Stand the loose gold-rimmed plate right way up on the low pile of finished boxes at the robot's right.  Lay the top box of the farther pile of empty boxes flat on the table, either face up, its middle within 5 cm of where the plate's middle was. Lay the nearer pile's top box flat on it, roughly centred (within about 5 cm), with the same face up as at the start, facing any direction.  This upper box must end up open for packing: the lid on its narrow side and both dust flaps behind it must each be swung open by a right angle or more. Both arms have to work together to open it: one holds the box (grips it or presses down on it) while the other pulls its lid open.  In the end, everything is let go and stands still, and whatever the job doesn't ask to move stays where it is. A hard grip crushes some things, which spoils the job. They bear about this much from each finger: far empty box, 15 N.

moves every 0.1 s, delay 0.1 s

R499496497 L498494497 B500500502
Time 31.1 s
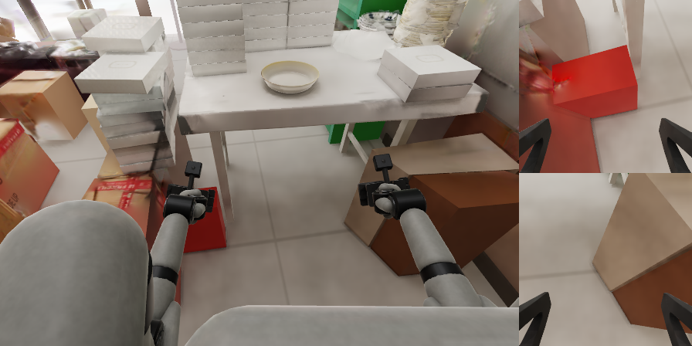C545 R589654383518565574597477497089e574603266 L443658383488568572598521496089e453603266

R499491494500500501500 L496488494501500498500
R495479488499500504500 L490471487502501496500
R496473481498500505500 L484462478501502494500
R495467477498499506500 L480452473502502494500
R493466475497499507500 L482449472502503494500
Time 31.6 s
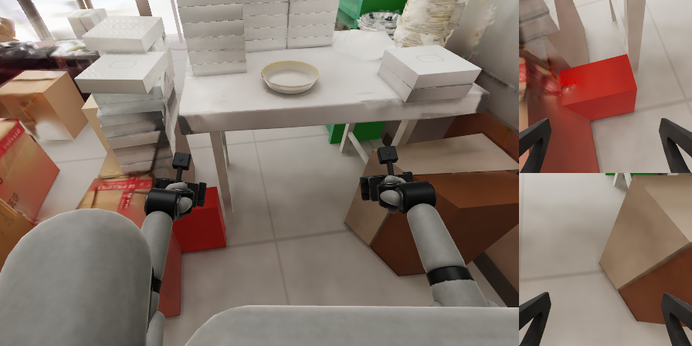C545 R587643380514566574599483496089e575604262 L439644378493566575599515496089e448603260

R492465474497499507500e497506484 L484449472502503493500
R491464475498499507500e495506487 L484449472502503493500
R490467476498500507500 L485452474503503494500
R491469478498500507500 L488455476502503494500
R493479485499499505500 L494471482500503495500
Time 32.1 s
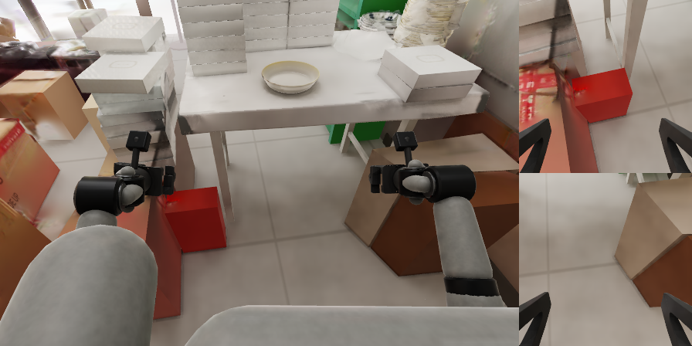C545 R581623368504570571600497498089e574606257 L429614365505562578600503492089e440602249

R496487490499500503500 L496481489501502497500
R498497494 L501495494
R500500496 L500500496
L501503497
R501501498 L502502498
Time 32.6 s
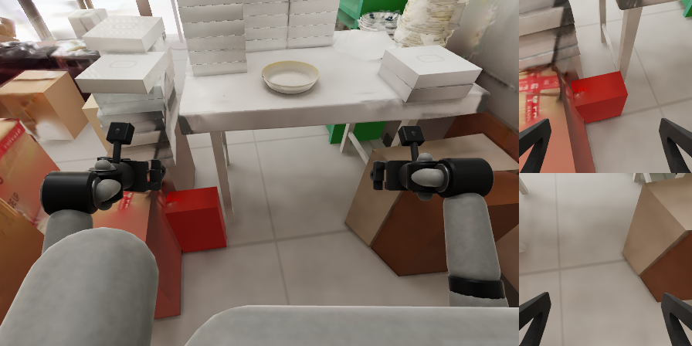C545 R580619366501570571600500498089e573606257 L428609363507561579600501490089e439601248

R501501498 L501501498
R501501498
R501501498
R501502499
hold
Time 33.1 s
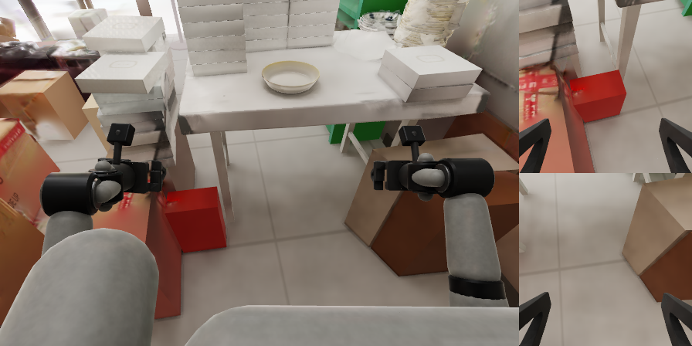C545 R580620365502570571600500498089e573606257 L428609362508561579600500490089e439601247

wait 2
R501493500e501493499 L500493500e499493501
R500486500e501486499 L500486500e499486501
R500480500e500480499 L499480501e499480501
R500478500e500478500 L498477501e500478501
R501478500e500478499 L498477501e500477501
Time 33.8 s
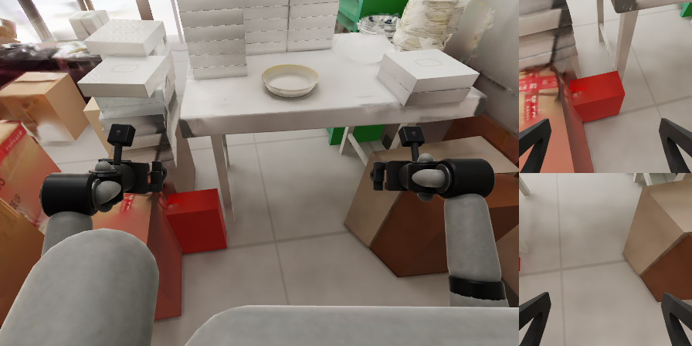C545 R585618363501570571600500499089e578605255 L433608360508561579599500490089e444600245

R500478500e500478500 L499477501e500478501
R500478500e500478500 L499477501e500478501
R500478500e500478500 L498477501e500478501
R500478500e500478499 L498477501e500478501
R500478500e500478499 L499477501e500478501
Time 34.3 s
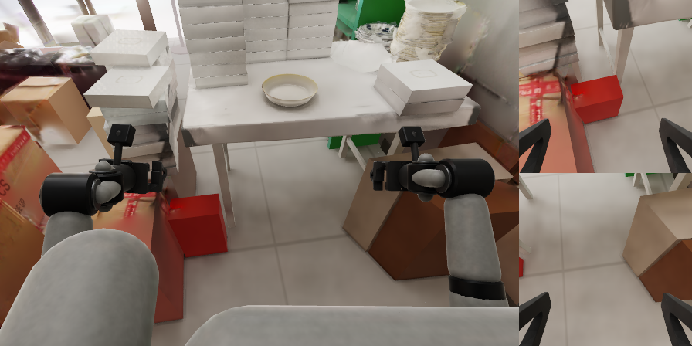C546 R581619366501570571600500498089e573606257 L429609363509561578599500489089e439600249

R500478500e500478500 L499477501e500478501
R500478500e500478500 L498477501e500478501
R500478500e500478499 L498478501e500478501
R500478500e501478500 L499477501e500478501
R500478500e501478500 L499477501e499478501
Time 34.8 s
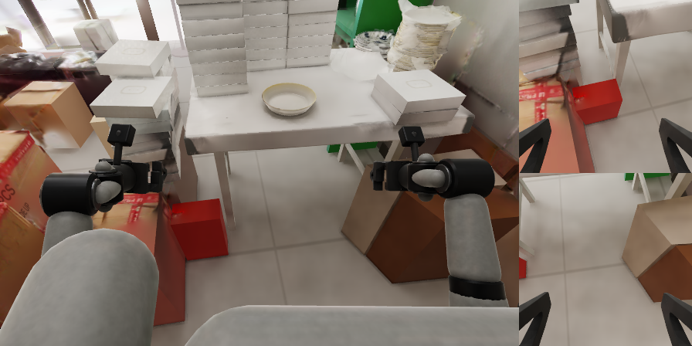C545 R577621365501570571600500499089e570608256 L425611361508561579599500490089e436602246

R501478500e500478500 L498477501e500478501
R501478500e500478500 L498477501e500478501
R501478500e500478500 L498477501e500478501
R500478500e500478500 L499477501e500478501
R500478500e500478500 L498477501e500478501
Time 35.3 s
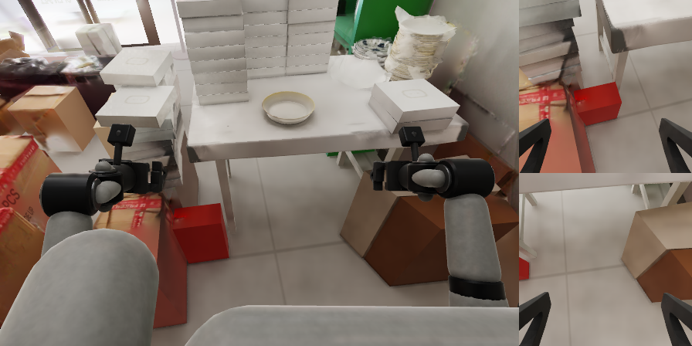C546 R583622364500571571600500499089e576609256 L431612360508561579600500490089e442603246

R500477500e500478500 L498477501e500477501
R500477500e500478500 L498477501e500477501
R500478500e500478500 L498477501e500478501
R500478500e500478500 L498477501e500478501
R500478500e500478500 L498477501e500478501
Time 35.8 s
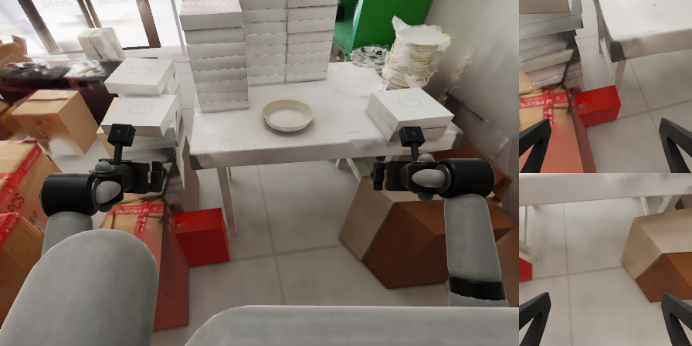C545 R580614363502571571600500497089e572601254 L429604361509561578599500488089e438595246

R500478500e500478500 L498477501e500478501
R500478500e500478500 L498477501e500478501
R500478501e500478500 L498477501e500478501
R500478500e500478500 L499478501e500478501
R500477500e500478500 L499478500e500478501
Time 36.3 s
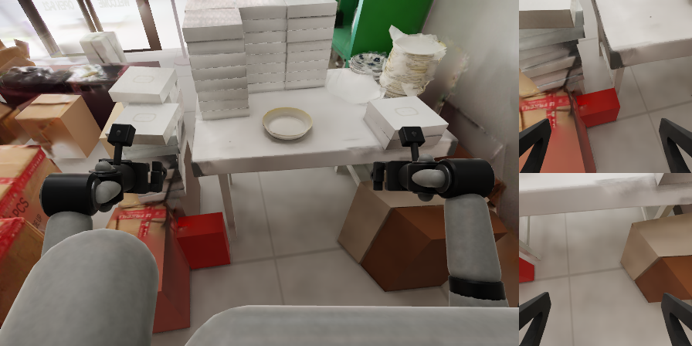C545 R579619365500571571600500500089e573606256 L427609359508561579600500491089e439600245

R500477500e500478500 L500478500e500478500
R500478500e500478500 L499478500e500478501
R500478500e500478500 L499478501e500478501
R500478500e500478500 L499478500e500478501
R500477500e500478500 L499478500e500477500
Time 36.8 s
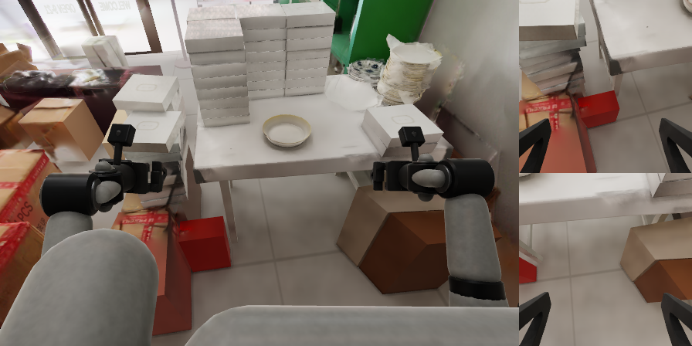C546 R579620365499571571600500501089e575607256 L427610358507561579600500492089e441602244

R500477500e500478500 L499478500e500477501
R500477501e500478500 L499477501e500477501
R500478500e501478500 L499477501e500478501
R500481500e501481499 L500481500e500481501
R500488500e500488500 L500488500e500488500
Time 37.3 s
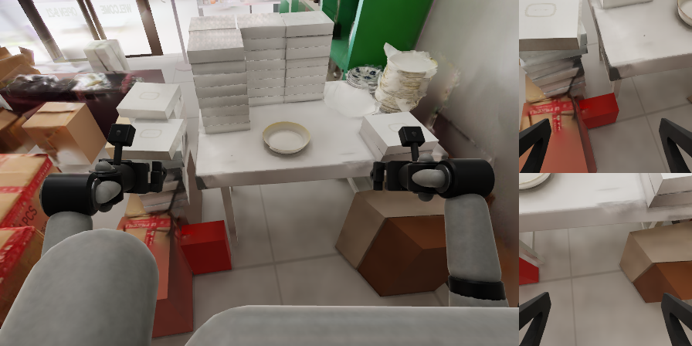C545 R578620367500571571600501500089e573607258 L427610362508561579600500491089e438602247

R502495500e500493499 L499494501e500493500
R502498501e500495498 L500497501e501495500
R502498501e500495499 L499497501e501496500
R501498500e500496498 L499498501e502496500
R501497501 L500498501
R501498501 L500498501
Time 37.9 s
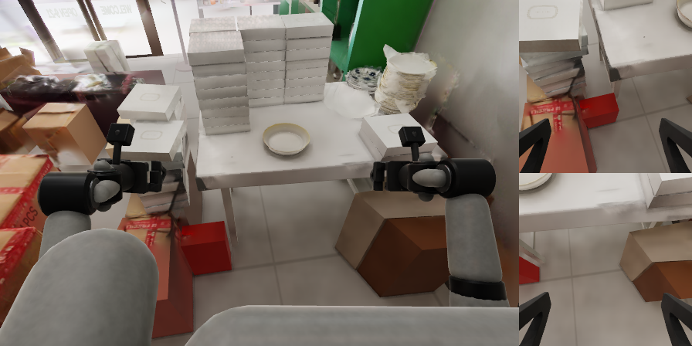C546 R580620362501571571600500498089e573607254 L428610359508562578599500490089e438602245

hold
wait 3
B505502500
B509504500
B514505500
B517507500
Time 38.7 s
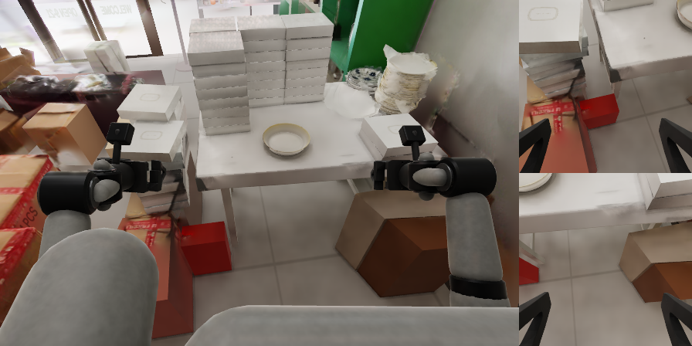C546 R580620363501571571600500498089e573607255 L428610360508561578599500490089e438602246

B518507500
B518508500
B518508500
B518508500
B518508499
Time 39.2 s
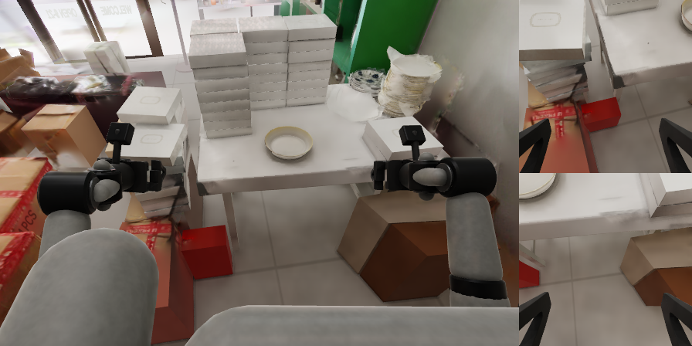C546 R581620366502571571600500498089e574608258 L429610364509561578599500489089e439602249

B518508499
B518508500
B518507500
B518507500
B518507500
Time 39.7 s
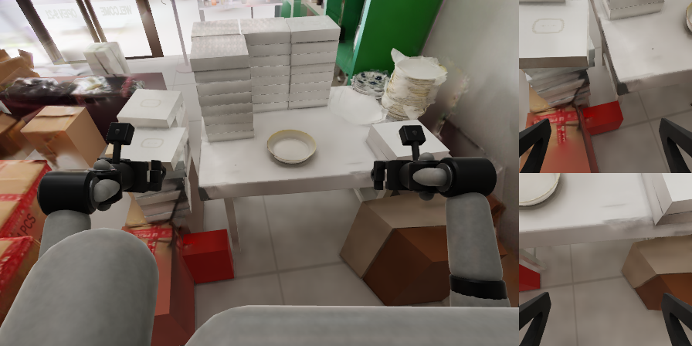C546 R583622367501571571600500499089e577610259 L431612363508561579600500491089e442604248

B518508500
B518508500
B518508500
B518508500
B518508500
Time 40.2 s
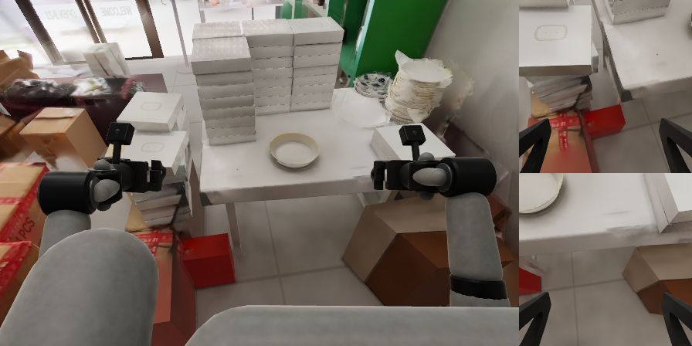C545 R582621370501571571600500498089e575608262 L430610367508561578599500490089e440602252

B518508500
B518508500
B518508500
B518508500
B518508499
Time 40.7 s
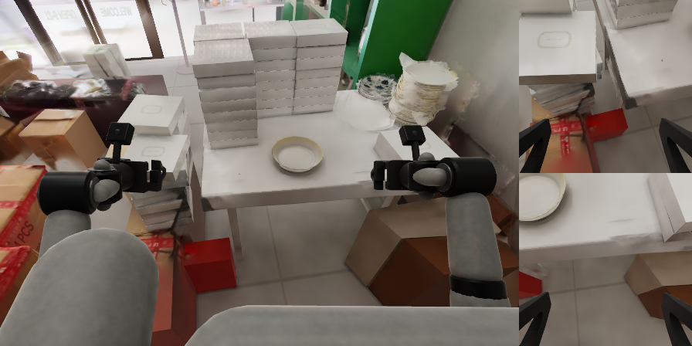C545 R581619368501571571600500499089e576606260 L429609364508561579600500491089e440601250

B518507500
B518507500
B518507500
B518508500
B518508500
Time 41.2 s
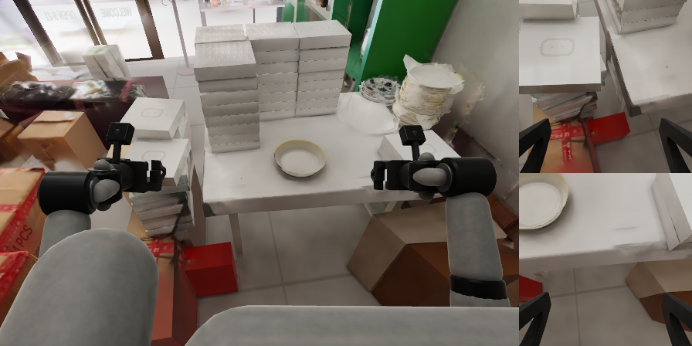C546 R580620366501571571600500499089e574607257 L428610361508561579600500490089e439602247

B518508500
B518508500
B518508500
B518508500
B518508500
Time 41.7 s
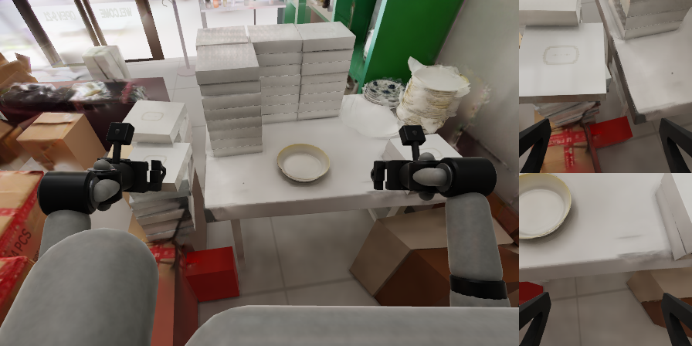C545 R584619367501571571600500499089e579606258 L432609362508561579600500491089e443601248

B518508500
B518508499
B518508500
B518507500
B518507500
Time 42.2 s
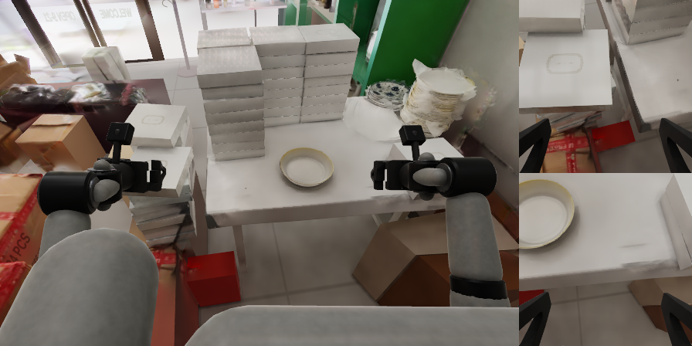C546 R580621365501571571600500499089e574608257 L428611361508561579600500490089e439603247

B517507500
B517508500
B517508500
B518508500
B518508499
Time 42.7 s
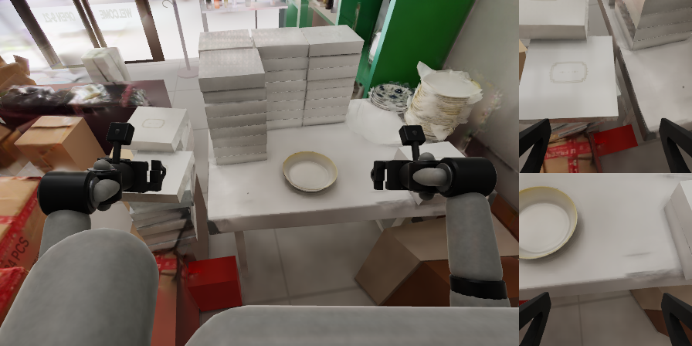C546 R580619364502571571600500497089e572607256 L428609362509561578599500489089e437601248

B518508500
B518508500
B518508500
B518508500
B518508500
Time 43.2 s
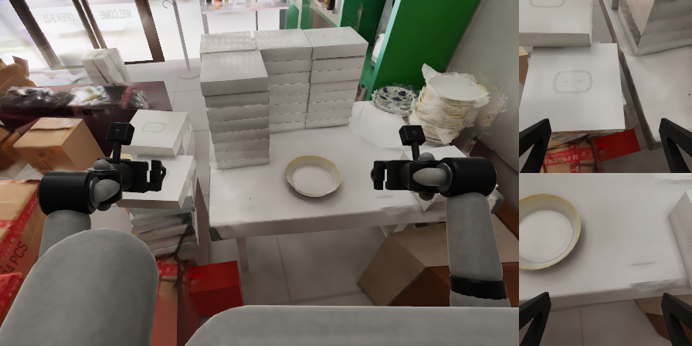C546 R584621367501571571600500498089e577608258 L432611363508561578599500490089e442603249

B518507500
B518507500
B518507499
B518508500
B518508500
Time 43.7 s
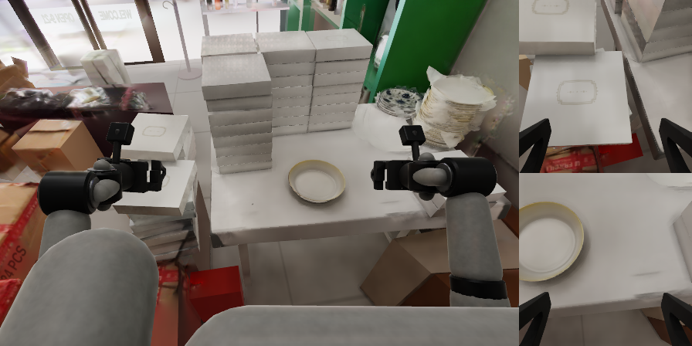C546 R582620366501571571600500498089e575608258 L430610363508561578599500490089e440602249

B518508500
B518508500
B518508500
B518508499
B518508499
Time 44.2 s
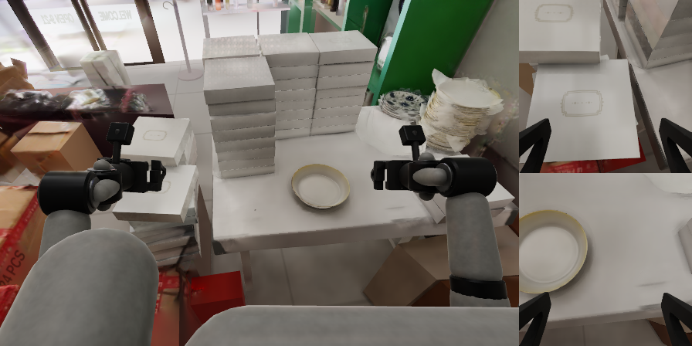C546 R585621365501571571600500499089e579608257 L433611361508561579600500490089e444603247

B518508500
B518507500
B518507500
B518507500
B518508500
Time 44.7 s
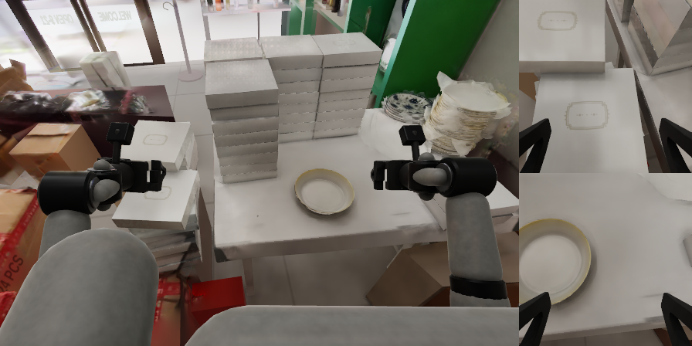C546 R579622365501571571600500498089e572609257 L427612363509561578599500489089e437604248

B518508500
B513506500
B509504500
hold
hold
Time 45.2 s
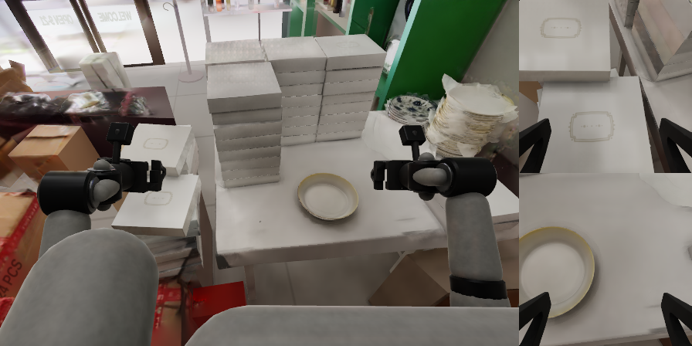C546 R583621364502571571600500497089e575609255 L431611362509561578599500489089e440603247

hold
hold
hold
R499504499500501502460
R498508499500503505460
R496519499500506511460
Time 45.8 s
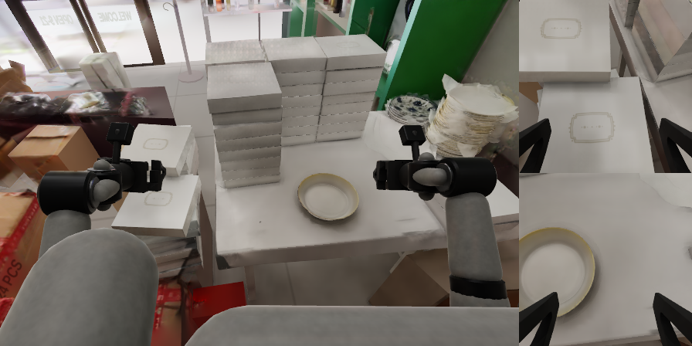C546 R583621363501570571600501497066e574609255 L431611361509561578599500489089e440603247

R494530498499509516477
R492538496498511519493
R490538497498512520500
R490538498499513521500
R490538498499513521500
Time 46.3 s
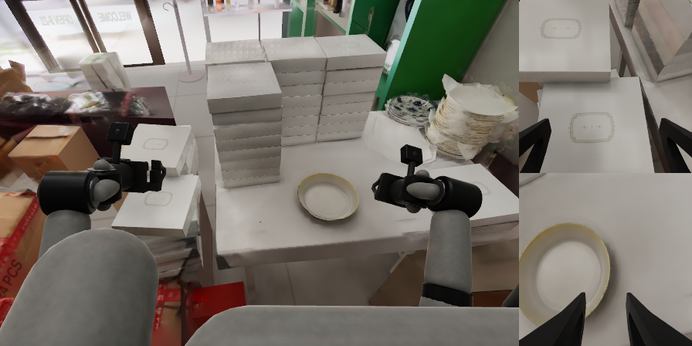C546 R580636363493571571594528481032e560612255 L431611361509561578599500489089e440603247

R493524498499508513500e484500500 Le499499500
R493521498499507512500
R498511500500505507500e495499500 Le500499500
R500507499500503503500e500500499 Le500499501
Re507500497 Le500499501
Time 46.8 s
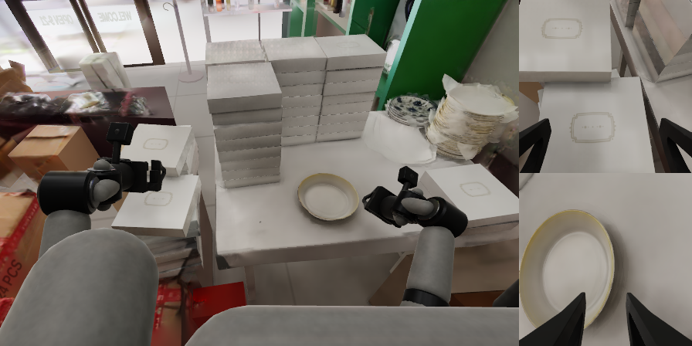C546 R576648362487570571583547469032e552612255 L430611361508561578599500489089e440603247

R498512500500504506500
R497513499499503507500e496499500 Le500499500
R497513498499503507500
R499503500500502503500e500500499 Le500499500
R498505500501503504500
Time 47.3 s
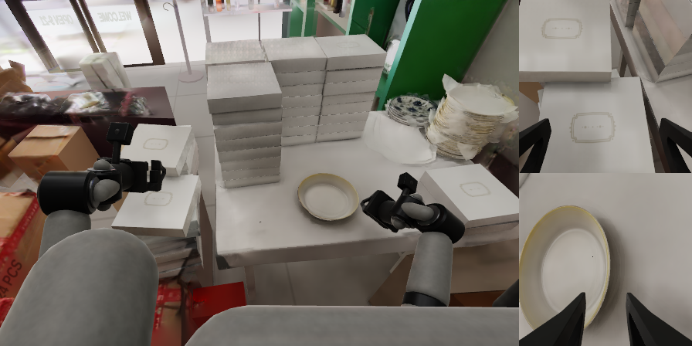C546 R575652362485569571577553465032e552612255 L430611361508561578599500489089e440603247

R500505500
R500502500
hold
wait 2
R500503501
R499506503
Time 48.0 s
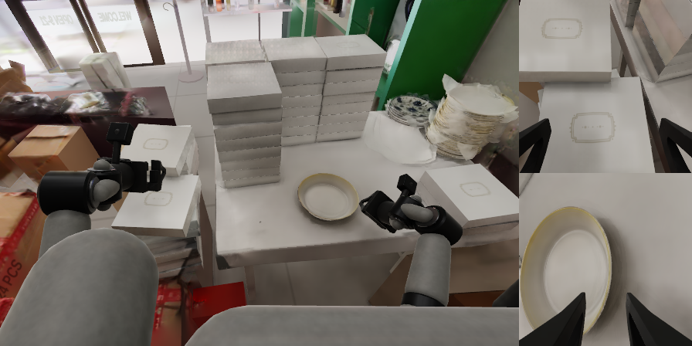C546 R576653363485568572576554464032e551612255 L430611361508561578599500489089e440603247

R496513508
R495516513
R493516516e497495515
R495512519e497494518
R494510519
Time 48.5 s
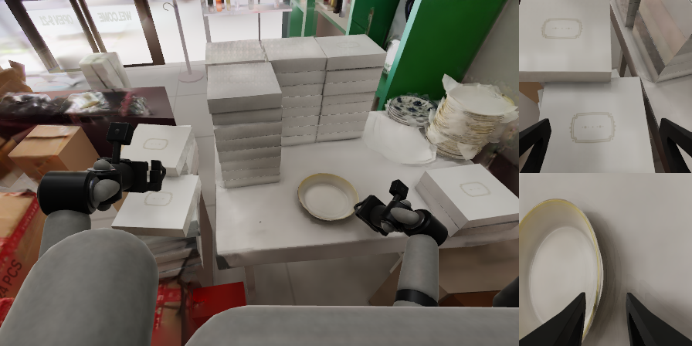C546 R574661366484569571575555463032e552611258 L430611361508561578599500489089e440603247

R497510517
R498506513
R498502510
R500499506
R500498504
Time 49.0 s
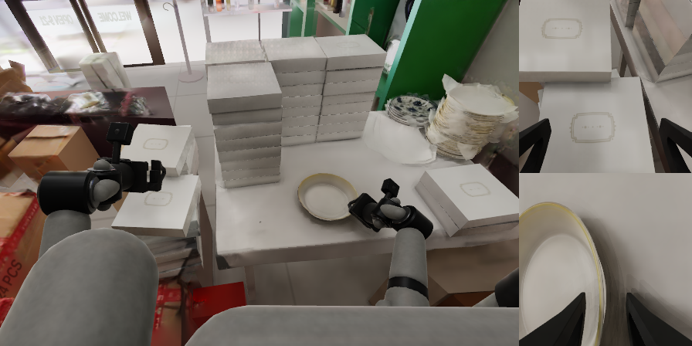C546 R572666372484568571575555463032e552610263 L430611361508561578599500489089e440603247

R500498502
R500498502
R500498502
R500498502
R500498501
R500498501
hold
R500499500500500500468
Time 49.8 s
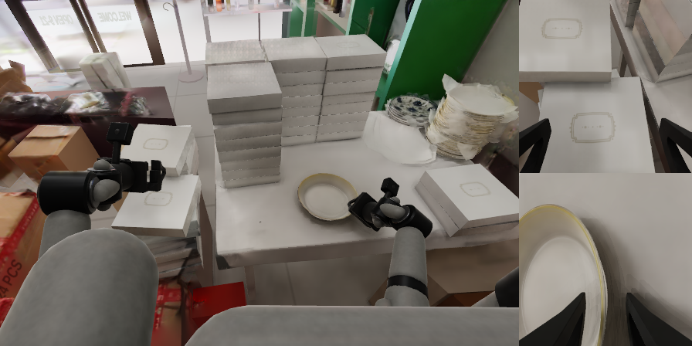C546 R573666372484568572575555464032e552610263 L430611361508561578599500489089e440603247

R500499500500500500468
R500499500500500500481
R500501498499500500495
R500501498499500500495
R501501499499500500495
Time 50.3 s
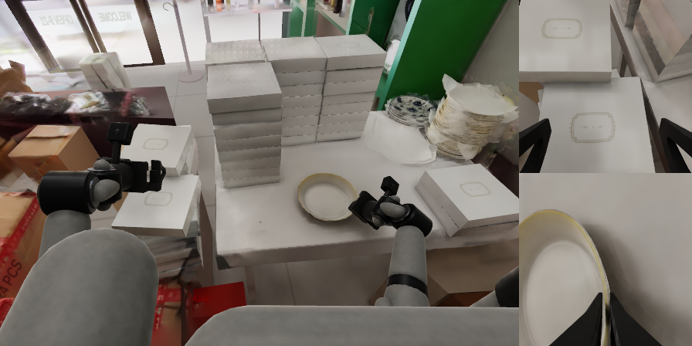C546 R572665373484567572575556465006e552609264 L430611361508561578599500489089e440603247

hold
hold
R501501498
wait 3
R500494499
R501488499
R502471498
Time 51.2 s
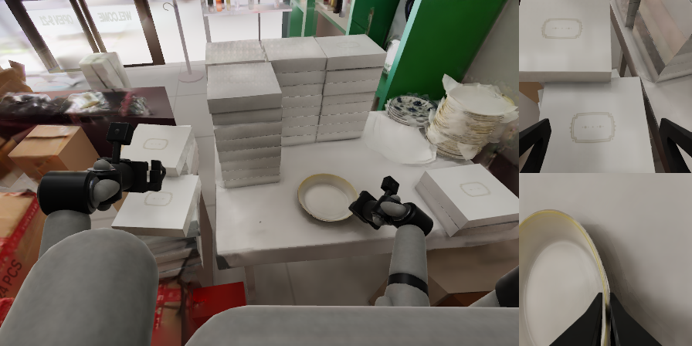C546 R573665372484569570575554463006e552609264 L430611361508561578599500489089e440603247

R502456500
R503444503504500501495
R503437506505500501495
R519445501504504501495e486492514
R533451500504508501495e488490518
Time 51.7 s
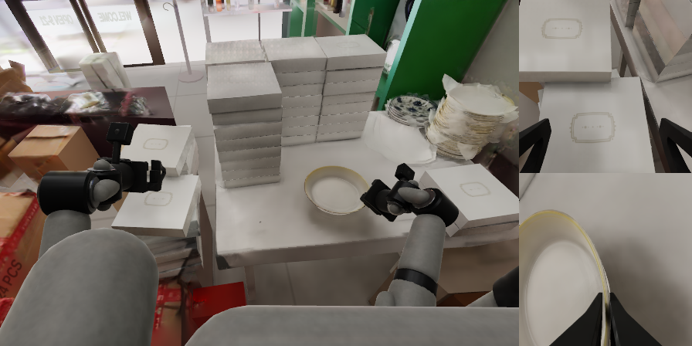C546 R578645367486571569575553460005e549609265 L430611361508561578599500489089e440603247

R547466499504511501495
R551478499504512501495
R555485499504513501495
R554486500504512500495
R555484502505512500495
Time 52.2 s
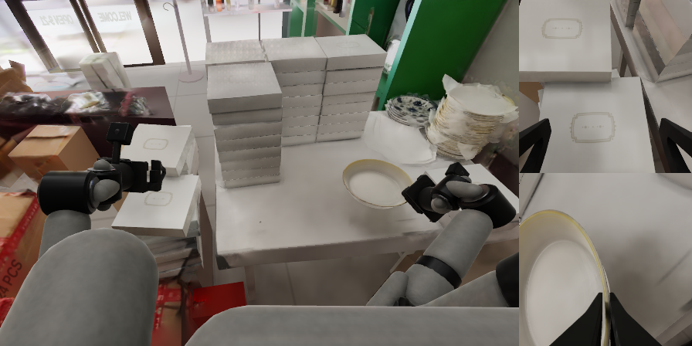C546 R603641361502572569564552444005e550606271 L430611361508561578599500489089e440603247

R559481503506512499495
R560482502505512499495
R560482503505513498495e520482523
R561481503505513498495e522479523
R561480504505513498495
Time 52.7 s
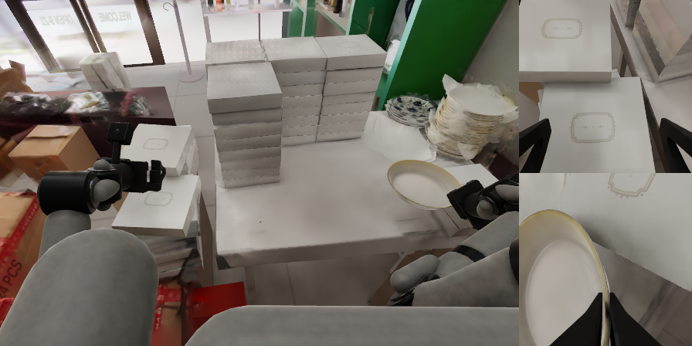C546 R632641356518572567548553430005e560600278 L430611361508561578599500489089e440603247

R564481503505512498495
R566481501504513497495
R557485502504509497495
R547488506504505497495
R537495508504501497495
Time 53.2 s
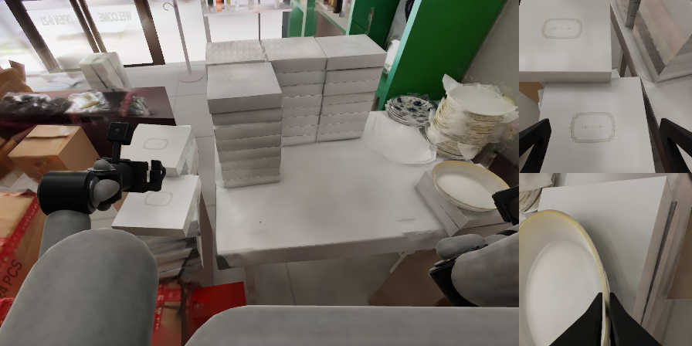C546 R662641352532572562533553422005e575590284 L430611361508561578599500489089e440603247

R533498508504500497495
R523499506503500497495
R513500504502500497495
R505502503
R504500503
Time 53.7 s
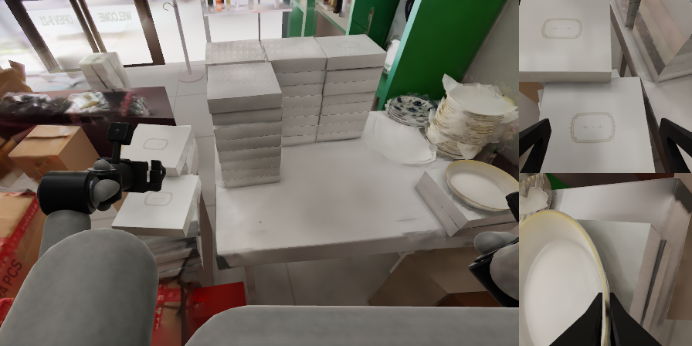C546 R670644353533569564534555424006e585586284 L430611361508561578599500489089e440603247

R502497503
R502497503
R501496503
R501496504
R501496504
R501496503
R501497501
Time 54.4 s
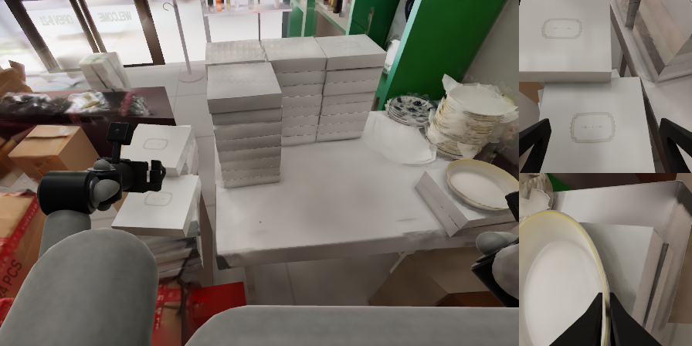C546 R670644354533568565534555424006e585586284 L430611361508561578599500489089e440603247

R500498501
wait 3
R500498500500500500540
R500497499500500500540
R497489494500500500540
R493484487500500501540
R487479480499500502527
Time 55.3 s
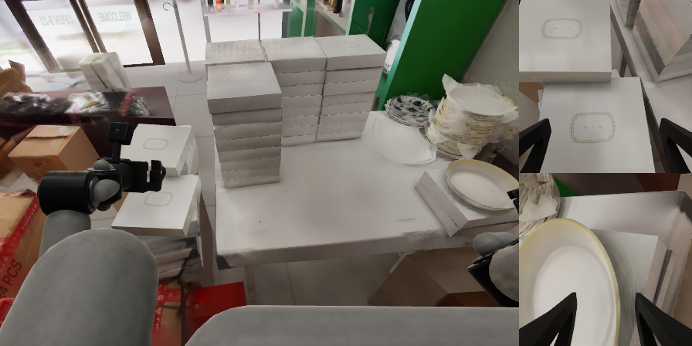C546 R670637354534566567536556426060e583588283 L430611361508561578599500489089e440603247

R484477474498499502513
R473474480497488502500
R465474487496478501500
R461478495495470501500
R465479499495469500500
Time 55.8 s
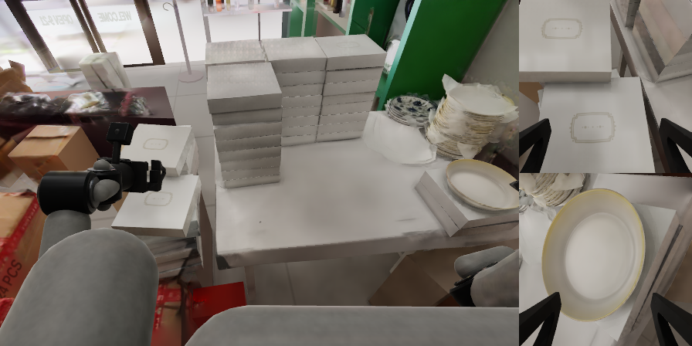C546 R655623348514569571555554436073e583593276 L430611361508561578599500489089e440603247

R467479499494468499500
R466479498494468499500
R468480495493468499500
R470482495493469499500
R463482497493469501500
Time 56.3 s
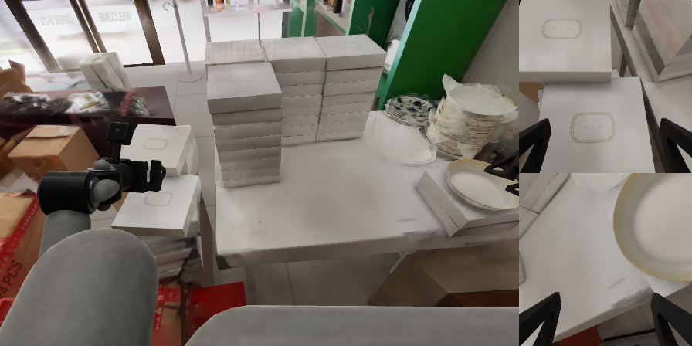C546 R635613351473573563581552475073e604585262 L430611361508561578599500489089e440603247

R458480499493469502500
R448481502492471506500
R440481504490473509500e523432520
R435484507489481514500e506451530
R437487507488490516500
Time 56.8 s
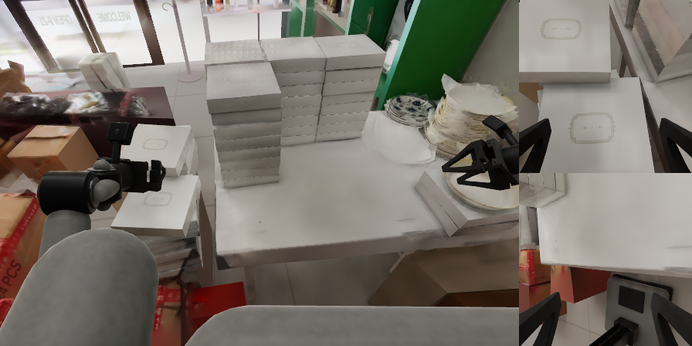C546 R603609351436572527576565505073e616565265 L430611361508561578599500489089e440603247

R432495508486496519500
R422505506484498521500e475505536
R422511503481499521500
R425507506483500520500
R425504508486500520500
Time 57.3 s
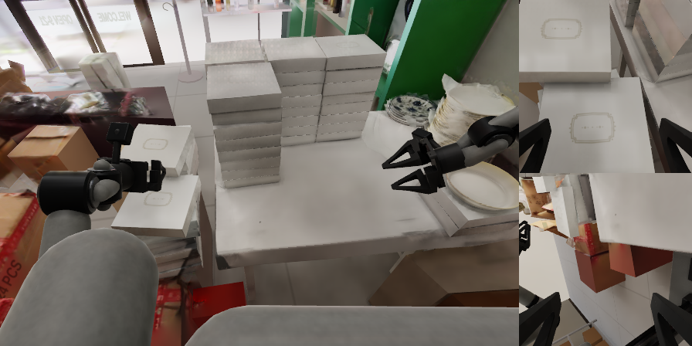C546 R567613353413549507548586484073e607563280 L430611361508561578599500489089e440603247

R424506506486501520500
R426511501489503517500e476500518
R426514496493504514500e484503508
R433512493499507512500
R436513492502510510500
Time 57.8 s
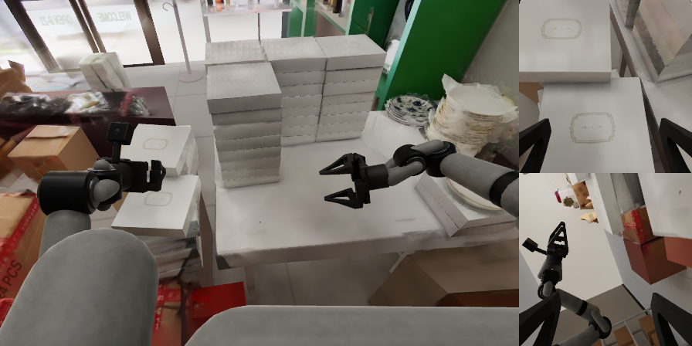C546 R534620354404526506523592469073e597566288 L430611361508561578599500489089e440603247

R439520483504511507500
R444529477505513504500
R446528476507514503500
R444526476508514502500
R442526476508514502500e479548470
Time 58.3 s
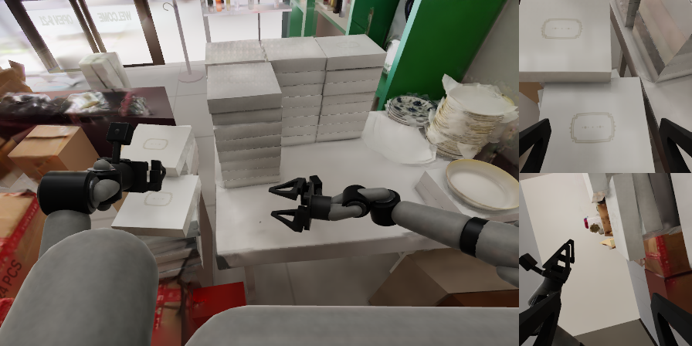C546 R503630348406515530508597478073e596578279 L430611361508561578599500489089e440603247

R438524475508514504500e468552469
R437524475507515504500
R437523476507514504500
R437523480507514503500
R438522484508514503500
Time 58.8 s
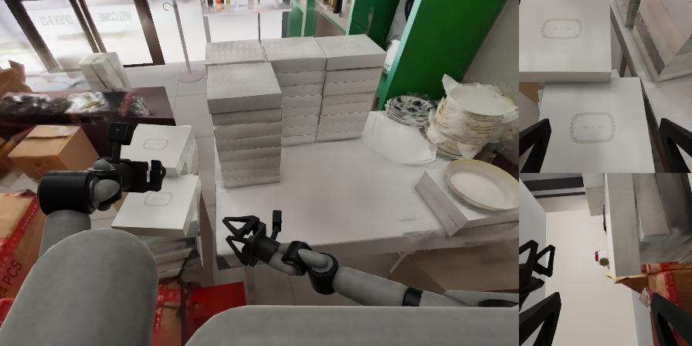C546 R474643338417505555501600492073e579599267 L430611361508561578599500489089e440603247

R447516495506511502500e438520484
R457511505503508501500e445510493
R475505513501506500500
R484500513501504500500
R494500507
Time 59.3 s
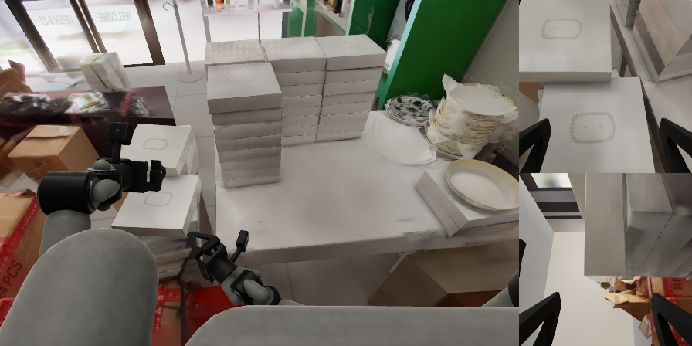C546 R453651336426500567499600499073e555607262 L430611361508561578599500489089e440603247

R499502504
R501501502
R502501502
R502501502
R502501502
R501501501
hold
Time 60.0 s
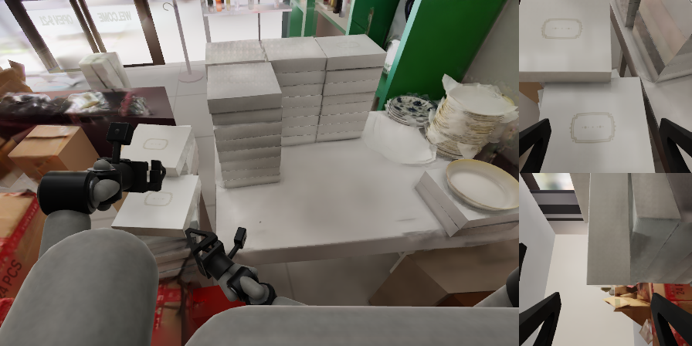C546 R452650338426499568499600500073e552607263 L430611361508561578599500489089e440603247

hold
R497501502
R494500504
R485498511
R478496516
R474493519
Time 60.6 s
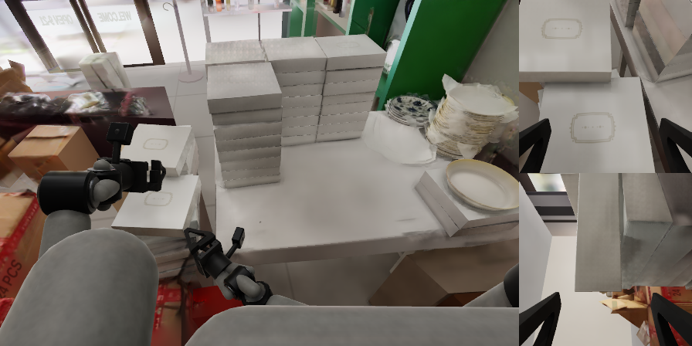C546 R449654341427502569501600498073e547605266 L430611361508561578599500489089e440603247

R473490521
R480490517
R485491511
R492494504
R496497502
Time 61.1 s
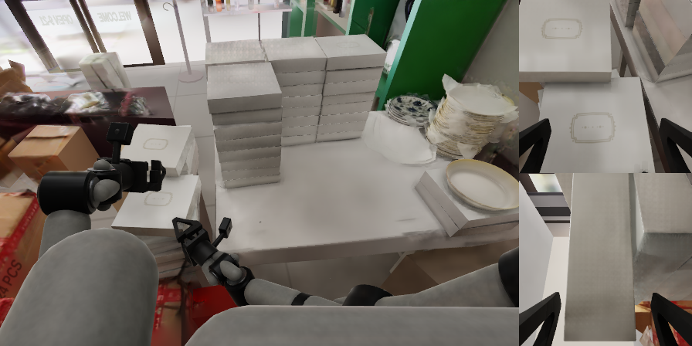C546 R442652348427501569500600499073e537600273 L430611361508561578599500489089e440603247

R498496500
R498496500
R498497500
R498497500
R499496500
R499497500
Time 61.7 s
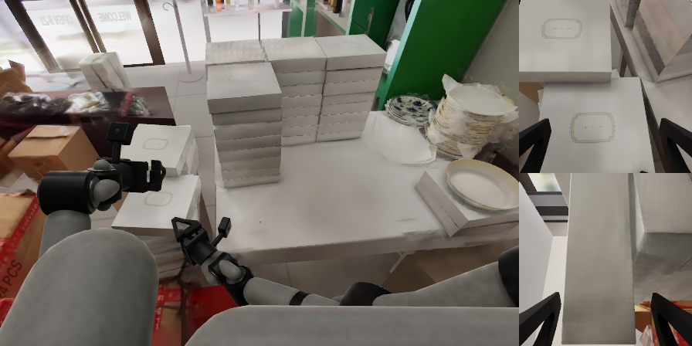C546 R441652348427501568500600499073e536600273 L430611361508561578599500489089e440603247

hold
hold
hold
R500500500500500500494
R500500500500500500494
R500499500501500500489
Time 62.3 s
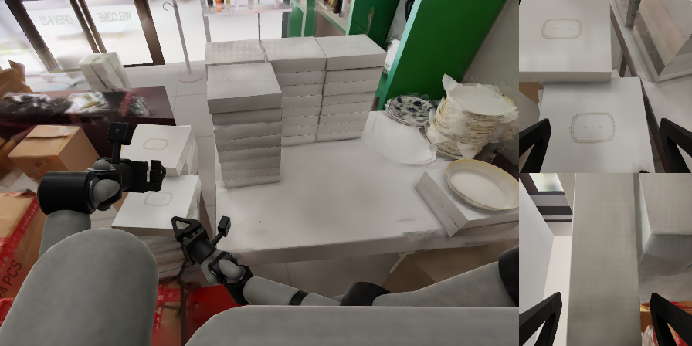C546 R441651348427500568500600499067e536600273 L430611361508561578599500489089e440603247

R500500500500500500489
R500500500500500500489
R500499501500500500489
R500499500500500500489
R500499500500500500489
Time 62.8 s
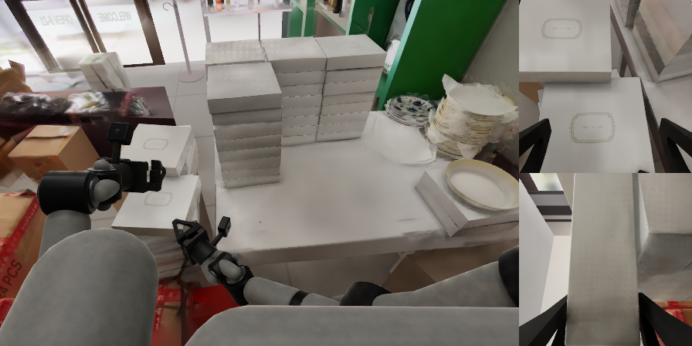C546 R441651348427500568499600500047e536600274 L430611361508561578599500489089e440603247

R501500500500500500489
R500500500500500500489
R500500499500500500489
R500501499500500499494
R500500499500500500494
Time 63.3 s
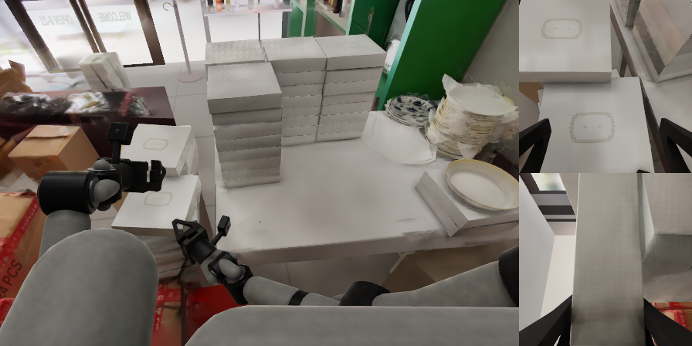C546 R441651348427499568499600500043e536600274 L430611361508561578599500489089e440603247

R501500501500501500494
R501500500500501500505
R500500500
hold
hold
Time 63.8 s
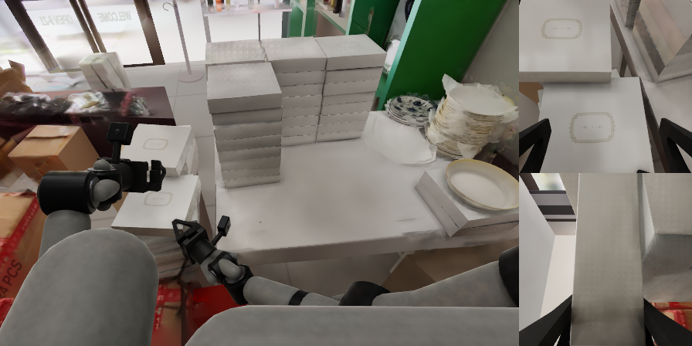C546 R441651348427499568499600500043e537600273 L430611361508561578599500489089e440603247

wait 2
R502498498 L500499500500500500487
R504497495 L500499500500500500487
R508494485 L500499500500500500492
R513493478
R527486470
R539481467499499499500
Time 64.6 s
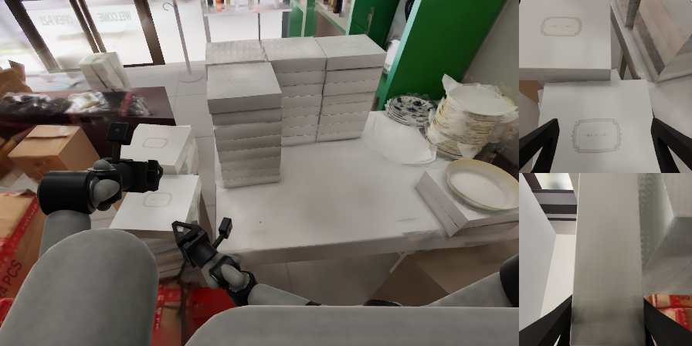C546 R444646342427498568499600502043e545604268 L430611361508561578599500489075e440603247

R553481475499496499500 Le493495498
R563488484498494499500 Le492495498
R569491495499492498500e569488490
R569489501500491498500e564481494 L497500500
R569489503500491499500 L498500501501499497500
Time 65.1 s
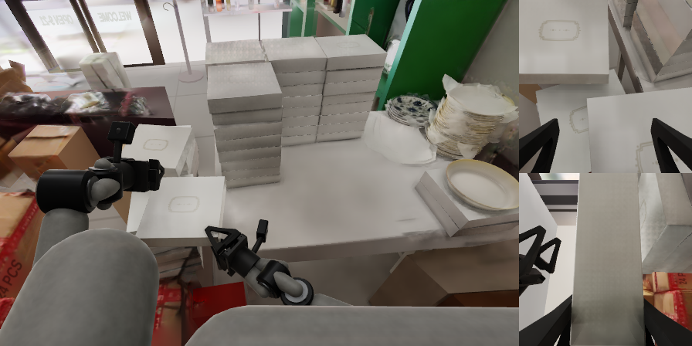C546 R471637334422499562499600500043e576604258 L431611361509562578599500488075e439602247

R567489501500490499500 L498501502502498495500
R568487503501491499500 L497503504503495488500
R568485504501491499500 L498505507505493481500
R568484502500492500500 L495507509507491477500
R568484502500492500500e537461497 L496504511508491476500e523509510
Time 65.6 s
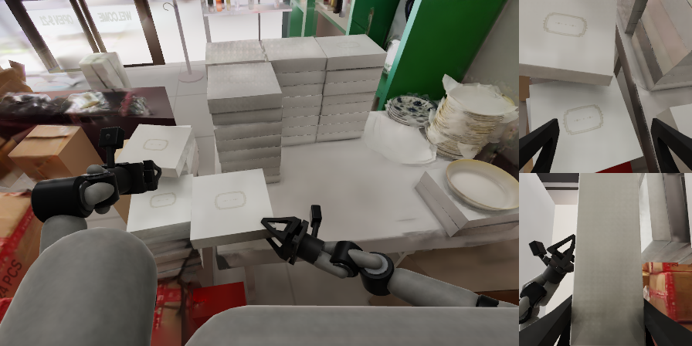C546 R504632335413500550500600500043e602588258 L428614363512557581599483497075e445605248

R568484501500494500500e532462494 L497504511508491476500e523507512
R567485499499496500500 L494504511508490477500
R565486493499497500500 L494504511508490476500
R566485495 L495505511508491475500
R568483497500502499500 L494503511508491476500
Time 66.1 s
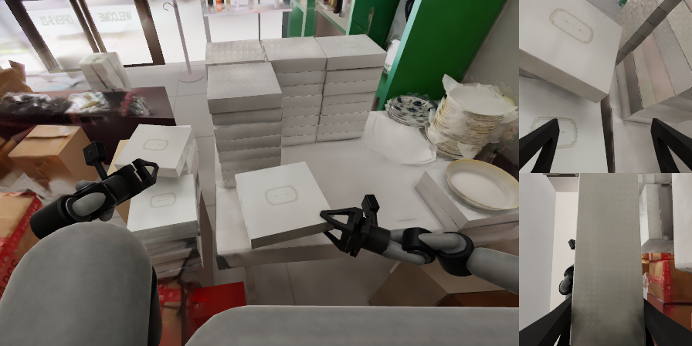C546 R539624334410499543499600501043e617567255 L425619368518539590581442509075e458609255

R568484494499504500500 L495502512509491476500
R567484491499504500500 L495502512509491476500
R568484492499505500500 L496503512509491475500
R567485492499505500500 L495504512509491475500
R567485491498505500500 L495505513509491475500
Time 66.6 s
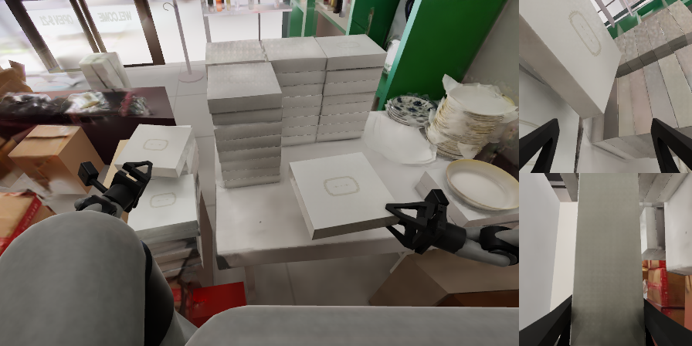C546 R573616331414499550500600502043e623548253 L422624372516521596549413511075e468608265

R563485492499505500500 L496507514508493478500
R560485493499506500500 L497508514508494480500
R544489494499504500500 L498511515507495481500
R530492495 L497516515507496482500
R513494498 L498517515506498485500
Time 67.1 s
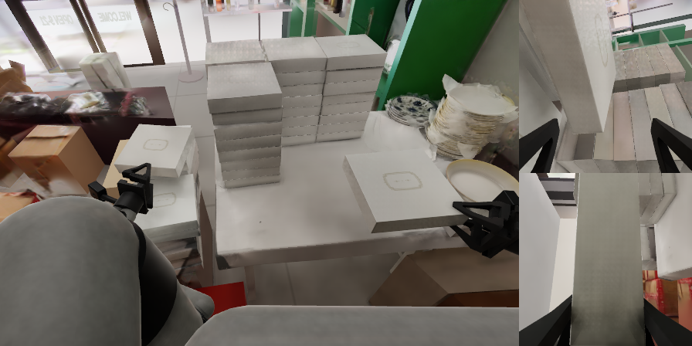C546 R599611328418500557501600501043e624539252 L422633379511507599514401505075e470605273

R502497498 L497517513505499487500
R498499498 L495508510504499492500
R499499498 L497502508504499495500
R499498498 L497495506503500498500
R498498498 L497495504
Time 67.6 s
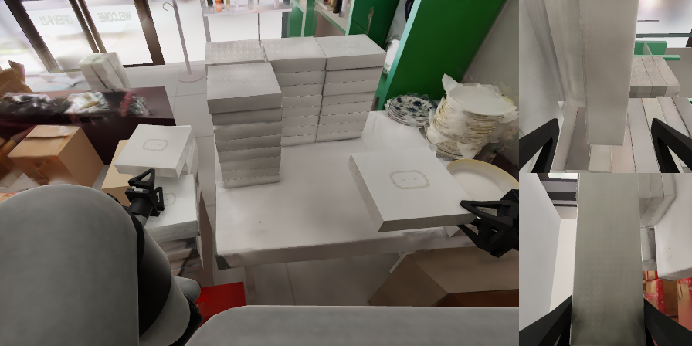C546 R600611327418500557501600502043e624539252 L422640382510501599500400501075e465602277

L497494502
L499494502
L499494502
L499495502
L499497501
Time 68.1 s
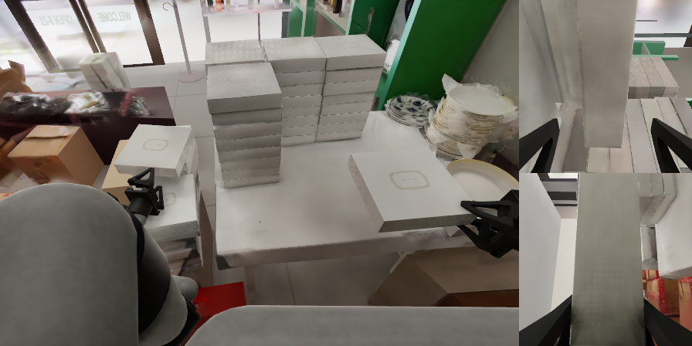C546 R600610327418500557500600501043e624539252 L421639383511500599500400500075e465601277

L499497501
L499498500
hold
hold
L498498503
L496497507
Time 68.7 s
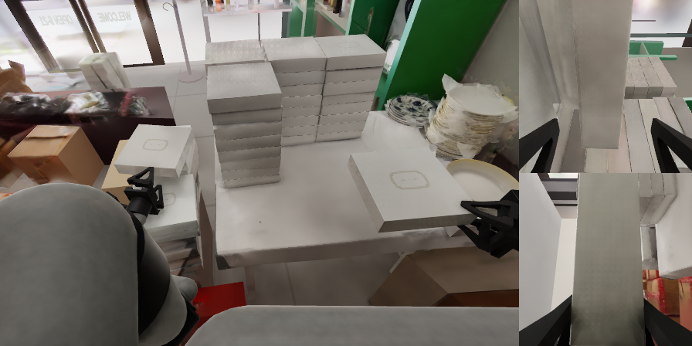C546 R600610327418500557500600501043e624539252 L421639383511500599500400500075e464601278

L495495517
L494494525
L497493530
L499493530
L499494522
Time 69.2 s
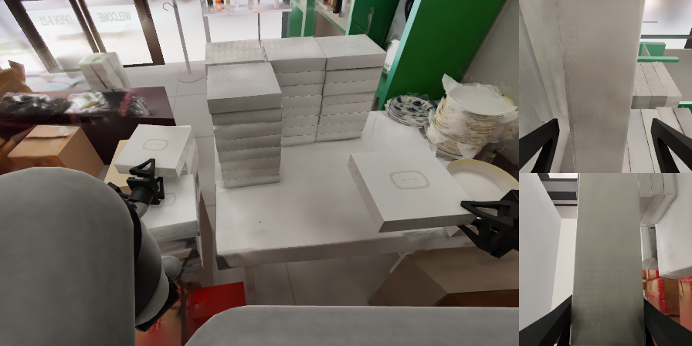C546 R600610327418500557500600501043e624539252 L420638393510501599500400501075e457594284

L499495514
L497496506
L498497502
hold
hold
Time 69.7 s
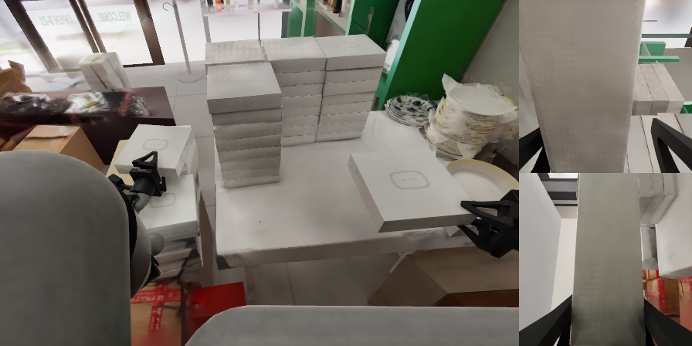C546 R600610327418500557500600501043e624539252 L420637398511501599501400501075e452586290

hold
hold
hold
hold
hold
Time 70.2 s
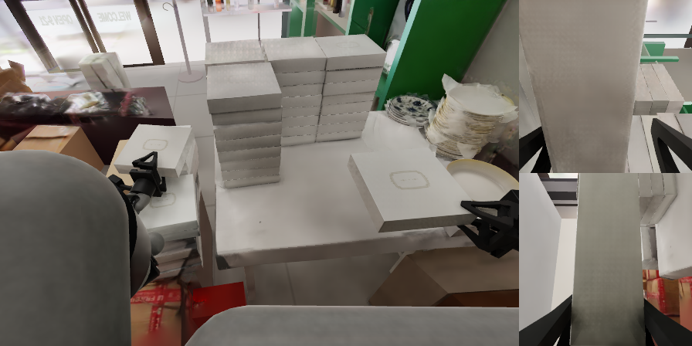C546 R600610327418500557500600501043e624539252 L420637398511500599500400500075e452586290

L500499500500500500495
L500499500500500500495
L500499500500500500495
L500500499500500500495
L501500499500500500495
L500499500500500500495
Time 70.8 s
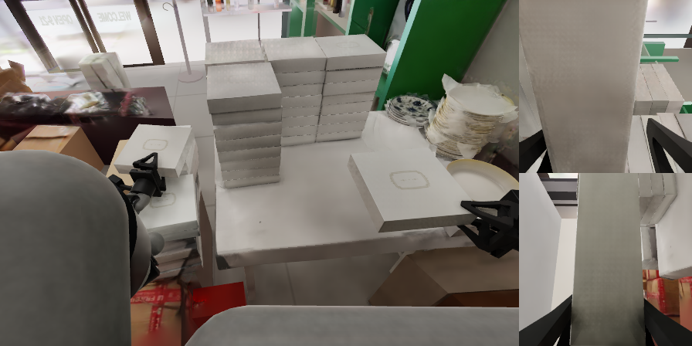C546 R600610327418500557500600501043e624539252 L420637398511500599501400500067e452586290

L500501499500500500495
L501502499499500499495
L500500499500500499495
L499499500500499500495
L499499500500500500495
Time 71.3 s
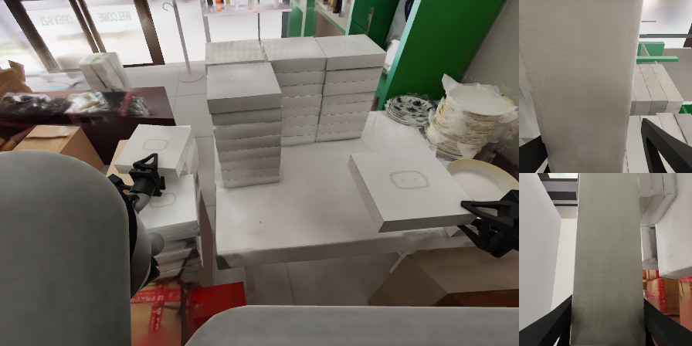C546 R600610327418500557500600501043e624539252 L420637398510500599501400500058e452586290

L500499500500500500495
L501501499499500500495
L500498501500500500495
L500500500500500500495
L501502499500500500495
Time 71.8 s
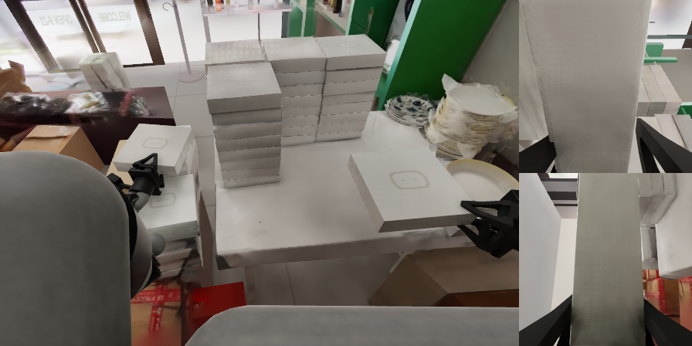C546 R600610327418500557500600501043e624539252 L420638398510501599499400501048e452586290

L500497501501500501495
L499496501501500501495
L500498500500500500495
hold
hold
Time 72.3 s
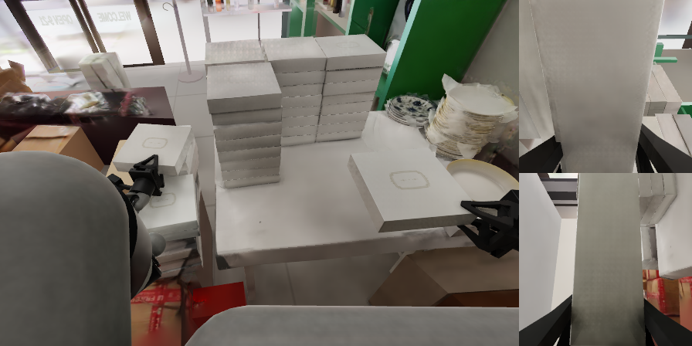C546 R600610327418500557500600501043e624539252 L419636398510499600501400499043e452587290

hold
hold
hold
hold
hold
hold
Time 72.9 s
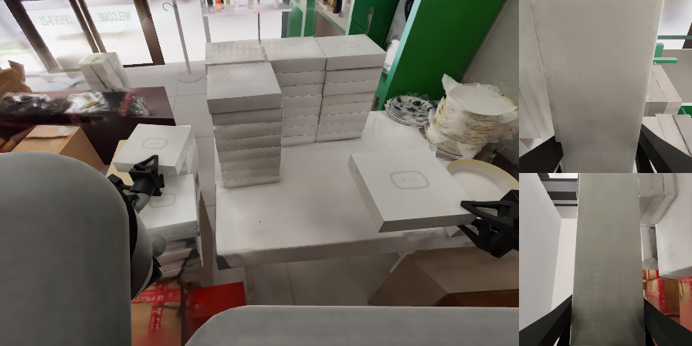C546 R600610327418500557500600501043e624539252 L419636398510500600500400499043e454588289

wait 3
L500496499
L500492498
L500486490500502500500
L501483483499504500500
L496485462498512502500
L494489446497520502500
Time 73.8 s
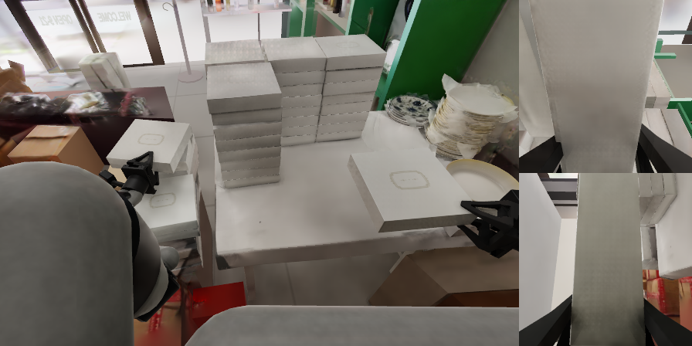C546 R600610327418500557500600501043e624539252 L420629393516500599501400500043e456593284

L485493436496522503500
L478489435497521504500
L488485439498524504500
L499485440497526504500
L515485446496526504500
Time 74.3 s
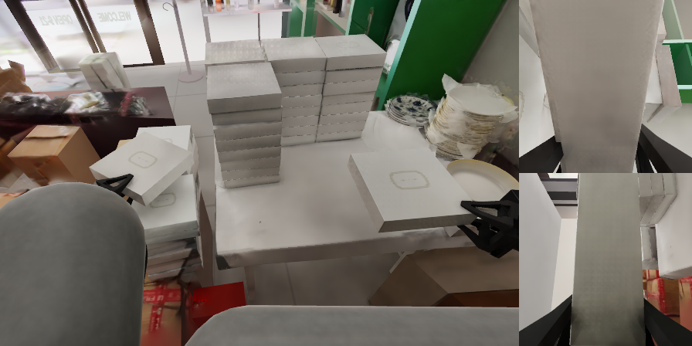C546 R600610327418500557500600501043e624539252 L416625364553507584506400504043e440595269

L527486452496526504500
L545486463496526502500e475488469
L554488468495525502500e479488474
L556491472495523503500
L557493474496521503500
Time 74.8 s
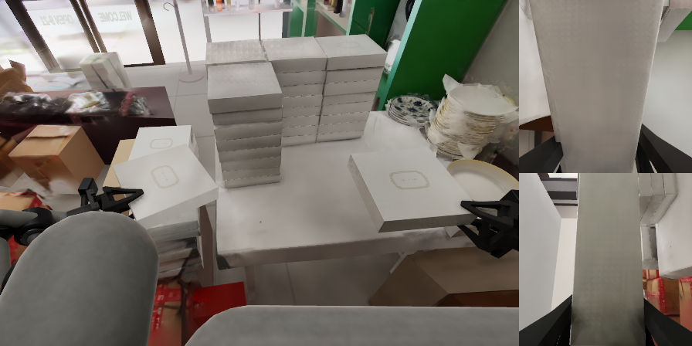C546 R600610327418500557500600501043e624539252 L434617344583515553514401505043e426590254

L560499481497516501500
L562504487498512500500e508511491
L564511496499505497500e510512487
L564516503500499497500
L562519506500496497500
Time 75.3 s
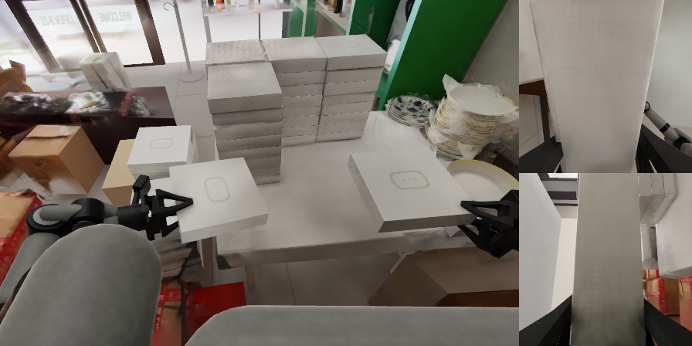C546 R600610327418500557500600501043e624539252 L467620338592518535518402505043e429594248

L562519507500495496500e521518490
L563518509501494495500e525519493
L561520509501494497500
L562519509501494497500
L563517510501495496500
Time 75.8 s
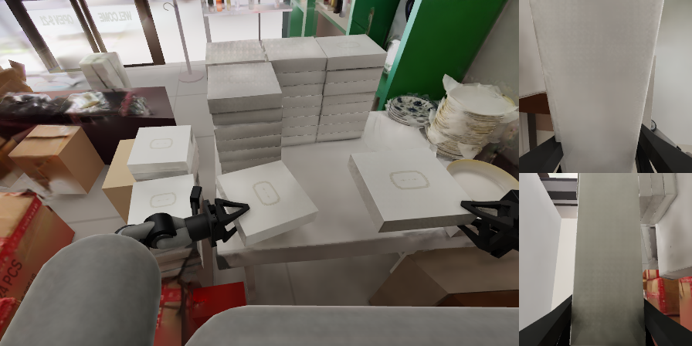C546 R600610327418500557500600501043e624539252 L498630341589514544513401505043e442604244

L563516510501495496500
L562517511501494496500
L561518512501493496500
L562519512500493496500
L558518516500490497500
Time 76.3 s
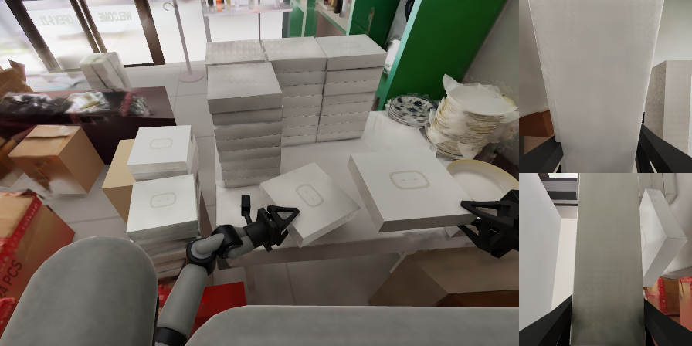C546 R600610327418500557500600501043e624539252 L525639345585511551510401504043e458611245

L553518519499488499500
L547518523498486500500
Re500499500 L529510515498491500500e527500508
L527510517498490500500
Re500499500 L517507512499493501500e514498509
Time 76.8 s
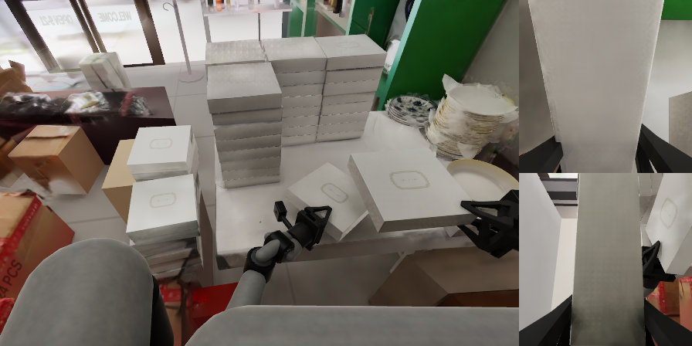C546 R600610327418500557500600501043e624539252 L546649355572513569510401508043e477613249

Re500499500 L514502503e502498508
L514504509500497500500
Re500499500 L507509510499496502500e503497512
Re500499500 L507504503e497497509
L513503510501496500500
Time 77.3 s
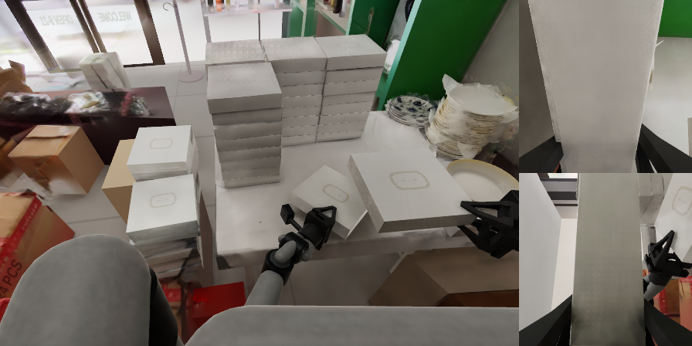C546 R600610327418500557500600501043e624539252 L552652357568515572510401511043e481612253

L509514513500495501500
L510516508
L504508506
L500505507
L500502503
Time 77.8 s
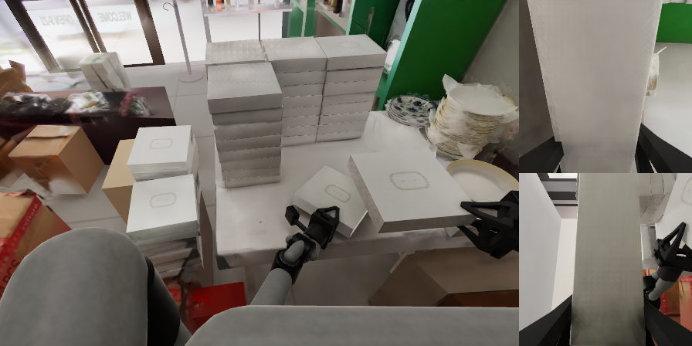C546 R600611327418500557500600501043e624539252 L555659361565516575510401512043e484611258

hold
hold
hold
L500500501499500501532
L500501501498500502532
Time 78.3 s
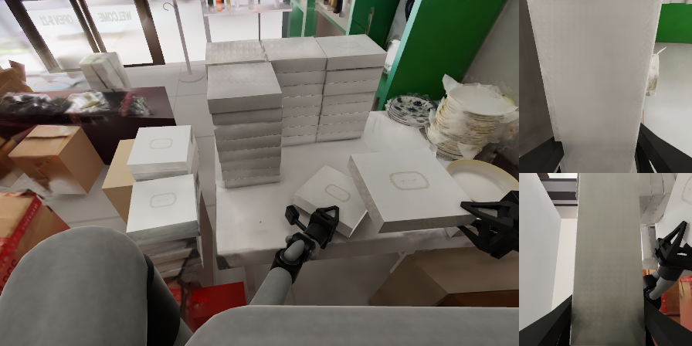C546 R600611327418500557500600501043e624539252 L555659361565516575510401512053e484610259

L501501502494500505521
L502500502491500508500
L503500501489500509500
L505498501489501509500
L505497500488501509500
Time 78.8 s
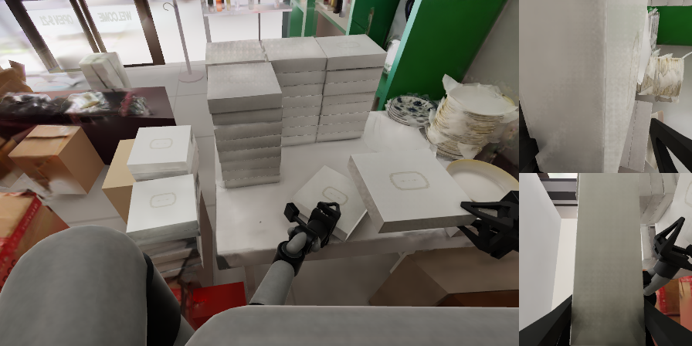C546 R600611327418500557500600501043e624539252 L554661362561534572523406525073e485610260

L502497498488500509500
Re500499500 L502496498493500505500e501498504
L498495490
L490496484
L484501477
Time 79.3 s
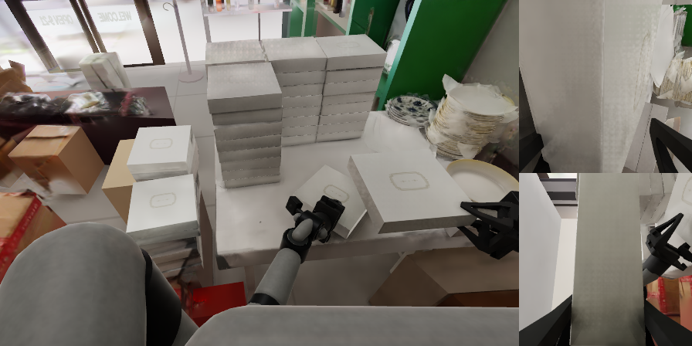C546 R600611327418500557500600500043e624539252 L553659362557547568531412535073e485610260

L485508471497501500500
L487504472498502500500
R499499501501500499500 L486500475500502500500
R495497502504497496500 L475493477507506502500
R490495502508494492500 L465489477513510504500
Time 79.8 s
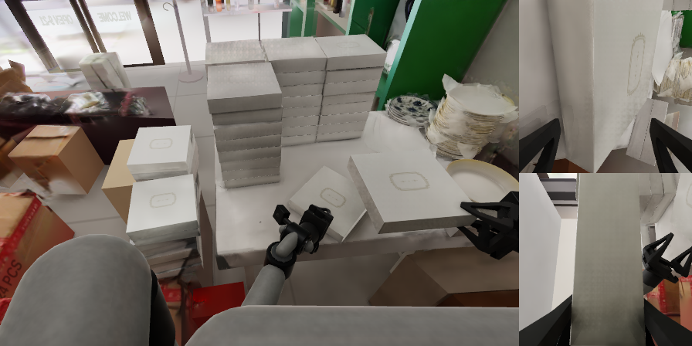C546 R599611326417500556501600501043e624539252 L543658353557546568532411533073e476612250

R485492505513490487500 L457486480518512505500
R484490506515487484500 L453485484519512506500
R482489506516486483500 L456484484519513506500
R482487508517486483500 L457483484519513506500
R482488508517487483500 L462482485519513507500
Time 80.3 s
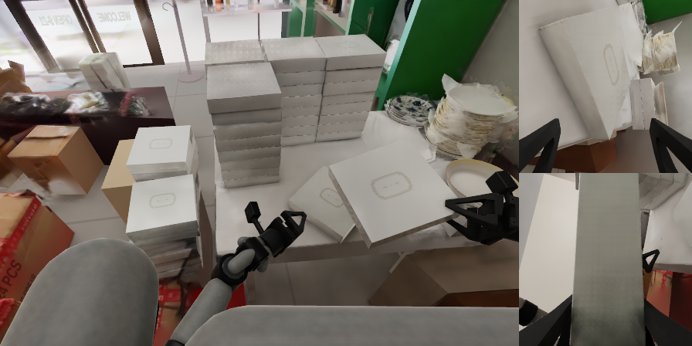C546 R590608327409509540520595524043e623535252 L522648347568527568541409496073e454609242

R483489508516487483500 L468482486519513507500
R482489507516486483500 L477479488520513506500
R482488508517486483500 L480479491520513506500
R482488508517487483500 L486477494520513506500
R482488508517487483500 L489476496520513505500
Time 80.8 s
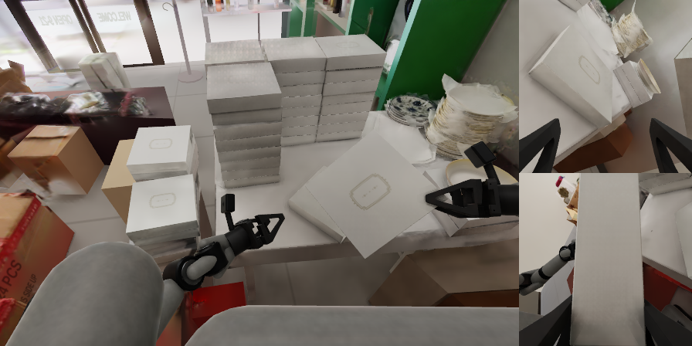C546 R581604330406528522535577553043e623529252 L509638343580511559544422455073e437601239

R483488508517486483500 L493473498520512505500
R483488509518486484500 L495472500521512506500
R482488508517487484500 L499471501521513506500
R481488508517487484500 L500471502520513505500
R481487508517486484500 L500471503521512505500
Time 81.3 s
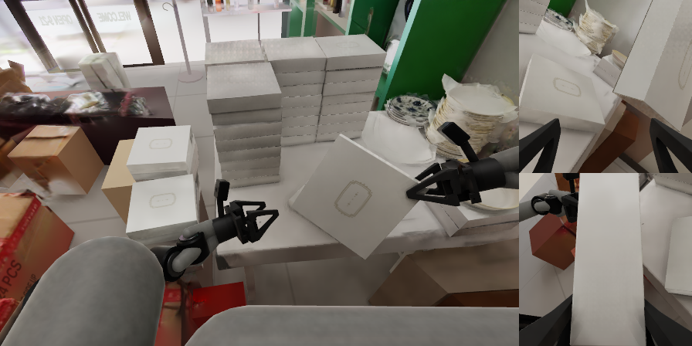C546 R571600332414550510537549579043e622525252 L506625343591500542535447423073e431597243

R482488509517486484500 L499474503521512506500
R481489508517486484500 L500475502520512506500
R480489508517487484500 L500473503520512506500
R481489507516488486500 L500474503519511505500
R483489508515488487500 L500477503518510504500
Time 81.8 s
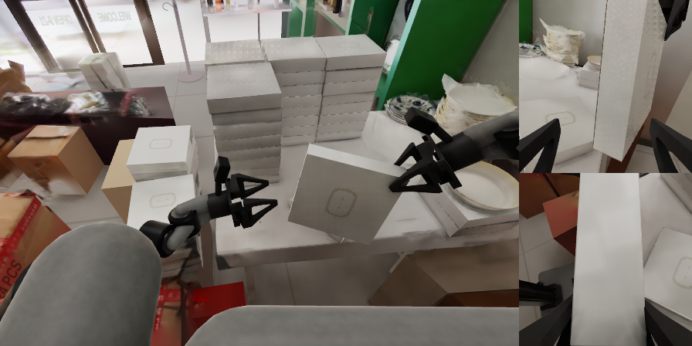C546 R563596335430571507525515596043e622524253 L507612344598496521520482404073e429594250

R488492506511492491500 L500484502513507503500
R490493505507495494500 L500488502508504502500
R496496504504498497500 L500494501504502501500
R497495504
R499497502
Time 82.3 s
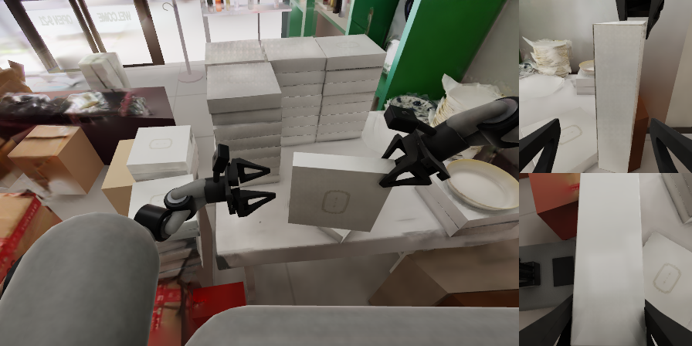C546 R559594336439579509516502599043e623526254 L507606345599497511511499401073e429593254

R499497502
R498496502
R498496502
R499497502
R499498502
R500498501
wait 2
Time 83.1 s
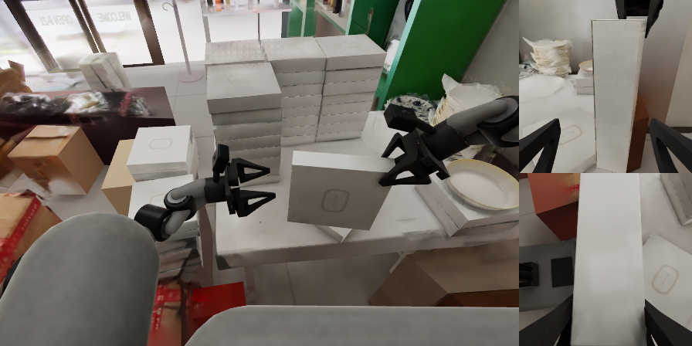C546 R558594337438578509515500599043e623526254 L507606345599497511511499401073e429593254

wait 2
L504499499500500500495
L508500498500500499495
L518499495500500498495
L527499493500500498495
L529497496500500498495
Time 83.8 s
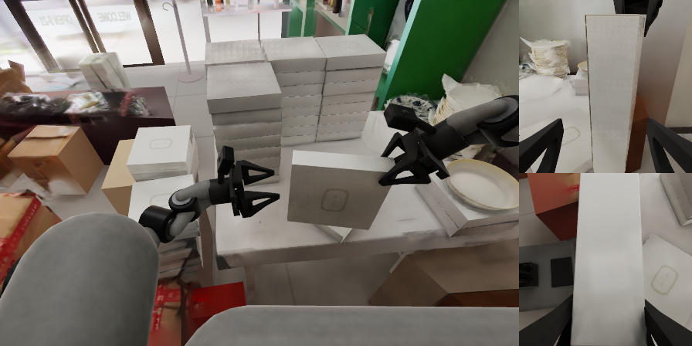C546 R558594337438578509515500599043e623526254 L512607343599496510510500401066e431594254

L526496500
L518496502
L511496502
L506498502
L504498500
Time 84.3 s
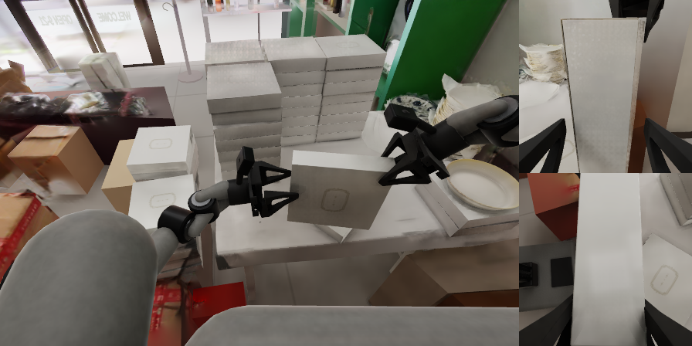C546 R558594337438578509515500599043e623526254 L519606343599495510510500401064e434596256

L502499500
hold
hold
L501500500499499500495
L501499499500499500495
L501499499500500500495
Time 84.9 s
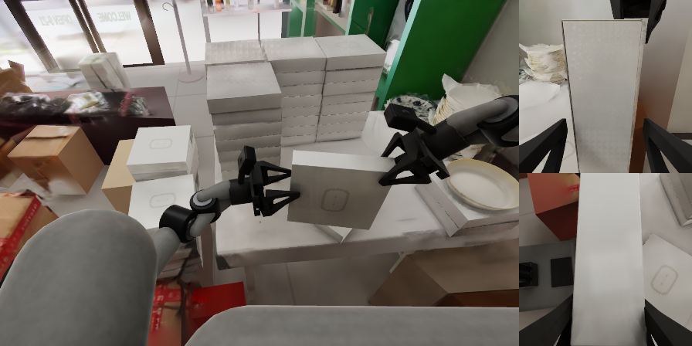C546 R558594337438578509515500599043e623526254 L520605343599495511511500401061e434596256

L501500499500500500495
L500501499500500500495
L500501500500500500495
L500500500500500500495
L500499500500500500495
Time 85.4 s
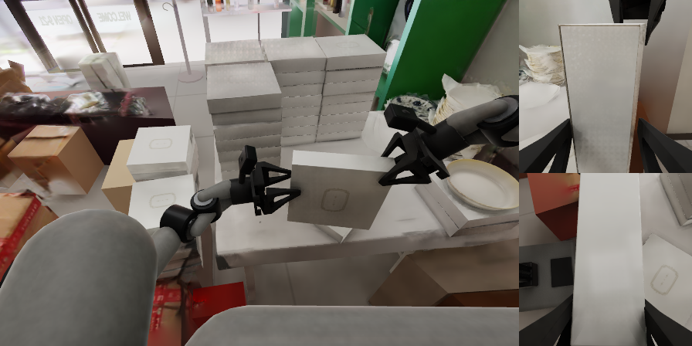C546 R558594337438578509515500599043e623526254 L520605343599495511511500401051e434596256

L500500500500500500495
L500499500500500500495
L500499500500500500495
L500499500500500500495
L500499500500500500508
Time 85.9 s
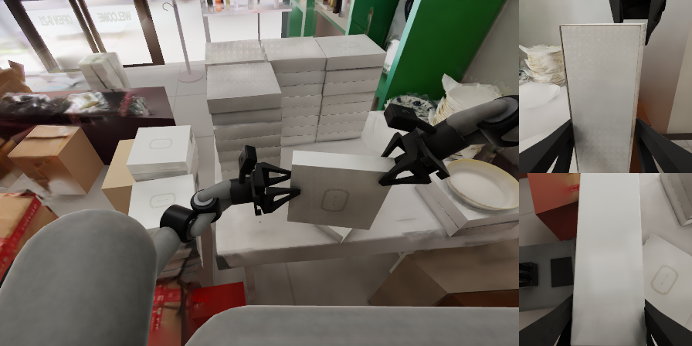C546 R558594337438578509515500599043e623526254 L520605343599495511511500401049e434596256

hold
hold
hold
L497500501500497500500
L493500501499494500500
L491500501499490500500
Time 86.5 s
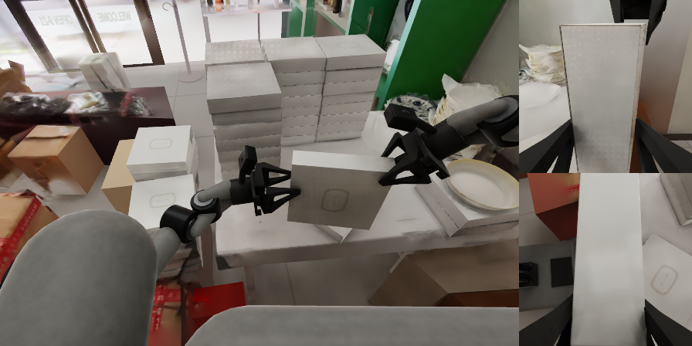C546 R558594337438578509515500599043e623526254 L520605343599495513513500401049e434597255

L489500501499488500500
L489501501499486500508
L488501502499485500500
L484502497499496501508
L481503493500507501500
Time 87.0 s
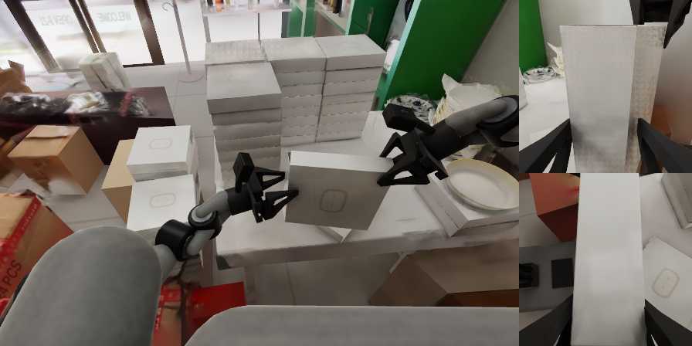C546 R557593336437578508514500599043e623526254 L517604342595494530530499404052e431596248

R503500502 L479504491501513501508
L486501488501516501495
L488498485501517500495
L489497483501517500495
L492497482501513500495
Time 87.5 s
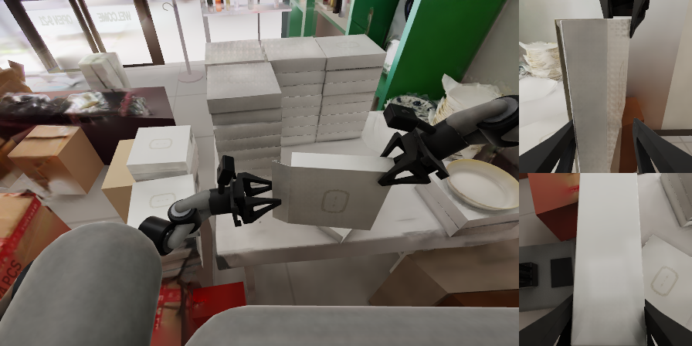C546 R558593336438578510515500599043e623526254 L510607336600495507507499400045e427593250

L493498483501509501495
L498498482501506500495
L501498485501504500495
L502498487500502499495
L500498492500501500495
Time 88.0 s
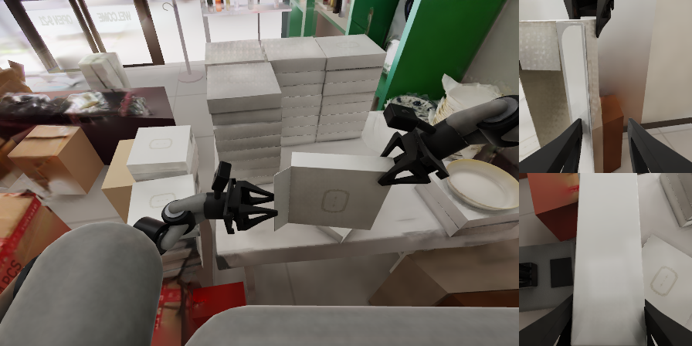C546 R558593337438578510515500599043e623526254 L509606329600496495495500400036e425590249

L501498494500500500495
L502498496501500500495
L503498495501500499495
L504498495500500499495
L505498494500500500495
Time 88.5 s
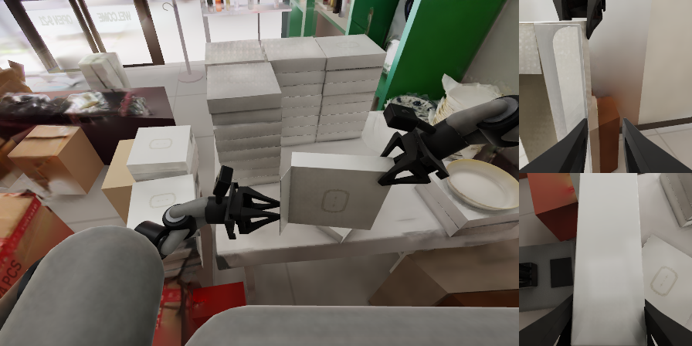C546 R558593337438578510515500599043e623526254 L510606326600495493493500400027e424590248

L503499496500500501495
L501500498500500500495
L500501499500499500495
L500501499500499500495
L500501499500500500495
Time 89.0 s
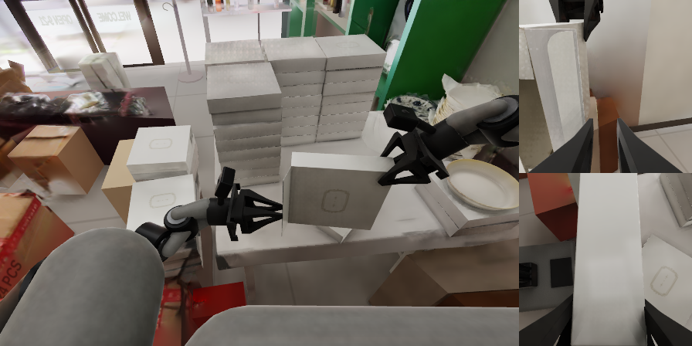C546 R558593337438578510515500599043e623526254 L511606324600495494494500400017e424590247

L500499500500500500495
L500499500500500500495
L500499500500500500495
L500499500500500500495
L500499500500500500495
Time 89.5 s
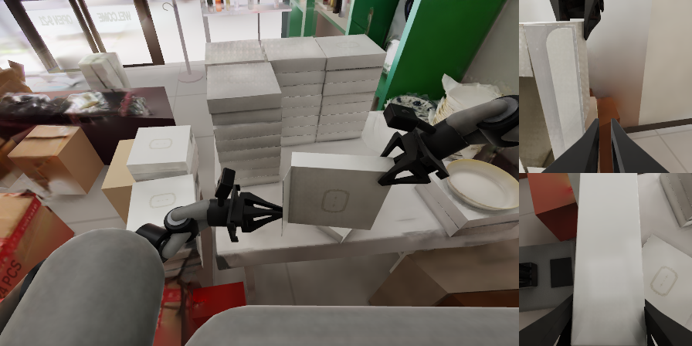C546 R558593337438578510515500599043e623526254 L511606324600495494494500400008e424590247

L500499500500500500495
hold
hold
hold
L495499501498500501540
L490499502496500502540
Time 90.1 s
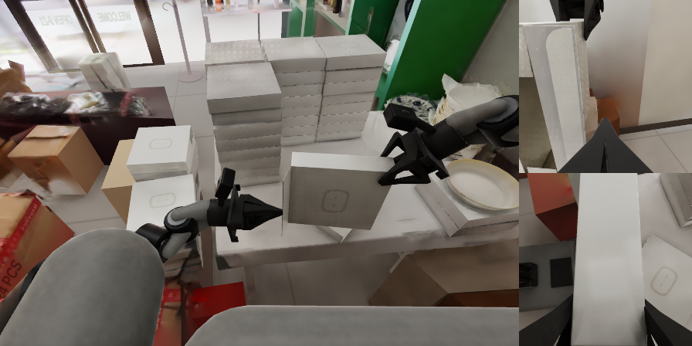C546 R558593337438578510515500599043e623526254 L511606324600495493493500400009e423588247

L477501506488498504540
L467502510483498505530
L472508513476497508518
L482513514470496509508
L492514518468496511500
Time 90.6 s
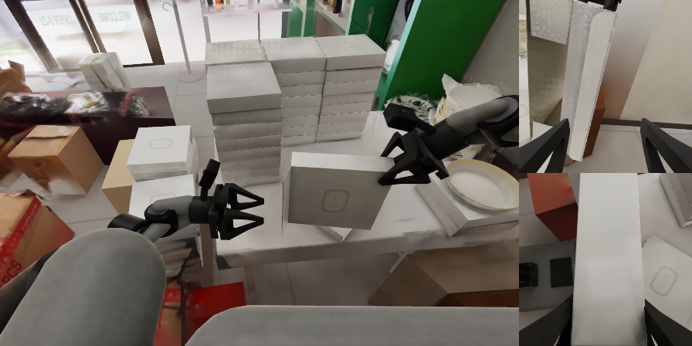C546 R558593337438578510515500599043e623526254 L500609328600504498499466406059e418580251

L501515518468496510500
L506514519469496509500
L508512521470495509500
L509512522470496509500
L510510522471496508500
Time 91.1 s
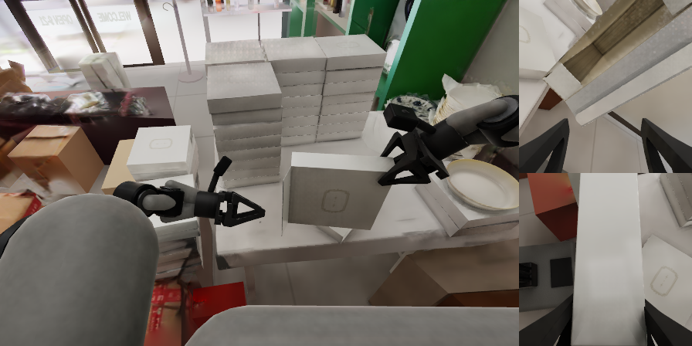C546 R558593337438578510515500599043e623526254 L501620335597524496517421441059e421577264

L511510521470496508500
L512510520470496508500
L516511519472497507500
L521511517473497506500
L529509508484499503500
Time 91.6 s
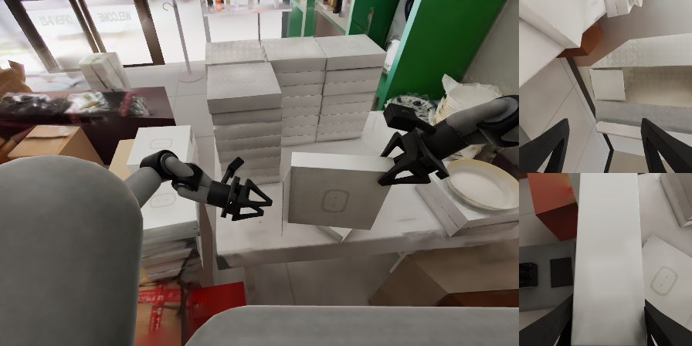C546 R558593337438578510515500599043e623526254 L505628343593536489534407485059e432579280

L533507501495500500500
L532508497e511501506
L528512497e510500506
L513512498
L501506505
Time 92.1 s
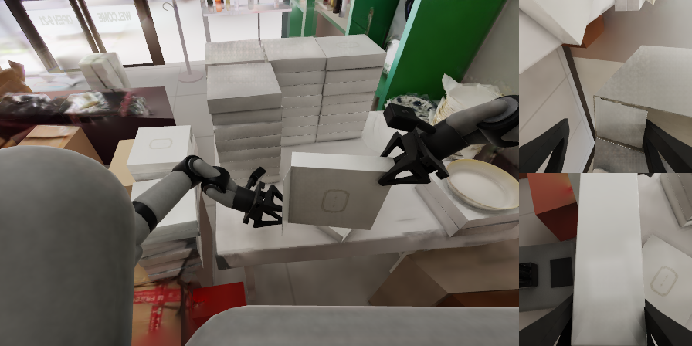C546 R558593337438578510515500599043e623526254 L518634342592536485536407494059e441581286

L490506504
L483506505
L481506506
L479507507e495487506
L483510506e498488506
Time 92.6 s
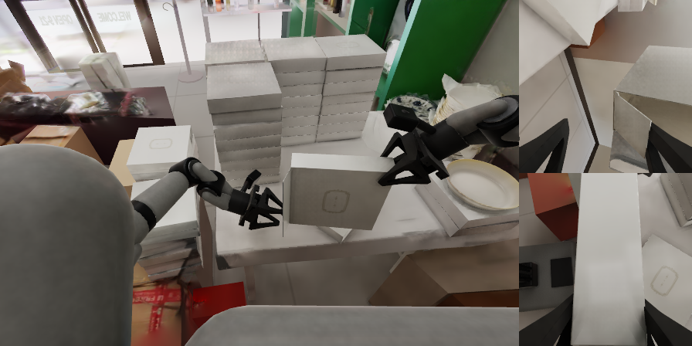C546 R558594336438578509515500599043e623526254 L513638343592535486535406494059e441580287

L486513504
L494515502
L502517500
L509513500
L509511500
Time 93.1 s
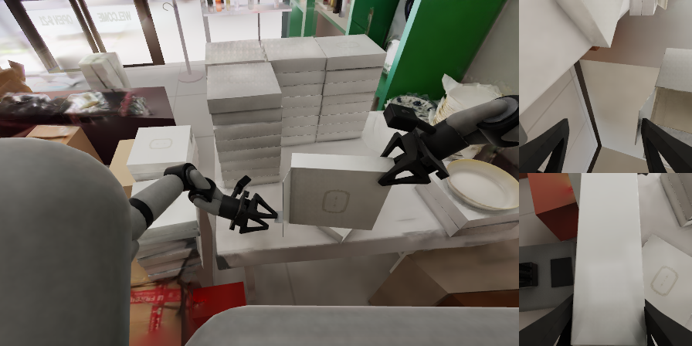C546 R558594336438578509515500599043e623526254 L508646345592537487536407494059e442578290

L495500501
L483490502
L481488504
L484491504
L495495501
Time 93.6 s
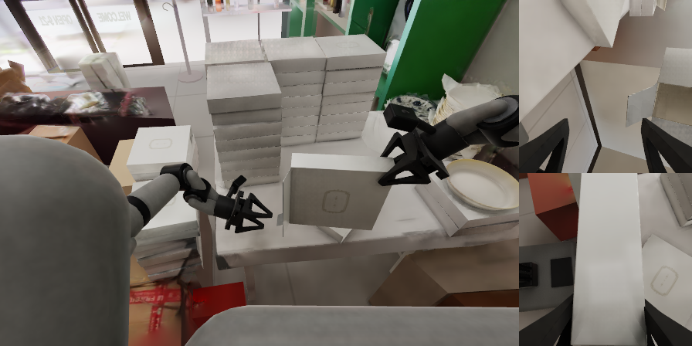C546 R558594336438578509515500599043e623526254 L504645346592536487535407494059e442577290

L499496500
L500497500
L500498500
L500498500
L501498500
L501498500
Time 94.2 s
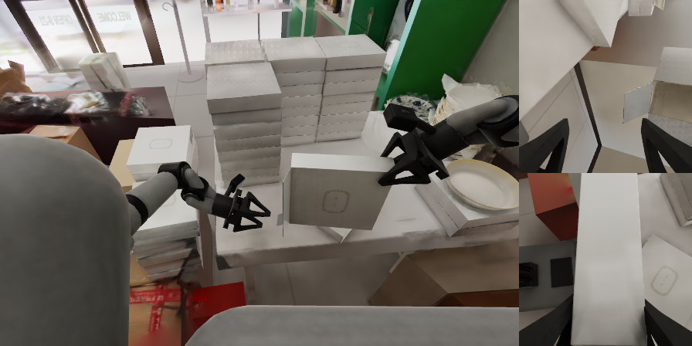C546 R558594336438578509515500599043e623526254 L503644346593536487535407494059e441576290

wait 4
L501492499500500496500
L501485499499500493500
L501469499498500485500
L501454500498500478500
L501443500498500474500
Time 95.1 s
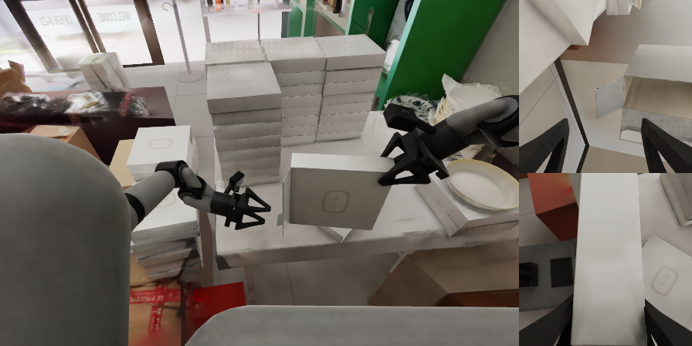C546 R558594336438578509515500599043e623526254 L504636345597520486520402496059e440575290

L502440500497500472500
L502439500496501471500
L502439500497501471500
L507443499498500474500
L511448498498500477500
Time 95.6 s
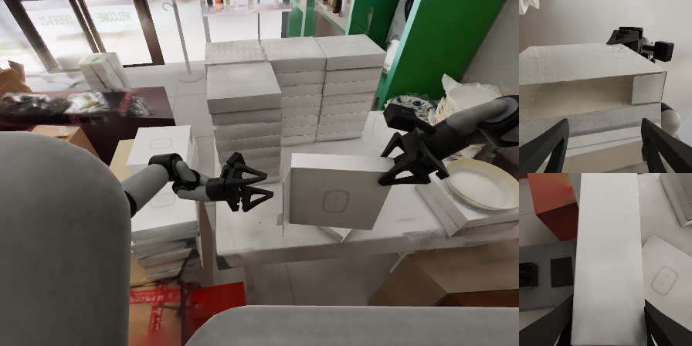C546 R558594336438578509515500599043e623526254 L506606345595471485471404503059e438573290

L517466497498500487500
L521480497499499496500
L523486497
L521485497
L508489500
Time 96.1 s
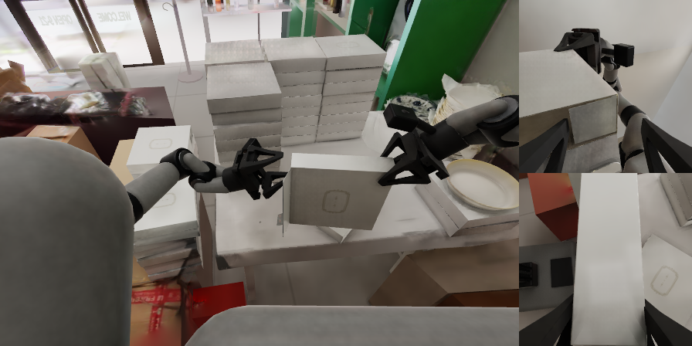C546 R558594336438578509515500599043e623526254 L516590343589457486457410505059e437575288

L497492501
L487493502
L481492504
L479490505e490485501
L480489505e490483502
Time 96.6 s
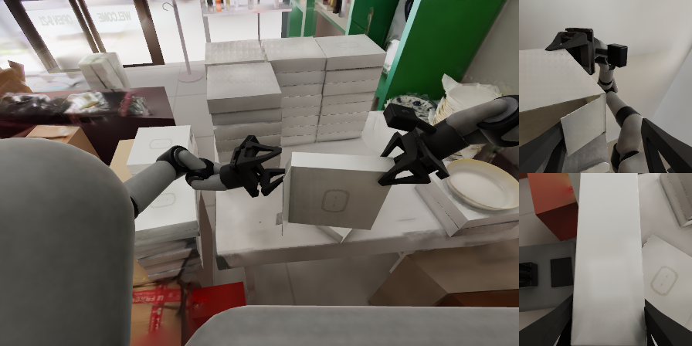C546 R558593336438578510515500599043e623526254 L513588343588455486456411506059e436574287

L482488504
L485488503
L491484502
L497479501
L502481500
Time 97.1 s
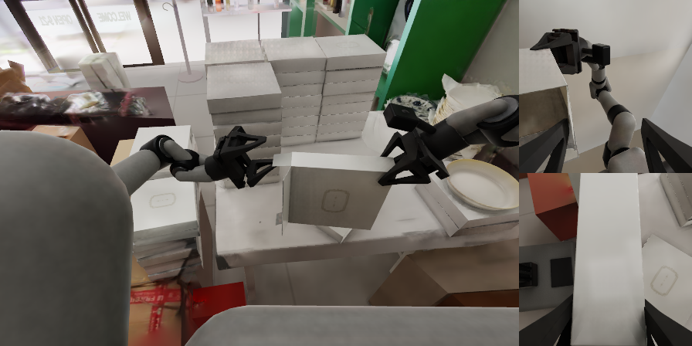C546 R558593336438578510515500599043e623526254 L507580345588455486456411505059e432568287

L502485500
L492500500e497491501
L481511502e498495500
L480512504
L486508504
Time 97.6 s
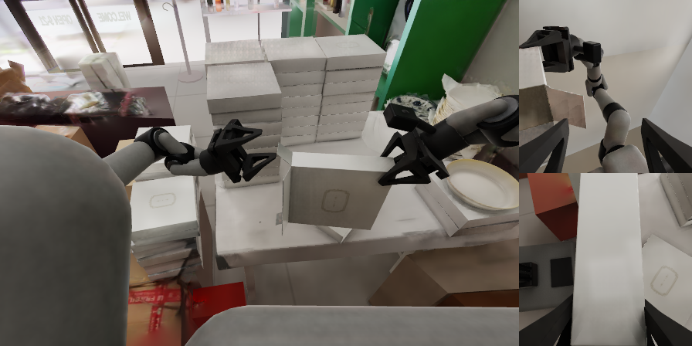C546 R558593336438578510515500599043e623526254 L503579344589456485456410505059e430565287

L493502503
L496502502
L498500502
L498500502
L498500502
L498500501
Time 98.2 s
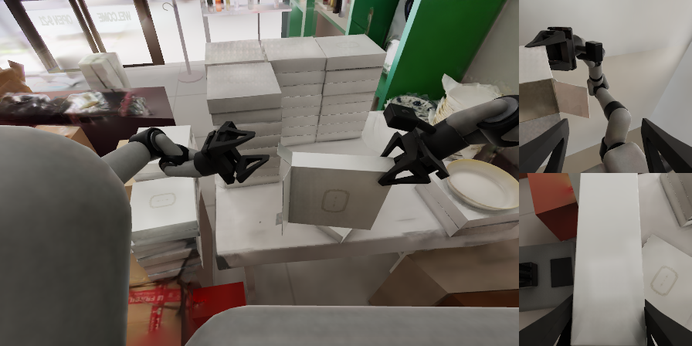C546 R558593336438578510515500599043e623526254 L501580345589456485457410505059e430565287

hold
hold
hold
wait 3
L496502498500498502500
L493503496500497504500
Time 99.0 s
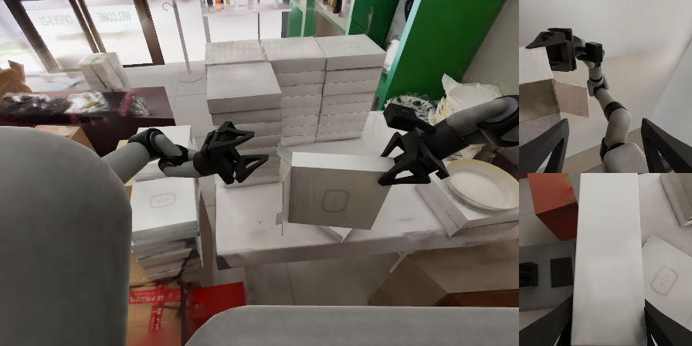C546 R558593336438578510515500599043e623526254 L501581345589456486457410505059e429564286

R500500500 L483507489501493508500
R500501500499501501500 L476511483502490511500
R502504500496505505500 L468517479502487514500
R505507500494508508500 L465519477501486515500
R508512501491512512500 L466517477501486514500
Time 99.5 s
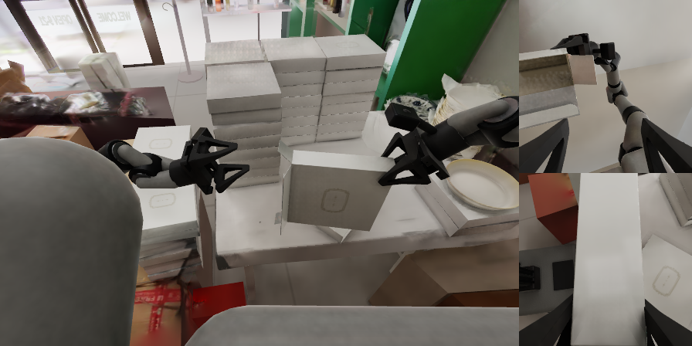C546 R558594337436576510518503598043e623526254 L490584340596471499471404494059e418556275

R509515500489515514500 L467516479501487514500
R511517500488517515500 L476512484500491510500
R511517500488517516500 L483508488500494507500
R511517501488517516500 L494503494500497503500
R511517500487517516500 L499502496
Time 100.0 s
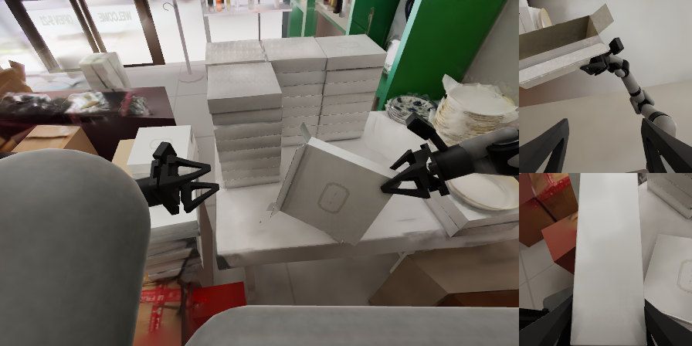C546 R563601337421559515539529587043e623529253 L478589333598488515490401487059e410540263

R510516500487517516500 L501501498
R510516501488517516500 L501501498
R509516501488516516500 L501501498
R509517500488516517500 L501501498
R508516500488517517500
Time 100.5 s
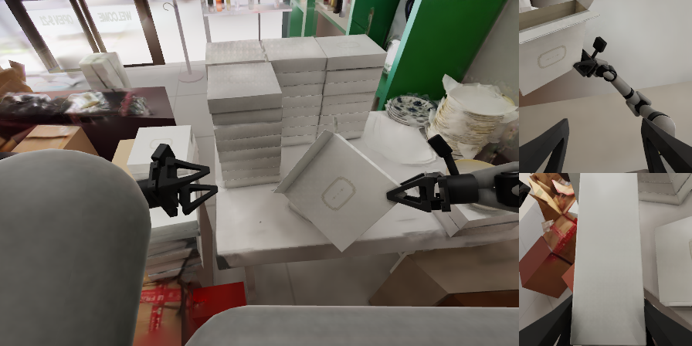C546 R569609337414541529550558564043e623534253 L478590332598488515490401488059e410539262

R508516499488517517500
R508516500488516517500
R509517501488516517500
R507518502488516517500
R505519502487516517500
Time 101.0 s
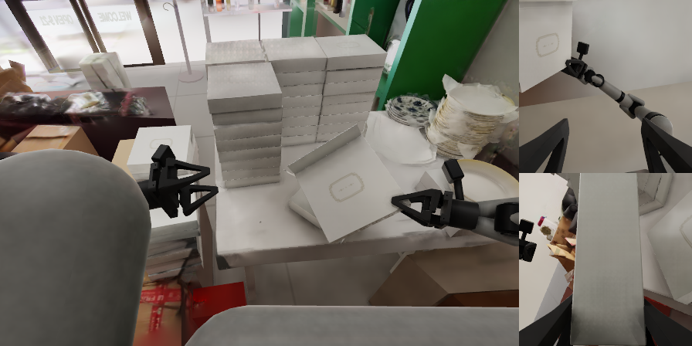C546 R574618338416523549544583536043e624541252 L478590332598488515490401488059e410539262

R503521504488516517500
R501522506488515516500
R498523509489514514500
R496523512490512513500
R490526519491511512500
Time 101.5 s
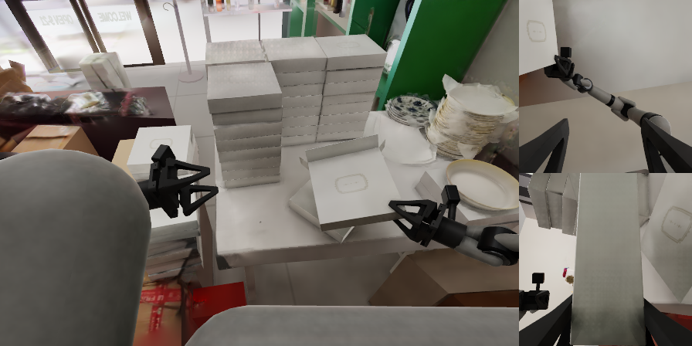C546 R576628342426513566525596510043e622554252 L478590332598488515490401488059e410539262

R485529524491511512500
R482528527492511512500
R482528526493509511500
R489523516497505506500
R493517508499502503500
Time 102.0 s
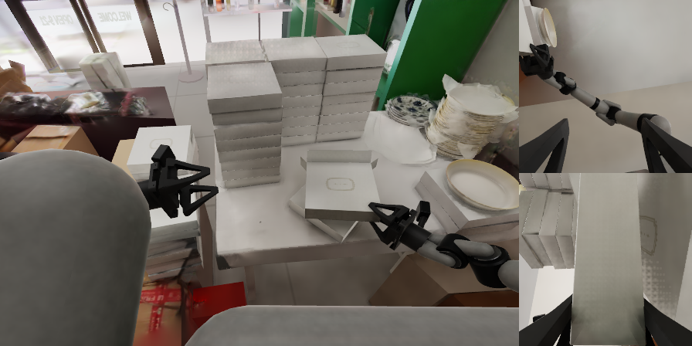C546 R571644352437511577508599492043e615573254 L478590332598488515490401488059e410539262

R498509504
R499505503
R498499502
R499497502
R499497502
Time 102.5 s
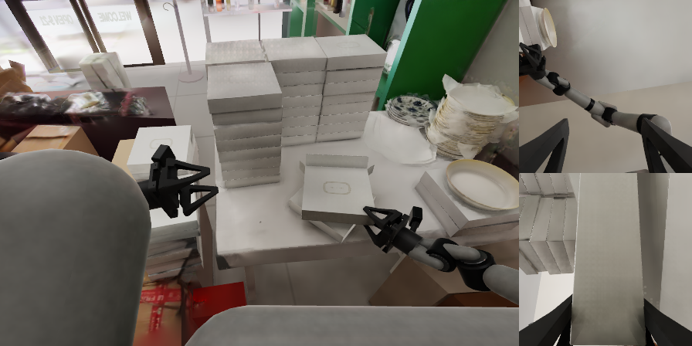C546 R570648353438511577507599491043e612579255 L478590332598488515490401488059e410539262

R500497502
R500497502
R500497502
R499497501
hold
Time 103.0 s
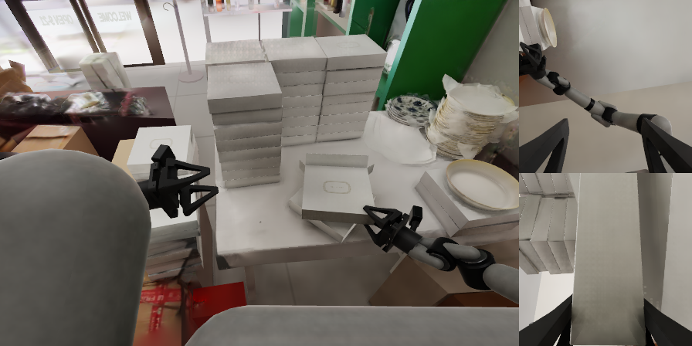C546 R570648353437511577507599491043e612579256 L478590332598488515490401488059e410539262

hold
hold
R500500500499500499532
R500500501497500497532
R499501501493500493522
R499502502489500491500
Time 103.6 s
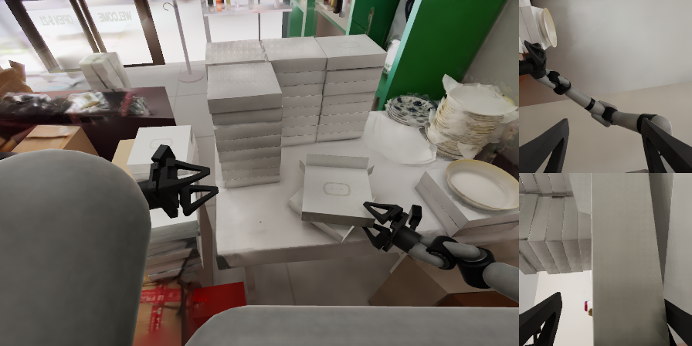C546 R569648354437514577509599489072e612578256 L478590332598488515490401488059e410539262

R500502502487501489500
R501503502486501487500e505490500
R502502498486500487500e505491499
R506502495487500488500
R515504485491501493500
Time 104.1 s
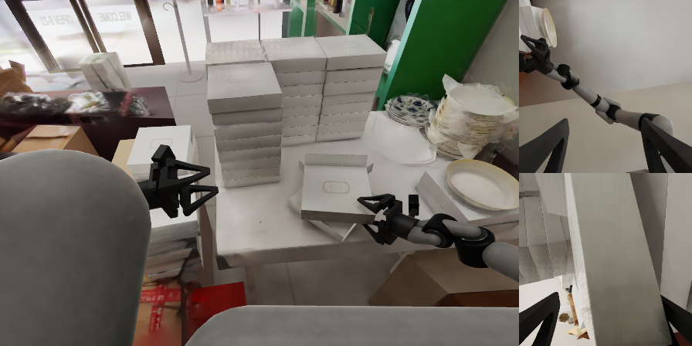C546 R569649354443544569529590466074e616571256 L478590332598488515490401488059e410539262

R520503478496501497500
R524502475
R523506471
R522499470e512476487
R523492470e512467489
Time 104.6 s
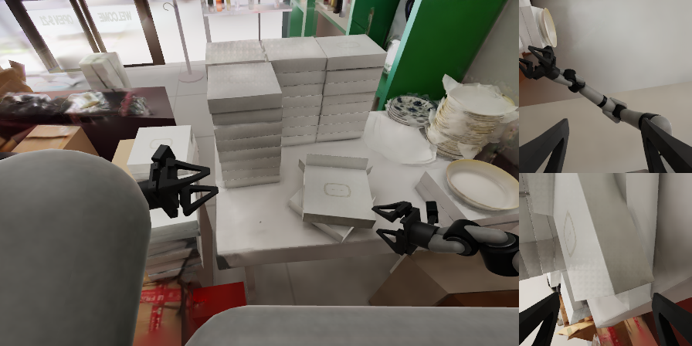C546 R578647344444547568530588464074e620561253 L478590332598488515490401488059e410539262

R523484474
R523482475
R516484483
R512488491
R508489503
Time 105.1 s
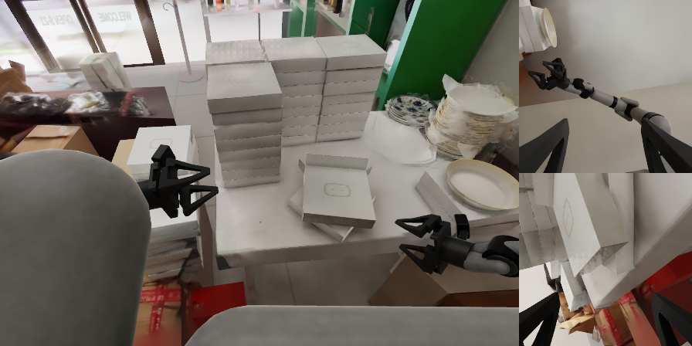C546 R584641333444549567530587462074e623546251 L478590332598488515490401488059e410539262

R505496502
R504501499
R502503497
R502502498
R502501498
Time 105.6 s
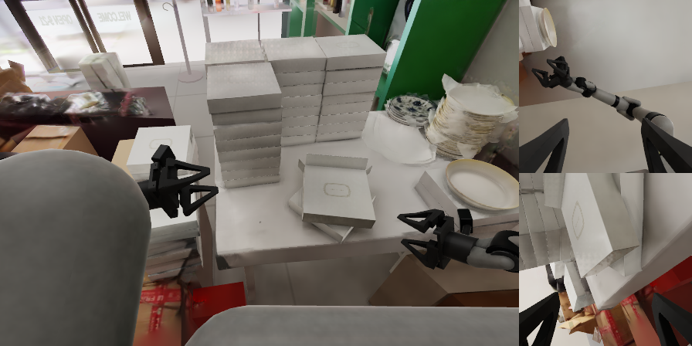C546 R585639334444548568531588464074e623544252 L478590332598488515490401488059e410539262

R502501498
R502501499
hold
hold
hold
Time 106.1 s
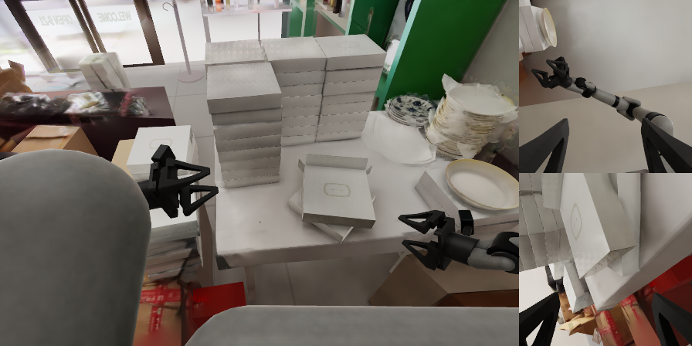C546 R585639334444548568531588463074e623544252 L478590332598488515490401488059e410539262

hold
hold
hold
hold
hold
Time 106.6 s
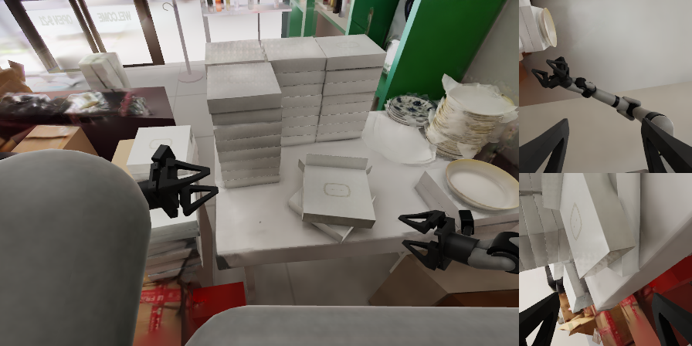C546 R586639334444548568531588463074e623544252 L478590332598488515490401488059e410539262

hold
hold
hold
hold
hold
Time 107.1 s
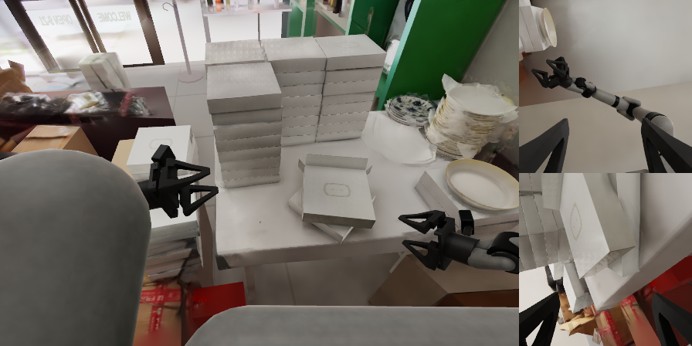C546 R586639334444548568531588463074e623544252 L478590332598488515490401488059e410539262

done
